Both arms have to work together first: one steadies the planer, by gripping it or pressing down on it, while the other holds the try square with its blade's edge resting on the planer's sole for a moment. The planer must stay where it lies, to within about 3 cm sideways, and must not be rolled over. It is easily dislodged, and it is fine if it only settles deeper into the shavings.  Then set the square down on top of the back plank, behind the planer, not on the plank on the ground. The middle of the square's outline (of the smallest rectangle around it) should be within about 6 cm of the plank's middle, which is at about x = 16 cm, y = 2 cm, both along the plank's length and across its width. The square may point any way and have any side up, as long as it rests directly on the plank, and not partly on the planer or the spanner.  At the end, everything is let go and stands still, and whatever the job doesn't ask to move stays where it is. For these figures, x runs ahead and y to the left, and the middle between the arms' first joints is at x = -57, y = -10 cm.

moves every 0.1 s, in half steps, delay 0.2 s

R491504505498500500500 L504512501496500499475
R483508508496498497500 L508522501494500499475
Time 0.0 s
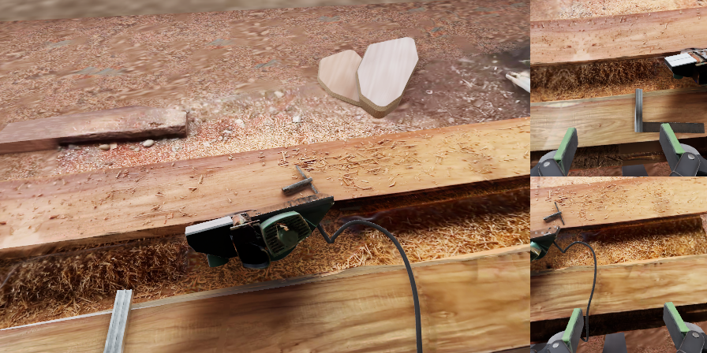C546 R594578334496586550599498513091e596537182 L416576313494585552599499512091e453538165

R463520519492496497500 L518550502486500500478
R444528529489494494500 L528572506478502499488
R448524529488494496500 L527566508478502499500
R441524537488494496500 L531572510476500499500
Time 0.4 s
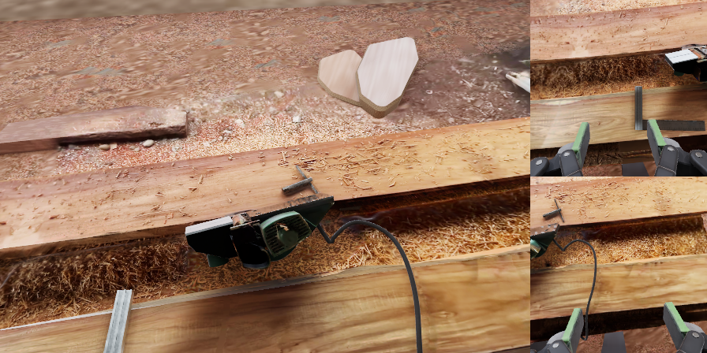C546 R592580334496587548599496514091e596535183 L417580312494587549599500512067e453537166

R436522542486494496500 L535576511474500497500
R427524547484494496500 L539584511472500496500
R442516539488496498500 L531562510478500497500
R440518543488496498500 L531566512478498497500
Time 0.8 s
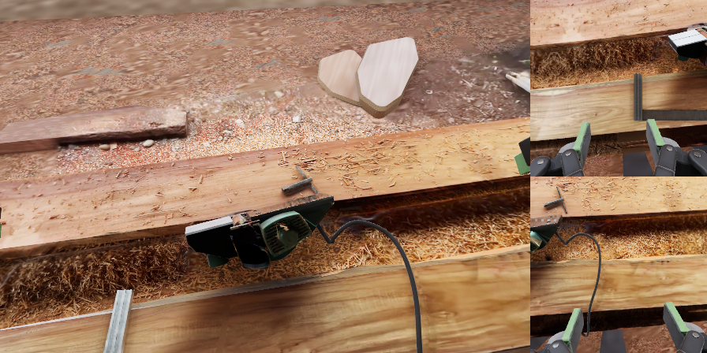C546 R585585337498590543598493518091e597529190 L420591313495592538599501510066e452531171

R438518542488494498500 L531570512478498497500
R428522545486494496500 L535582513474500497500
R443516537488496498500 L530562514480500497500
R440518541488496498500 L530568516480500497500
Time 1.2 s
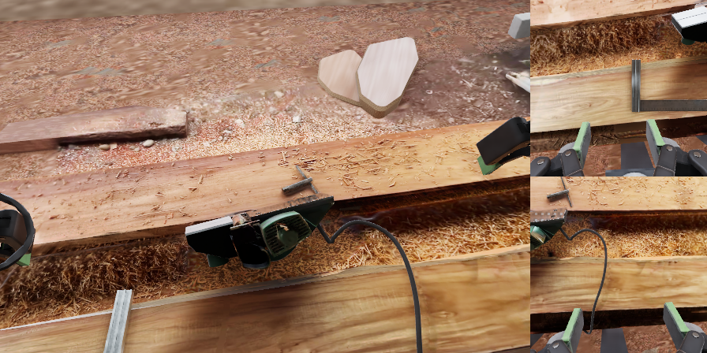C546 R577589342500593537597492522091e596523199 L423602312496596527600502510066e451525178

R436520542486494498500 L530572518480498497500
R425524547486494498500 L532582518476498497500
R439518538488496498500 L528562520482498498500
R436520540488496498500 L527566522480498497500
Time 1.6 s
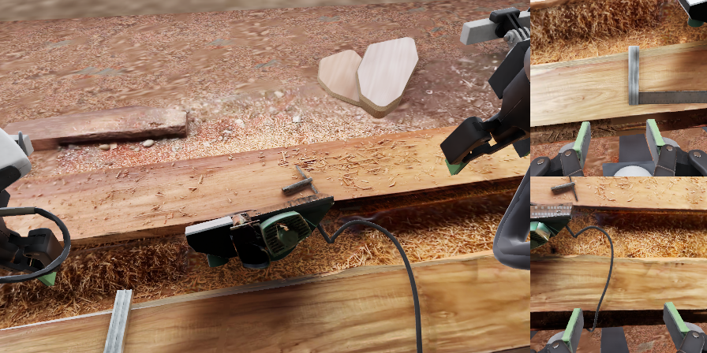C546 R571592345501595532596490525091e595518207 L426611312496598517600502509066e449520186

R434522540486496498500 L527570522478500497500
R428524543484494496500 L529582522476500497500
R441518535488496498500 L525562523482500496500
R441520535486496496500 L525568523480498497500
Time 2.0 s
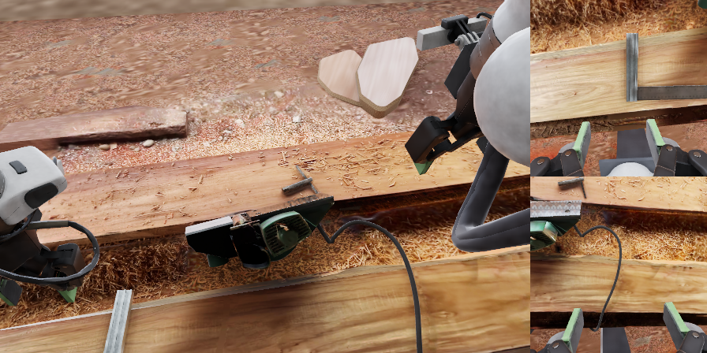C546 R562597350503596527595489529091e592513219 L429624312497600505600503508066e447514198

R439522536484496496500 L525574523478498497500
R431524537483494494500 L527584524474498497500
R426528541481494491500 L527596524474500497500
R426532545481494491500 L525602523474500497500
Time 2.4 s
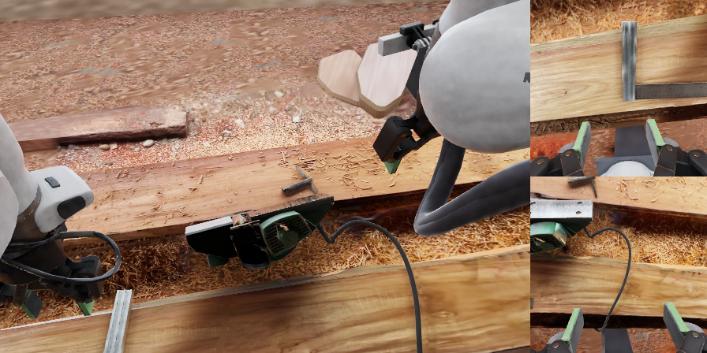C546 R553601354503598521594490533091e589511230 L431634312498600494600502507066e445511213

R432530546481494489500 L523598523476500499500
R448522540485496492500 L517576522482500500500
R457516537487498492500 L513564524488500500500
R464510532491498493500 L509552523492500501500
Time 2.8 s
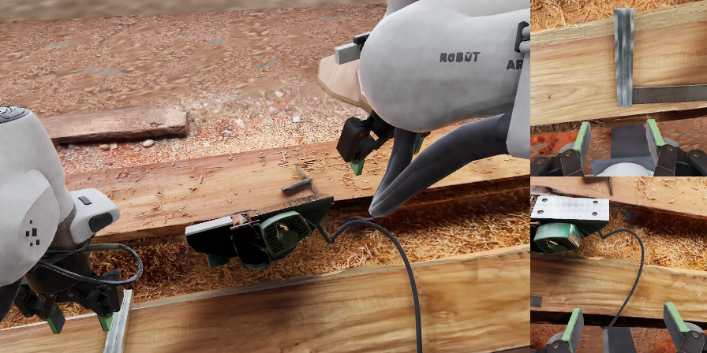C546 R543606358505599513592490538091e586510243 L434648312500598481600501506066e443510231

R466506526491498491500 L507546521494500503500
R471504522493498491500 L508540517
R475504519493498493500 L506534517
R480502518495500493500 L506528515497500504500
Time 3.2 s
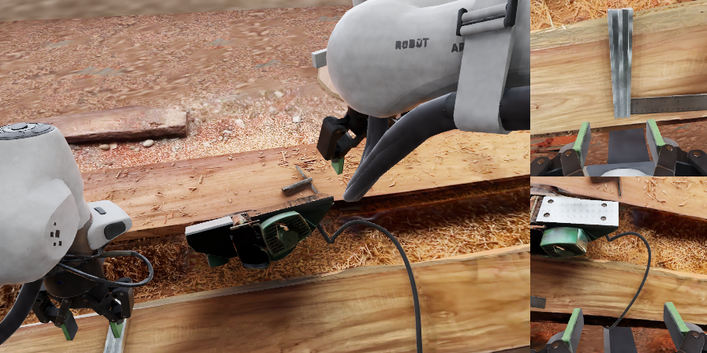C546 R537610362506599509591491540091e584510252 L435656313501597476600500506066e441511242

R484500516495500493500 L504524515
R486500516497500494500 L504522517
R486498514497500494500 L504520517
R486498514497500494500 L504520515
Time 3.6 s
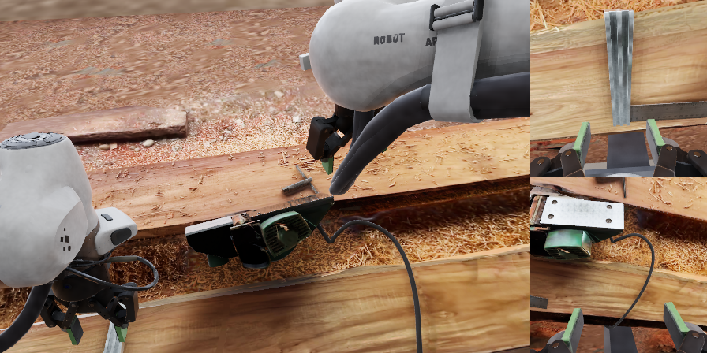C546 R534611363507600506590491542091e582511257 L435661313501597474600501507066e440512247

R491496511497500494500 L502514514
R493496509 L502510512
R497494508 L502504512
R499492506 L502502512
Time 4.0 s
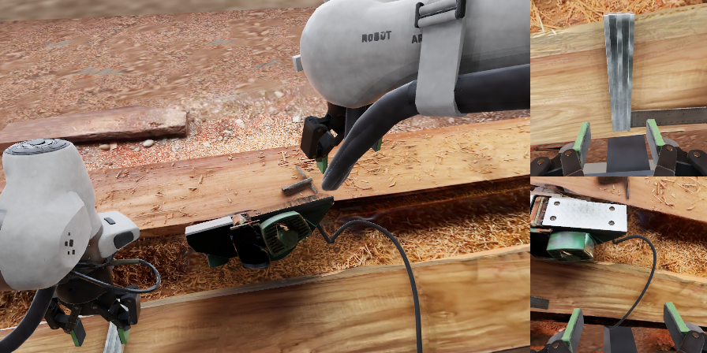C546 R533612364508600505590491543091e582512259 L435663313501596473600501507066e440513250

R499492504 L502500514
R499492504 L502500514
R499492504 L502500512
R499494504 L502500512
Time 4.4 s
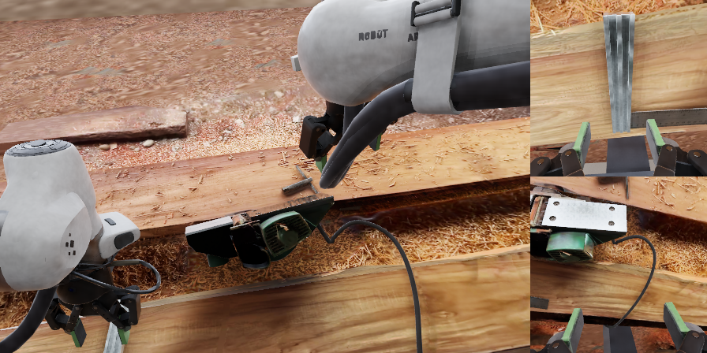C546 R532612365509600505590490543091e581512260 L435664313501596473600501507066e440513250

R499496504 L502500512
R500496502 L502500512
R500496502 L502500512
R500496502 L502500512
R500496502 L503502510
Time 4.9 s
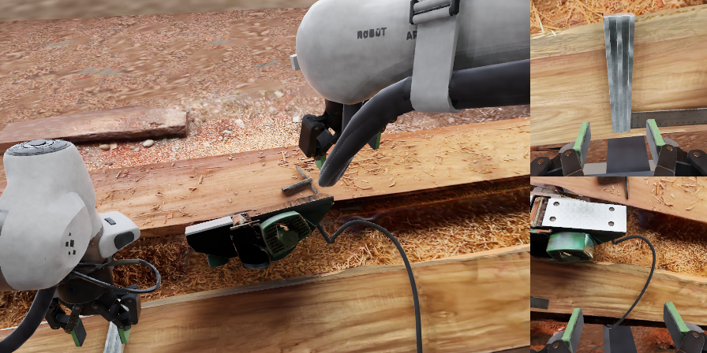C546 R532612365509599505590490543091e581512260 L435664314501596474600501507066e440513250

R500496502 L503502506
R500496502 L502502502
hold
hold
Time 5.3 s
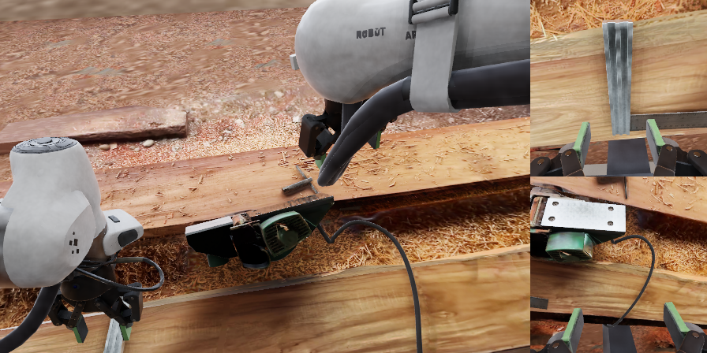C546 R532611365510599505590489542091e581512260 L436663315500597474600502506066e440513251

hold
hold
hold
hold
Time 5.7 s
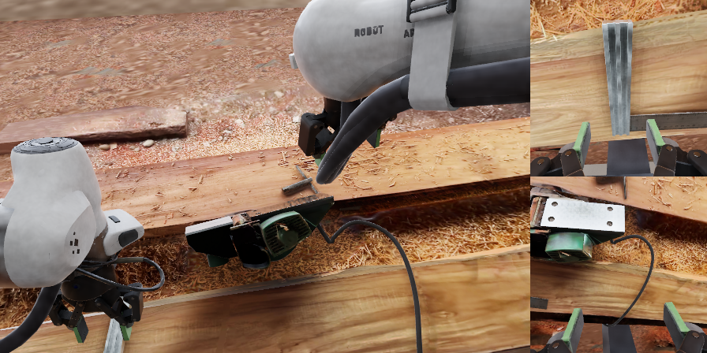C546 R532611365510599505590489542091e581512261 L436664315500597474600502506066e440514251

L500506500
L500512500
L500526500
L502536500
L500536498
L500534498
L500528500
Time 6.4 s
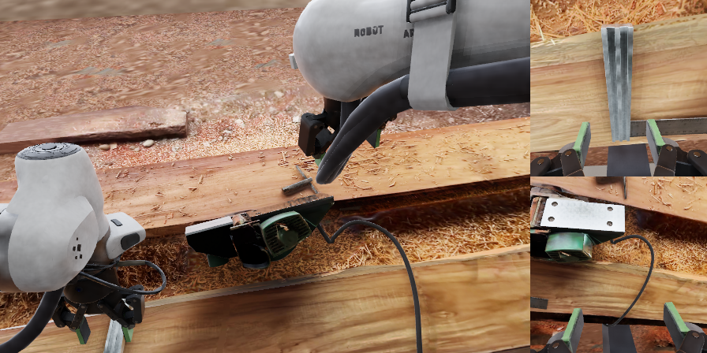C546 R532611365510599505590489542091e581512261 L436667315499597475600502506066e439514253

L500524502
L500522502
L500518502
L498518502
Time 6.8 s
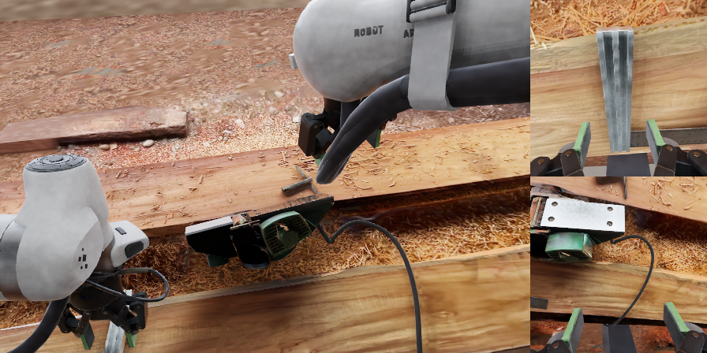C546 R532611365510599505590489542091e581512261 L436671315499597474600502506066e439516257

L498518502
L498514502500500500460
L498508502500500500460
L498504502500500500460
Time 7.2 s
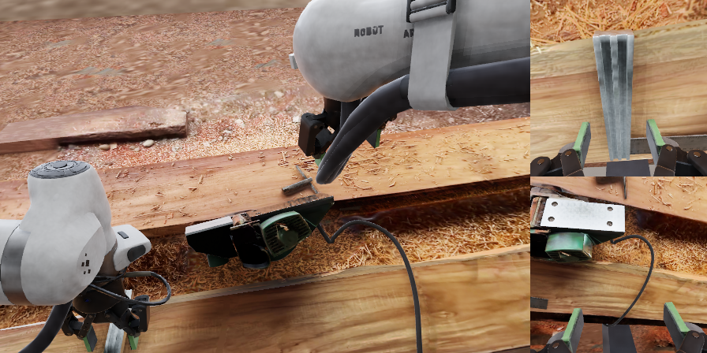C546 R532611365510599505590489542091e581512261 L436673315500597474600502506066e438517259

L496500501500500500460
L496500501500500500460
L496500501500500500467
L496500499500500500472
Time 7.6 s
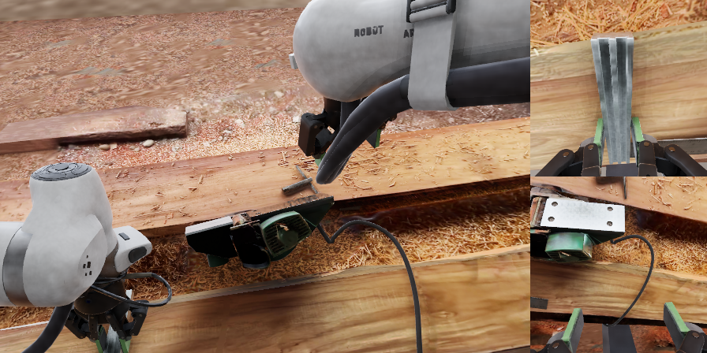C546 R532611365510599505590489542091e581512261 L436675315500597474600502506031e438517261

L496500499500500500472
L496500499500500500472
hold
hold
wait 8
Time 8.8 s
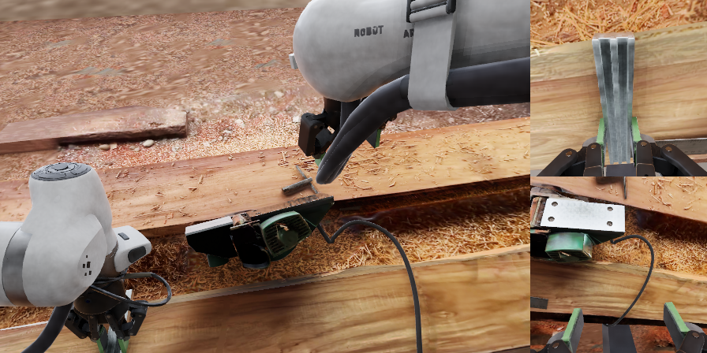C546 R532611365510599505590489542091e581512261 L436675315500597474600502506029e438517261

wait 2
L502488502
L501478504
L502450516506498501490
L505422527510498501490
L505422523508498501490
L509410527510494499490
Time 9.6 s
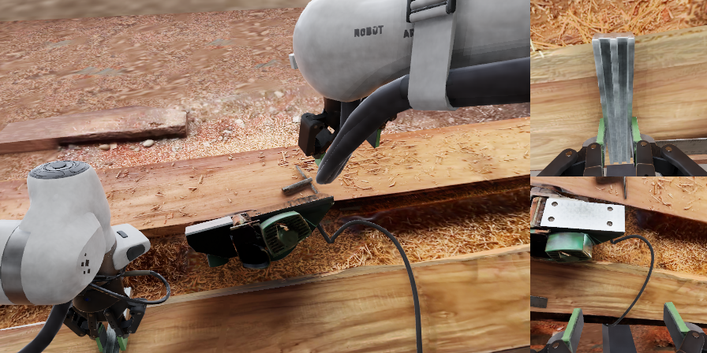C546 R532611365510599505590489542091e581512261 L436673317499597476600502506029e438517259

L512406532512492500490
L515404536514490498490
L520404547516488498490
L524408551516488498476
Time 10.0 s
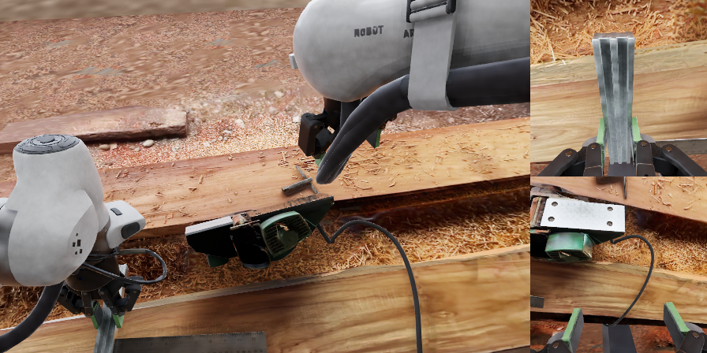C546 R532611365510599505590489542091e581512261 L435663323498598483600503507027e440514252

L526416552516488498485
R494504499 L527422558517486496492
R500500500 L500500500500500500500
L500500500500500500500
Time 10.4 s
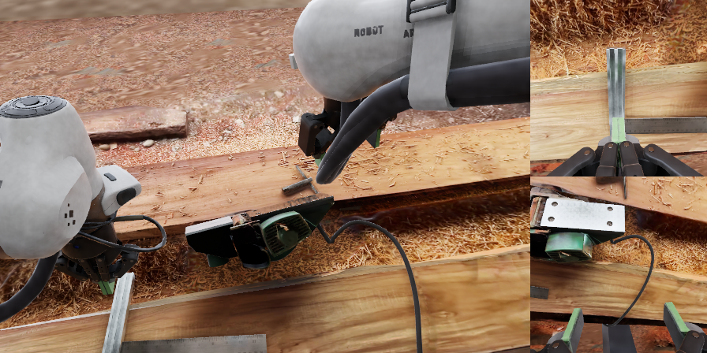C546 R532611365510599505590489542091e581512261 L436651333498600494599503510000e441512245

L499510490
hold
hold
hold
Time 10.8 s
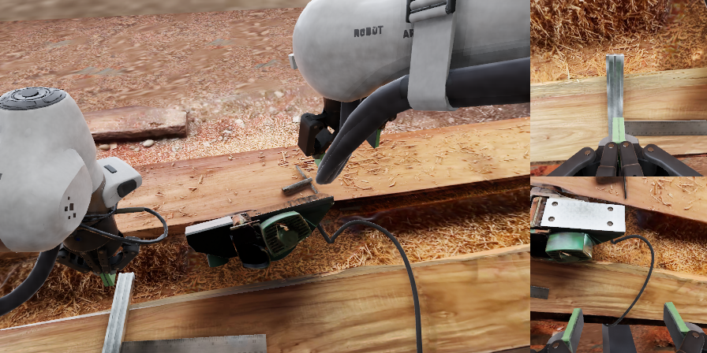C546 R532611365510599505590489542091e581512261 L436650334498600495599503511000e441512245

L499502496498500500540
L499508492496500499540
L496522483490502499540
L497536473484504498540
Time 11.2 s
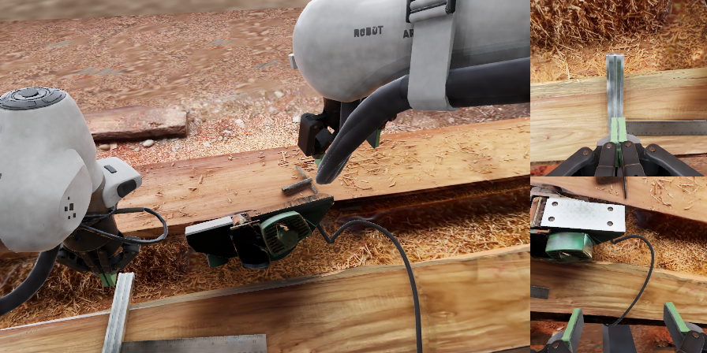C546 R532611365510599505590489542091e581512261 L436650334498600495599503511008e441512245

L496548465478504497540
L495554461476504497535
L495554463474506497525
L492554467474506497516
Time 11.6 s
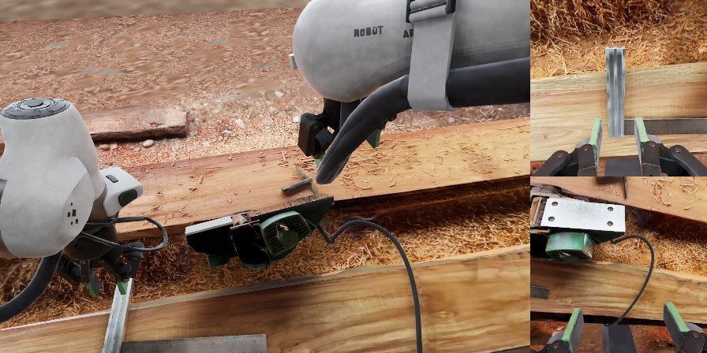C546 R532611365510599505590489542091e581512261 L436655330498599489599503510046e440513248

L493554475476504497507
L494552481480504497500
L496542487486504498500
L497536494490502499500
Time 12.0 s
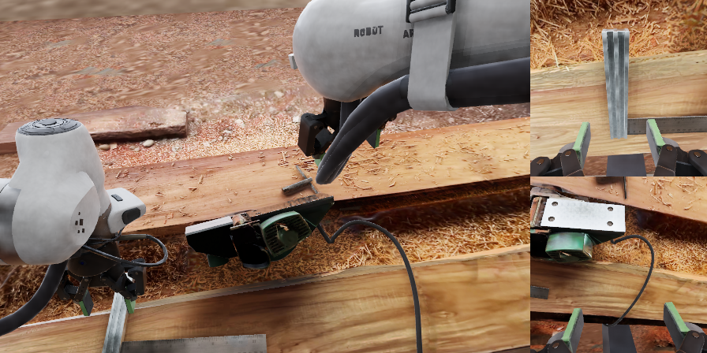C546 R532611365510599505590489542091e581512261 L435663325499598479600503508067e439515255

L496530497494502499500
L498526502
L497524504
L497524504
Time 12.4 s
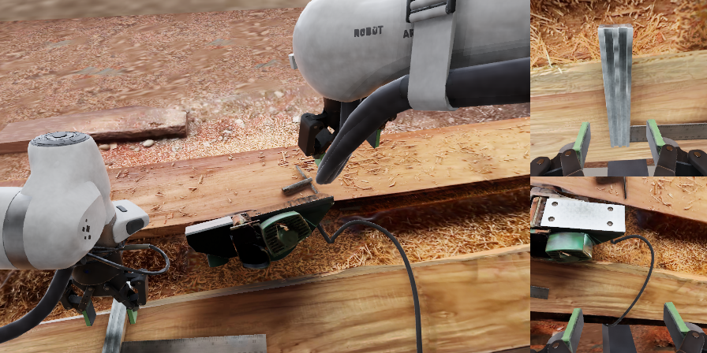C546 R532611365510599505590489542091e581512261 L435669324499597475600503507067e438518261

L497518504
L499518504
L499518504
L499516504
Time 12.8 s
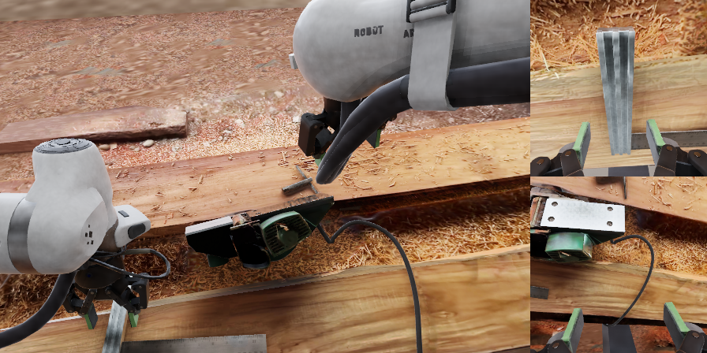C546 R532611365510599505590489542091e581512261 L435672324499597475600503507067e438519263

L500512502498500500460
L500508502498500500460
L499504504500500500460
L499502504500500500460
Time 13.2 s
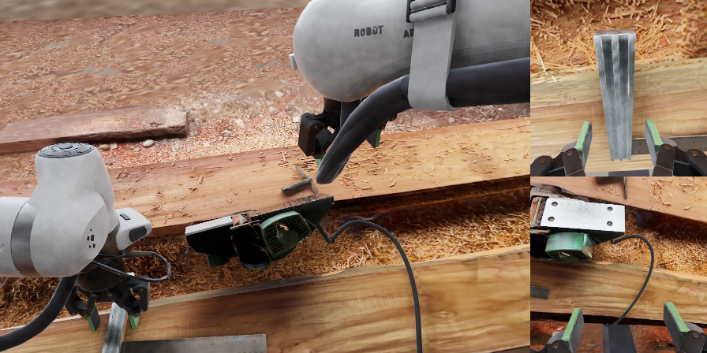C546 R532611365510599505590489542091e581512261 L435674324499597474600502506064e438520265

L499502504500500500460
L500502502500500500467
L500502502500500500472
L500502502500500500472
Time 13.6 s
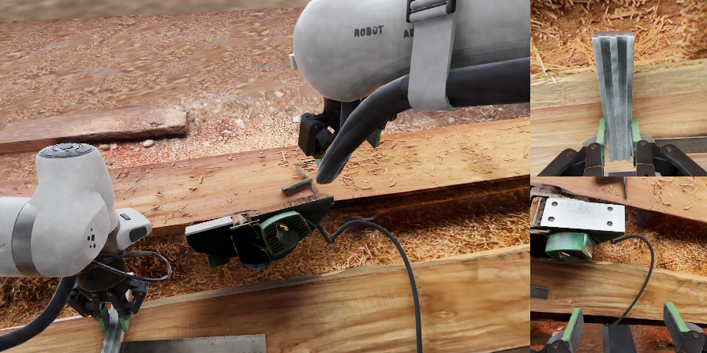C546 R532611365510599505590489542091e581512261 L435674324499597474600502506029e438520265

L500502502500500500472
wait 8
L500490502
L500480502
L499450504506496501490
L501420504510496501490
L502420500508496501490
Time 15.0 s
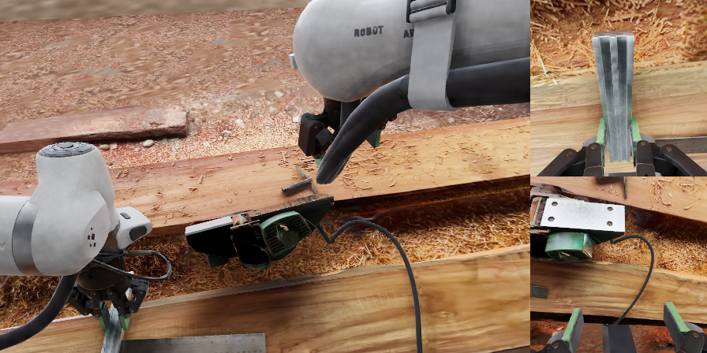C546 R532611365510599505590489542091e581512261 L434674325499597475600503506029e438520265

L504402499510494499490
L509394493512492500490
L511390491514490498490
L517386496516488498490
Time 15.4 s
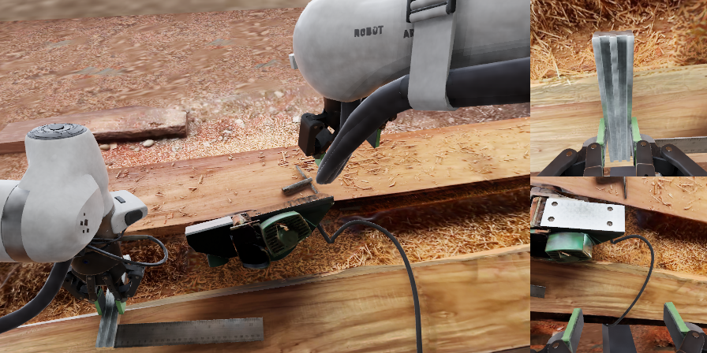C546 R532611365510599505590489542091e581512261 L433666329498598480600503507029e438517259

L520384501519486496490
L522390503519488496490
R494502499 L526398514519488496490
R488506498 L529404524519488496490
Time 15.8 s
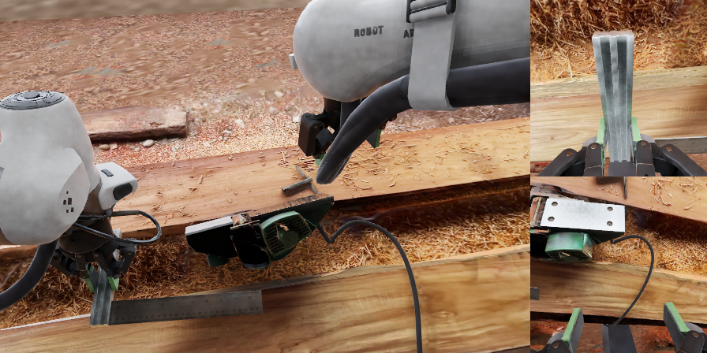C546 R532611365510599505590489542091e581512261 L433652334498599490599503510029e440513248

R484508498 L533414528519486496490
R466518498 L534426545519486496490
R452526496 L536434561521486497490
R444532497 L536446567521488495490
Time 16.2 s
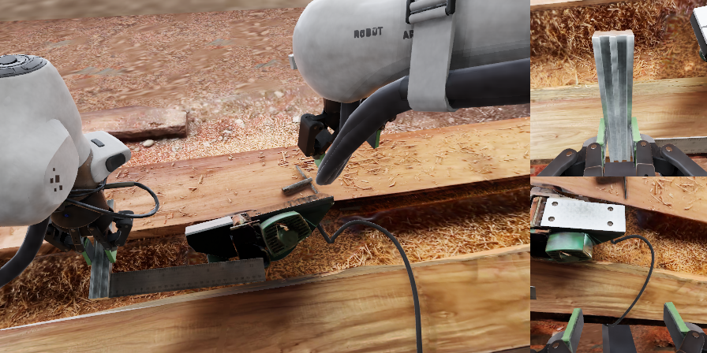C546 R532611365510599505590489543091e581512261 L434640340497600500599503514029e441511241

R436544500 L536460577521488495490
R431554503 L535474585521488495490
R433556505 L535486587521488495490
R432562507 L534502591521488497490
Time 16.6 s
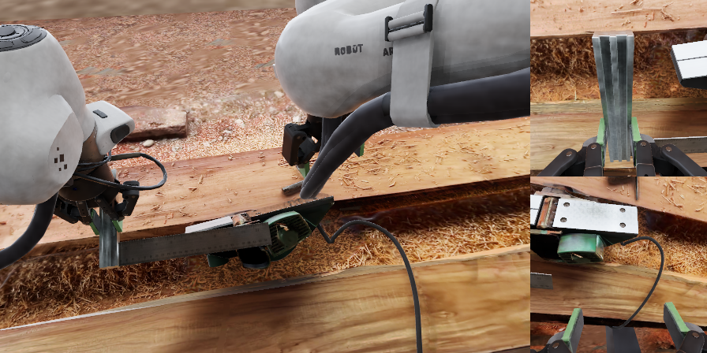C546 R525615363510599505590489543091e579513263 L436633350497599511598501519029e442511240

R434564510 L532514593521490497490
R436564512 L531518591518490498490
R442568513 L529530590516490498490
R446572515 L527536586514490498490
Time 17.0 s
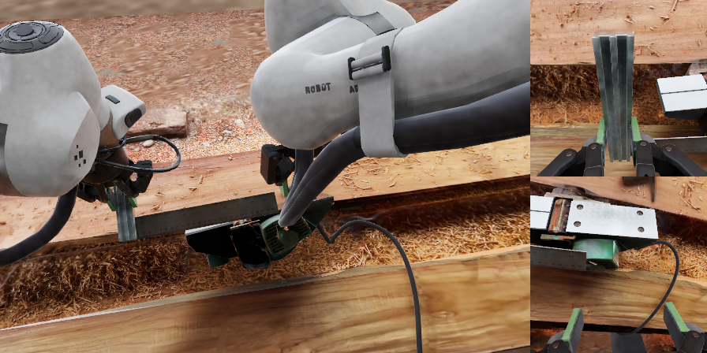C546 R517623362510599505589489543091e577515268 L439634363498598521597498522029e441513248

R452570514 L524538580514492498490
R462554515 L521526559510494499490
R468548514500500498500 L516524548506494499490
R474542515 L511518540504494499490
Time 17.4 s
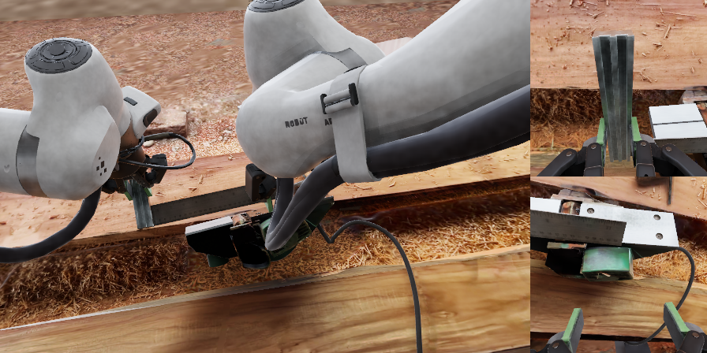C546 R512633361510599505589489543091e574517273 L442641374497596528597496525029e440516258

R476538515 L509514536504496499490
R476536513 L508512531504496501490
R478532513 L509508527504496501490
R480528514 L507504523504496501490
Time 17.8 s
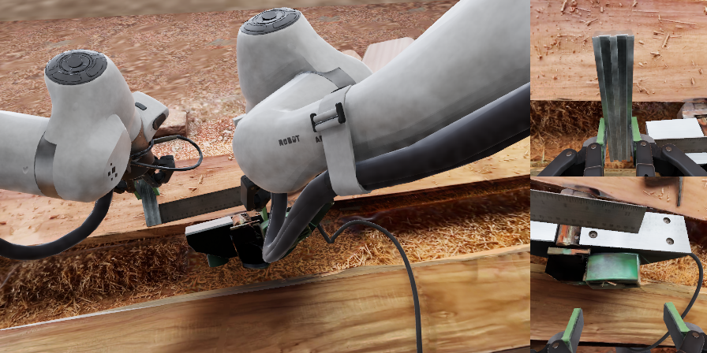C546 R510638362510599505589489544091e572519276 L443646379497596529597495525029e440520265

R482526514 L508502519504496501490
R484524514 L506502517504496501490
R484524514 L506502515
R484524514 L506500513
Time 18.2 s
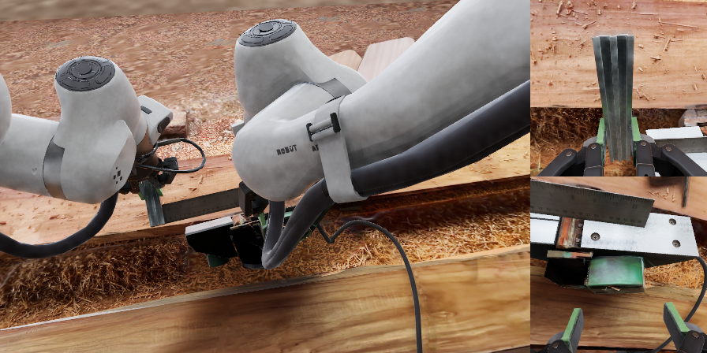C546 R509641362510599505589489544091e572520278 L444650382497595530597495525029e440522269

R486520514 L507494511
R486516514 L505488509
R486512514 L505484509
R486508514 L503482506
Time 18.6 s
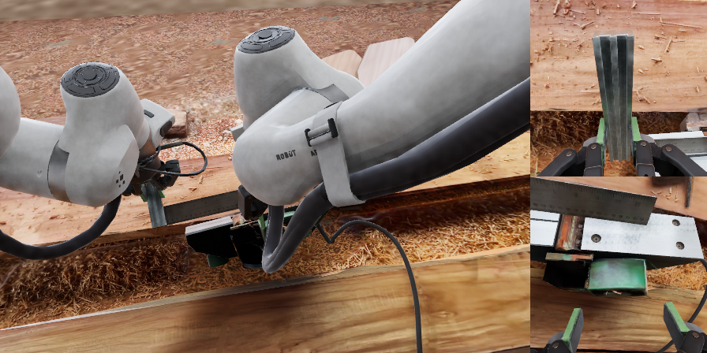C546 R509643362510599505589489544091e571521279 L444652383497595530597495525029e440523271

R486508512 L503482506
R489508511 L503484504
R491508509 L505484505
R493506509 L505484505
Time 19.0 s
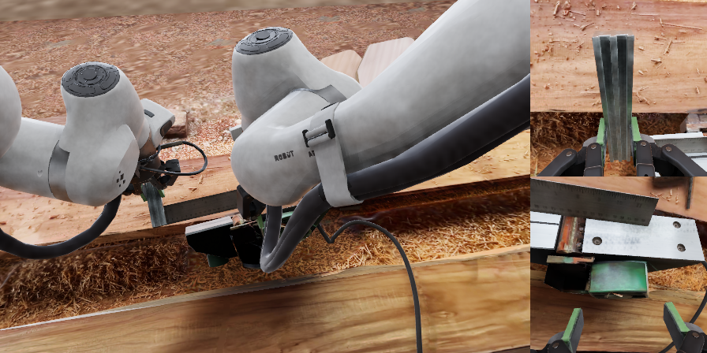C546 R508644362510599505589489544091e571521280 L444652383497595530597495525029e440523271

R493506509 L505484505
R495506507 L505484505
R495506507 L503484504
R493506507 L504484503
R493506507 L502486500
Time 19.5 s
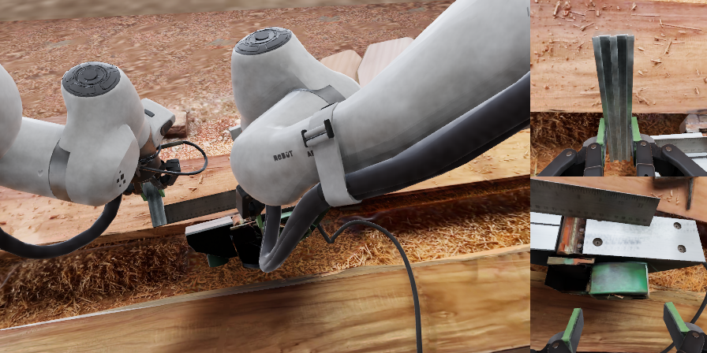C546 R508644362510599505589489544091e571521280 L444652383497595530597495526029e440523271

R493506507 L500488498
R493506507 L500490498
R495506507 L501490496
R495506505 L501490496
R497504504 L501490496
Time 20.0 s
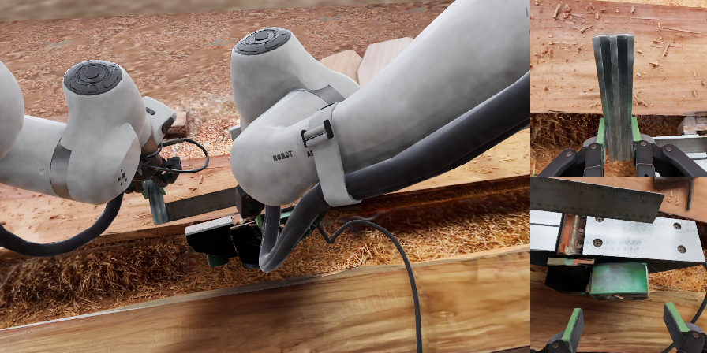C546 R508644363510599505589489544091e571522280 L444651384497595531596495527029e440523271

L501490496
L501490496
L499490496
L499492496
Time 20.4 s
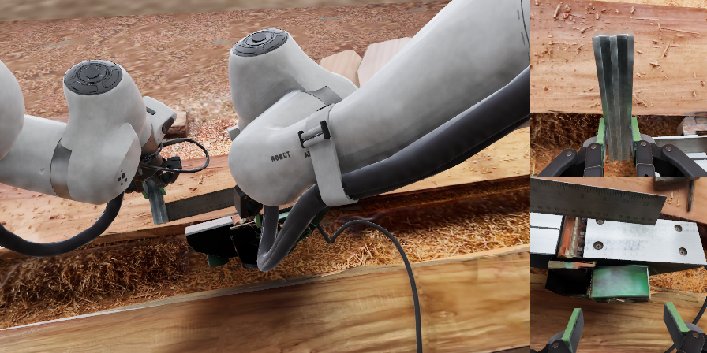C546 R507645363510599505589488543091e570522281 L445651384496595531596495527029e440523271

L499496494
L499500492
L499502492
L499502492
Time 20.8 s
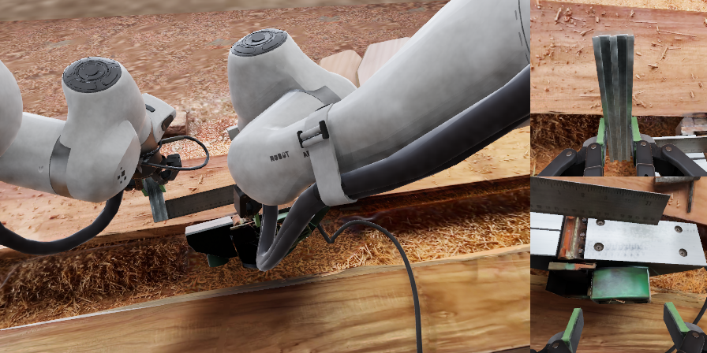C546 R507645364510599505589488543091e570522281 L444650385496595532596495527029e440523270

L499502492
L499502492
L501502492
L501500492
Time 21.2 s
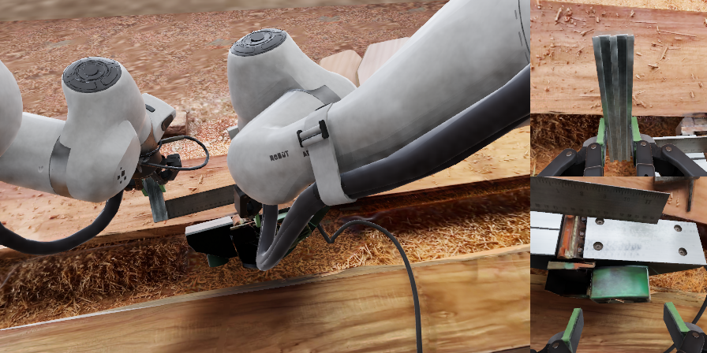C546 R507645363511599505589488543091e570522281 L444650384496595531596495527029e440523270

L501500494
L501498496
L499498496
L499498496
L499498496
L501498496
L501498496
L501500496
L501500496
L501500496
R500504500
R500508500
R500518500
R502528500
R502536502
R501542504
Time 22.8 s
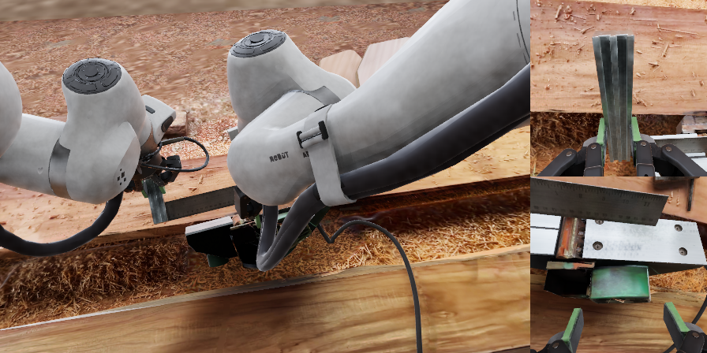C546 R508645363511599505589488543091e570523282 L444650384496595531596495527029e441523270

R499544506
R497542506
R496536503
R496528503
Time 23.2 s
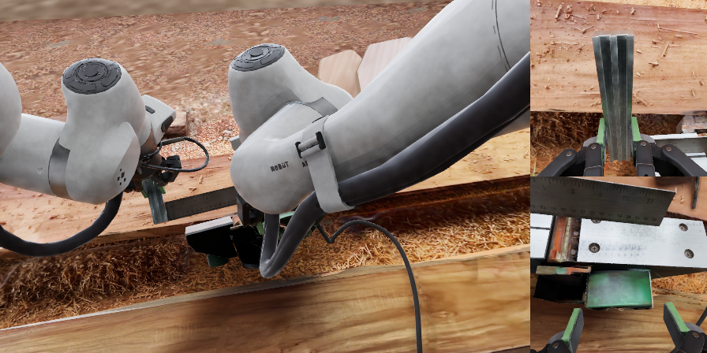C546 R509651363512599504589487543091e569524284 L444650384496595531596495527029e441523270

R496516503
R496510503
R496506503503500504460 L500504498
R496504503503500504460 L503508496500500498490
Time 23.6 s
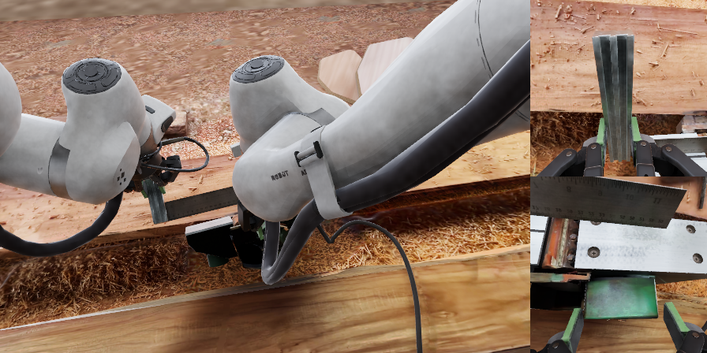C546 R509654363512599503589487543091e568526286 L444650384496595531596495527029e441523270

R496504501503500504460 L505516491501500496490
R502504502503500504460 L508522489
R502504502503500504460 L507520493503500494490
R502504502503500504460 L509518495503500494490
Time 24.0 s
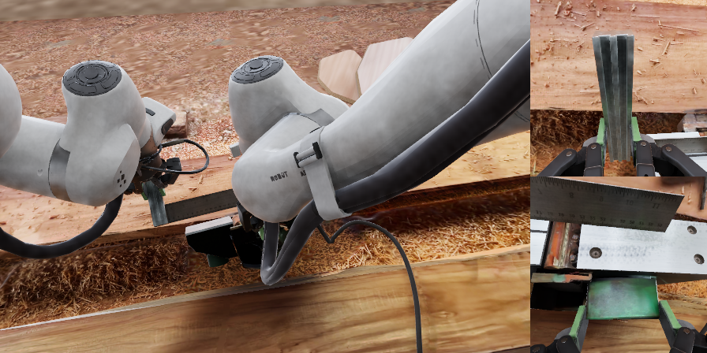C546 R508654363512599504589487543082e568526286 L445651382496595530596495527029e441523270

R502504502 L508518497505500495490
R502504502 L508516499505500495490
R502504502 L508518497505500495490
R502504502 L508518497
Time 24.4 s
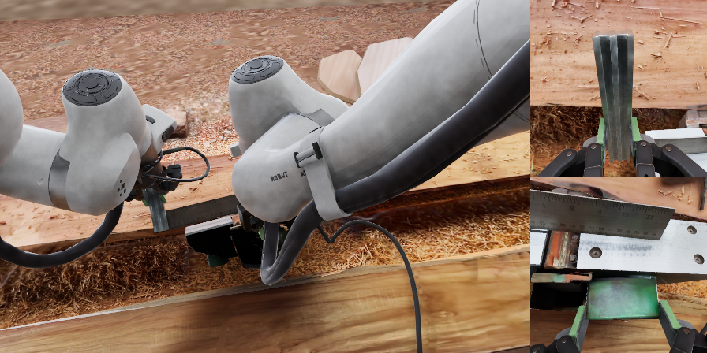C546 R508654363512599504589487543082e568526286 L445653380497595530596495527029e441523270

R502504502 L506516501
R502504502 L506514503
R502504502 L506514503
R502504502 L506514503
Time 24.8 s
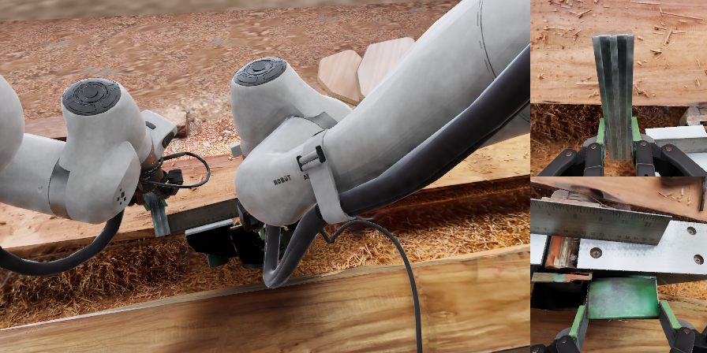C546 R508654363511599505589488544082e568525285 L446654379498595531596494526029e441523270

R502504502 L506514503
R502504502 L504514503
R502504502 L504514503
R502504502 L504514503
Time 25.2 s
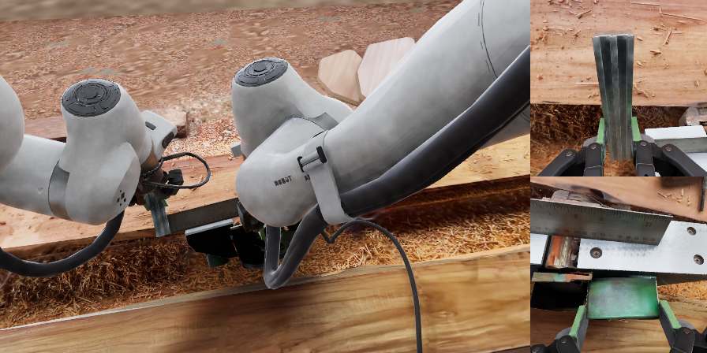C546 R508654363511599506589488544082e568525285 L446654379498595532596493526029e441523270

R502504502 L504514503
R502504502 L504514503
R502504502 L504512501
R502504502 L502512498
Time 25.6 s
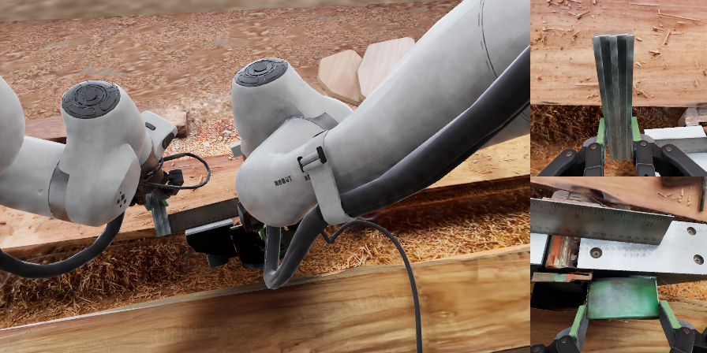C546 R508654363511599506589488544082e568525285 L446655379498595532596493526029e441523270

R502504502 L502510498
R502504502 L503508496
R502504502 L503508496
R502504502 L503508496
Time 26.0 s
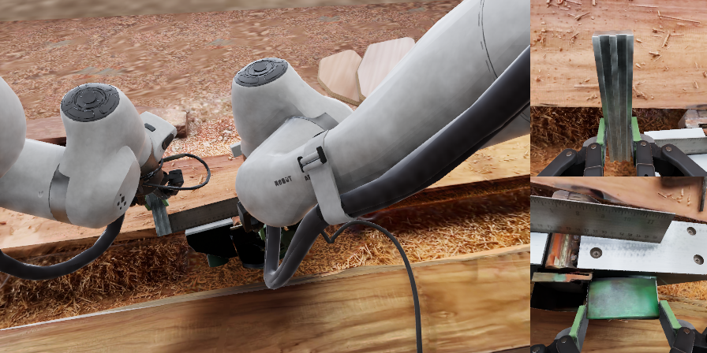C546 R508654363511599506589488544082e568525285 L446655380499594533596492527029e440523271

R502504502 L503508496
R502504502 L503508496
R502504502 L504508497
R502504502 L504508497
R502504502 L504506497
R502504502 L504506497
R502504502 L502500502496502499490
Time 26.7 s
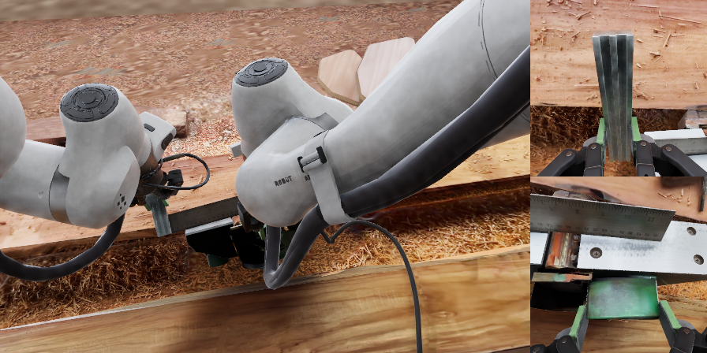C546 R508654363511599506589488544082e568525285 L446655380499594533596492527029e440523271

R502504502 L499494508494502499490
R502504502 L493484525484504498490
R502504502 L485472540476506499490
R502504502498502500514 L474468563466508498490
R502504502498502500510 L463468586460508495490
R502504502498502500510 L459486598455510492490
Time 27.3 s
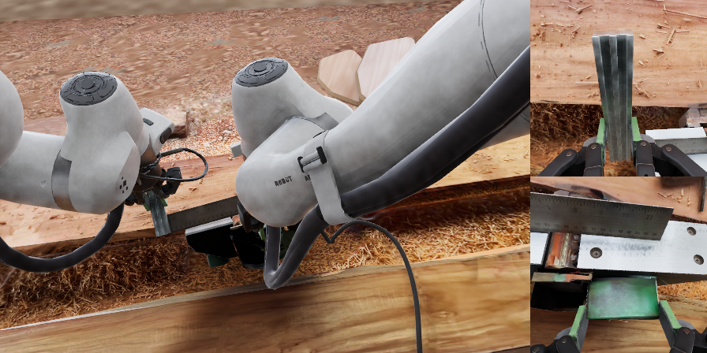C546 R508654363511599506589488544082e568525285 L445655380500597525596493528029e439525273

L458508603451510492490
R499492496 L463540598453510490490
R497480496 L470562593453510490490
R497454494 L477574580463508491490
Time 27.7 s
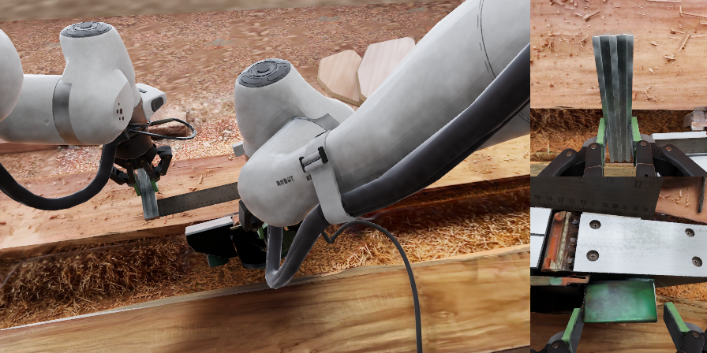C546 R509655364510599506590488543091e569525286 L440653387502600504596497527029e436531280

R497428490 L481574572471506492490
R506402485 L486556559483504494490
R515386478 L490538547490504497490
R518400474 L493514537496504499490
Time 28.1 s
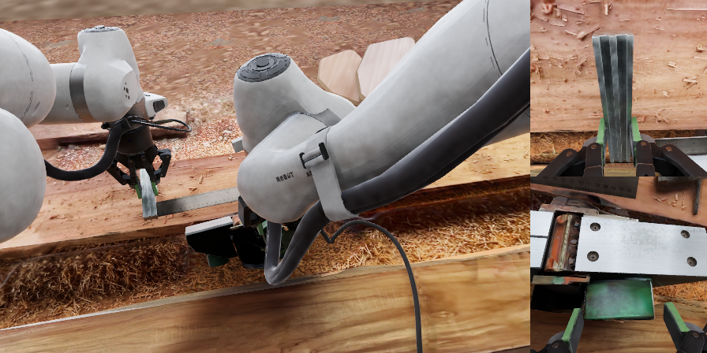C546 R508653365510599507590488543091e569525285 L436665395506598482597499525029e433551296

R530404470494498499500 L494500529
R543412465492496501500 L493492523
R543428463492496501500 L493488519
R554430461492496499500 L492492515
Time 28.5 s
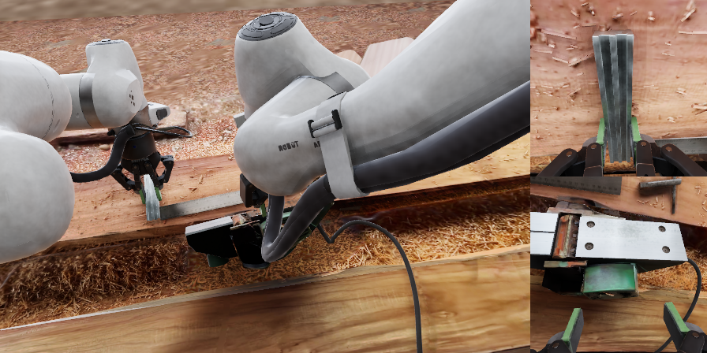C546 R510639365511599508590487541091e572520278 L436674398508597478597498525029e432563302

R558436457494496499500 L492494513
R556440457494496499500 L492494511
R543454461494496499500 L492496511
R539460463492496501500 L492496511
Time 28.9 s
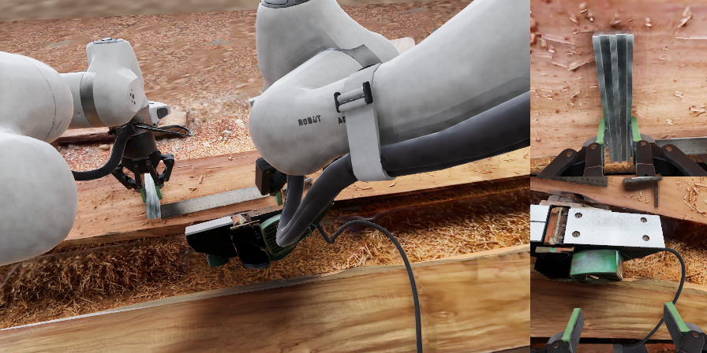C546 R517629363511599508590487541091e576516270 L436674399508597478597498525029e432564302

R535466464492496501500 L492496511
R534470468492496501500 L492496511
R532470470494496501500 L491496511
R528472471494496501500 L492496511
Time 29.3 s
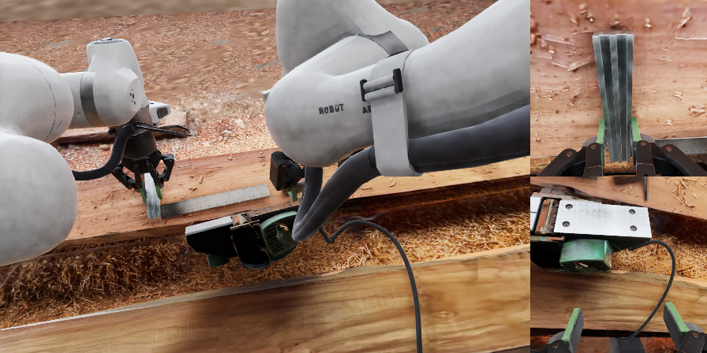C546 R523625362511599508590487541091e578514265 L436674399508597478597498525029e433565302

R522474471494496501500 L491496509
R520476470494496501500 L491496507
R520478470492496501500 L491496507
R522478473492496501500 L491496505
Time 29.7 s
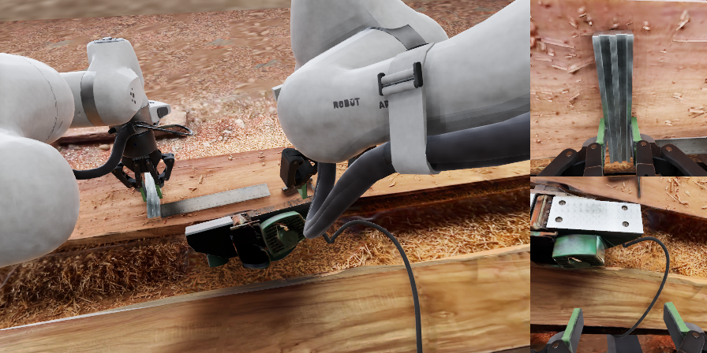C546 R526623361511599508590487541091e579513262 L436674400508597478597497524029e433565302

R518480474492496501500 L491496505
R511482475494496501500 L491496505
R507484477494496501500 L491496505
R505486476494496501500 L491496505
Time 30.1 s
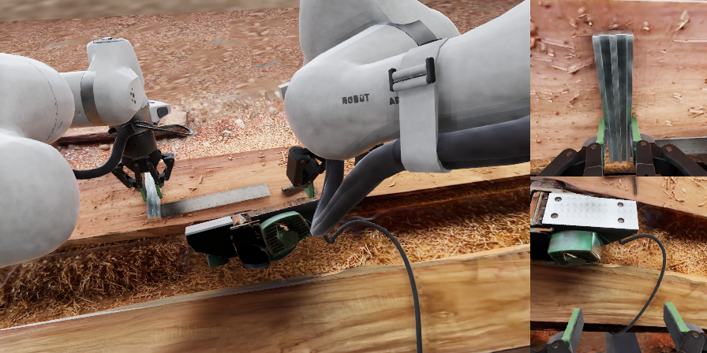C546 R529621360511599508590487541091e580512260 L436674400508597478597497524029e433565302

R503488476494496501500 L491496505
R503488478494496501500 L493496505
R503488478494496501500 L494496503
R503488478494496501500 L496496501
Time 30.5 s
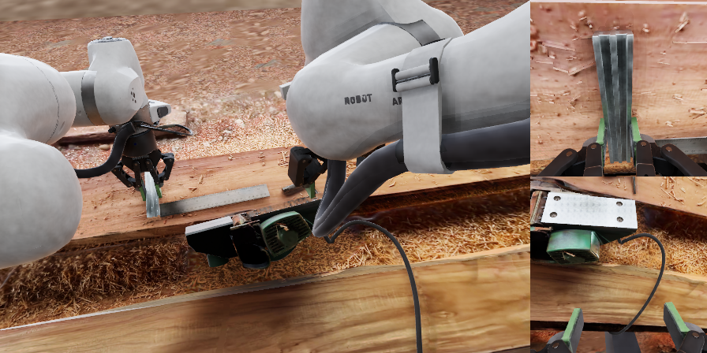C546 R529621360511599508590487541091e580512260 L435674400507597478597498523029e433566303

R503488478494496501500 L496496501
R503488480494496501500 L496496499
R502488482494496501500 L496496499
R502490488 L496496499
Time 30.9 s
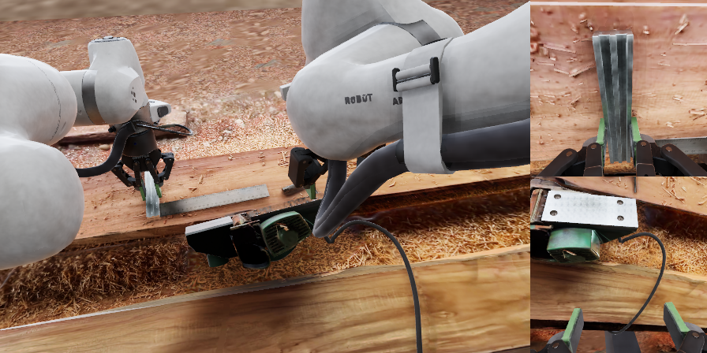C546 R529621360511599507590487542091e580512260 L435674401507597478597498523029e433566303

R501494490 L496496499
R501496492 L496496499
R501498494 L496496499
R501496494 L496496499
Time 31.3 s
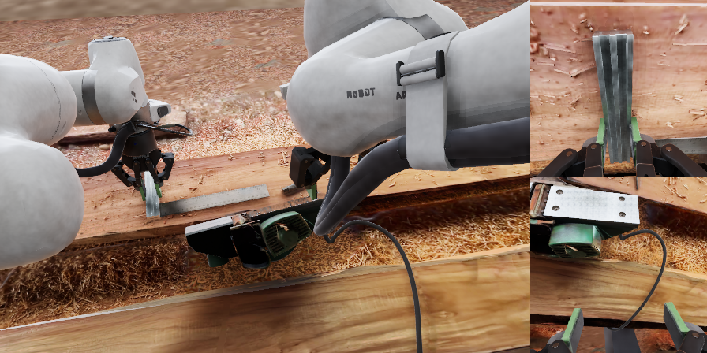C546 R529620358510599506590488543091e581512258 L435674401507597478597498523029e433566303

R501496494 L498496500
R501496494 L500496500
R501496494 L502496500
R501496494 L502496500
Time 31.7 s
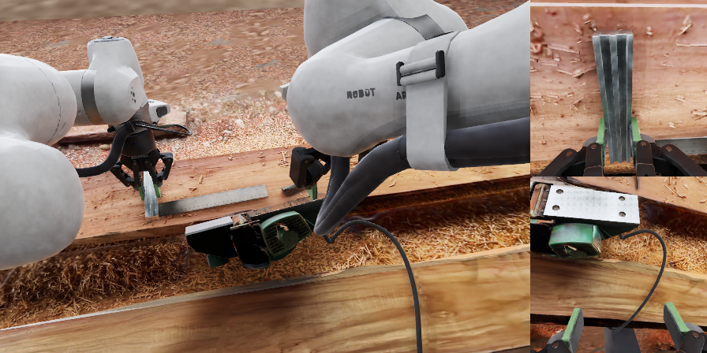C546 R529620358510599506589488543091e581512258 L434674401507597478597499523029e433566303

R501496496 L502496500
R498498498 L502496500
L502496500
L502496500
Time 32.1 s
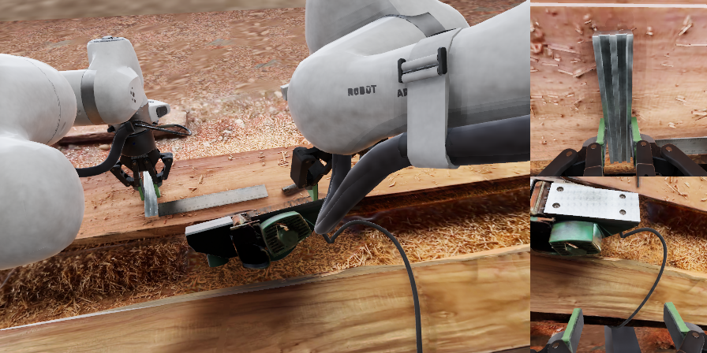C546 R529620358510599505589489543091e581511258 L434674401507597478597499523029e433566303

L502496500
L502496500500500500532
L502496500500500500532
L500496500500500500532
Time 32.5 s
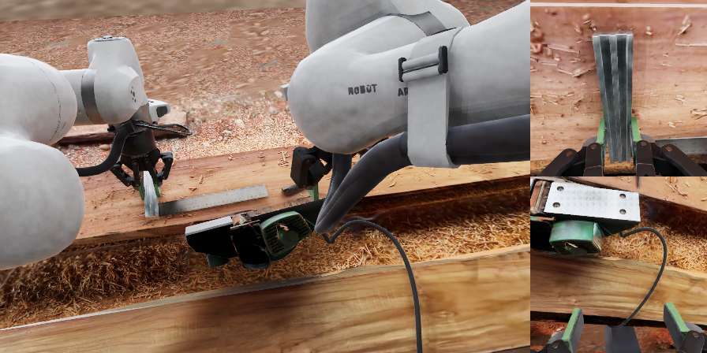C546 R529619357510599505589489543091e581511258 L435674401507597478597499523029e433566303

L500498498500500500523
L499488494500500500540
L499476492498500500535
L498442484498500500531
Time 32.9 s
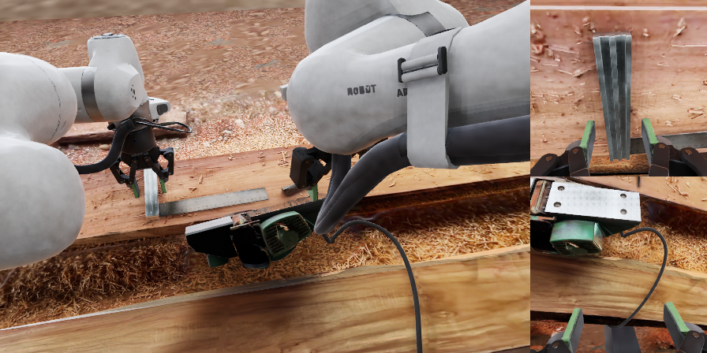C546 R529619357510599505589489544091e581511258 L435673401507597478597499523056e433566303

L497412475498500498525
L497388461500500498515
L495378447500500498506
L493380432
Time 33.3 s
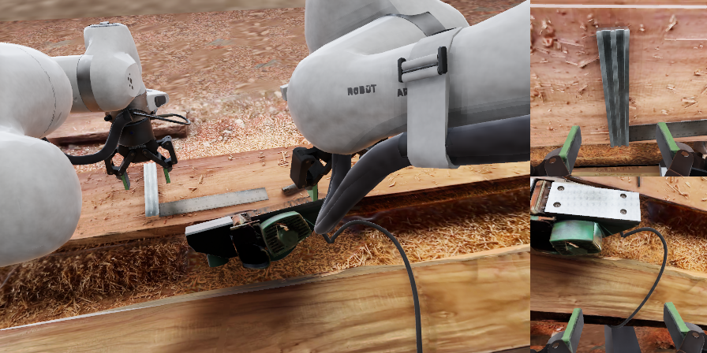C546 R529619357510599505589489544091e581511258 L435665401507597478597499523088e433563301

L492384424
L493410431
L496434439
L500468452
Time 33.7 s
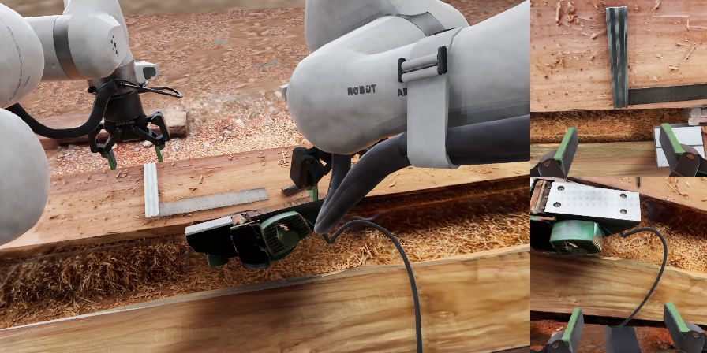C546 R529619357510599505589489544091e581511258 L434649398507598479597498523091e433551296

L501492462
L502506470
L501510476
L501508480
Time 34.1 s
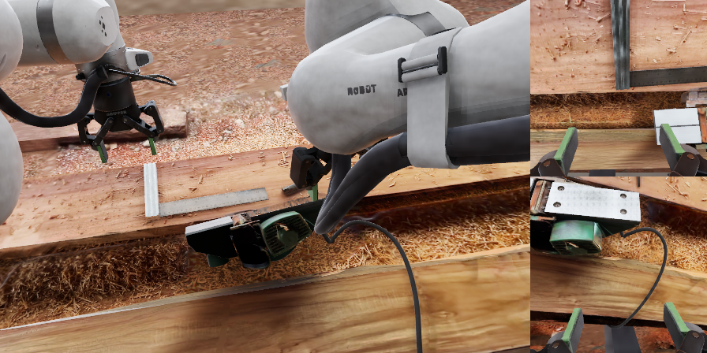C546 R529619357510599505589489544091e581511258 L433640393506597479597499523091e433544292

L500504482
L500502484
L500502484
L500502484
L500502484
L498502484
L500502486
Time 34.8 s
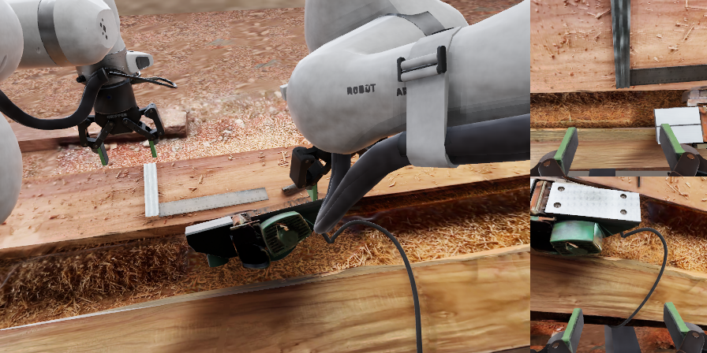C546 R529619357510599505589489544091e581512258 L433640392506597478597499523091e433544291

L501504490
L503506494
L504508497
L504508499
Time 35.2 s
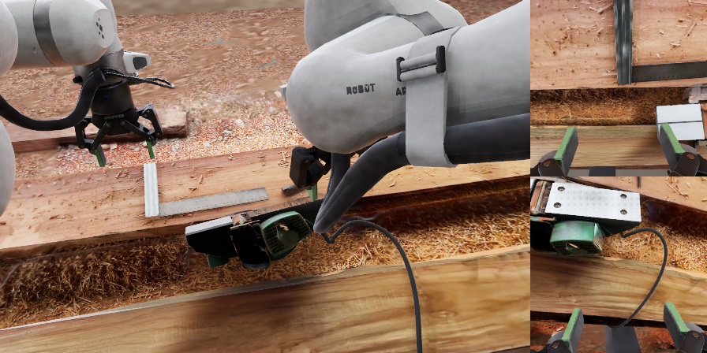C546 R529620358510599505589489544091e581512258 L433640391507597477597499523091e433543291

L504508499
L502506498
L502504498
hold
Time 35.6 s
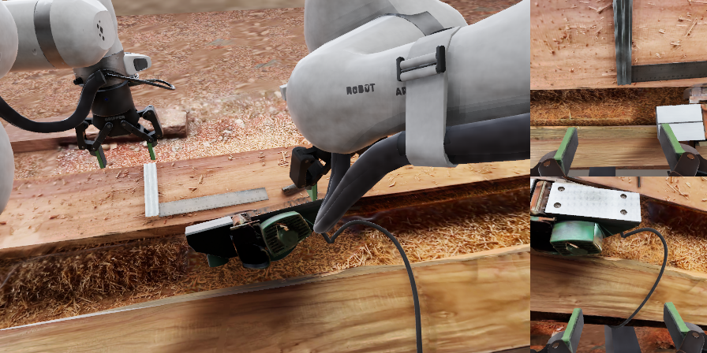C546 R529620358510599505589489544091e581512258 L433640391507597477597498523091e433542290

hold
hold
hold
hold
hold
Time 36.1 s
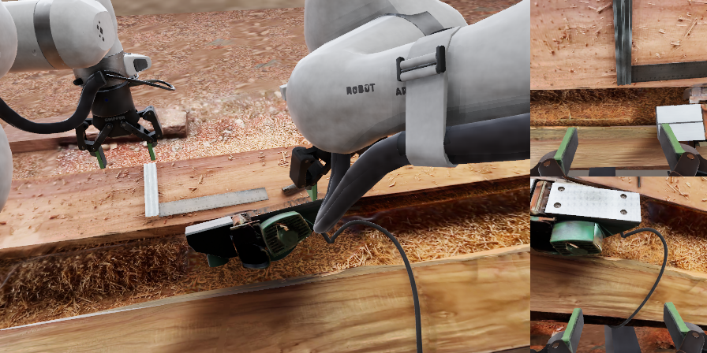C546 R529620358510599505589489544091e581512258 L433641391507597478597498523091e433542290

hold
hold
hold
hold
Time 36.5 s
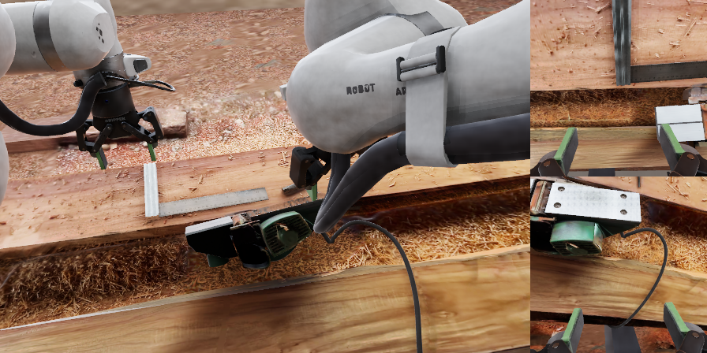C546 R529620358510599505589489544091e581512258 L433641390507597478597498523091e433542290

hold
hold
hold
hold
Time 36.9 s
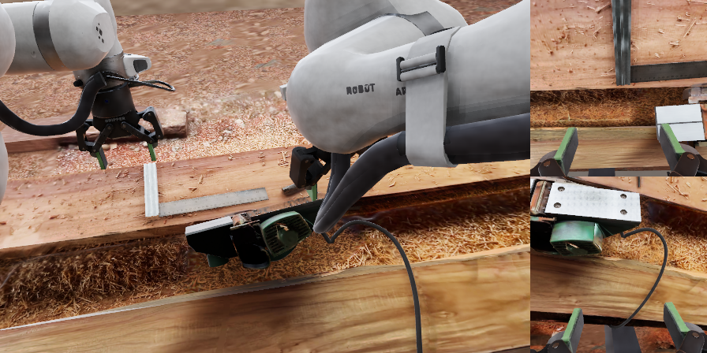C546 R529620358510599505589489543091e581512258 L433641390507597478597498523091e433542290

done
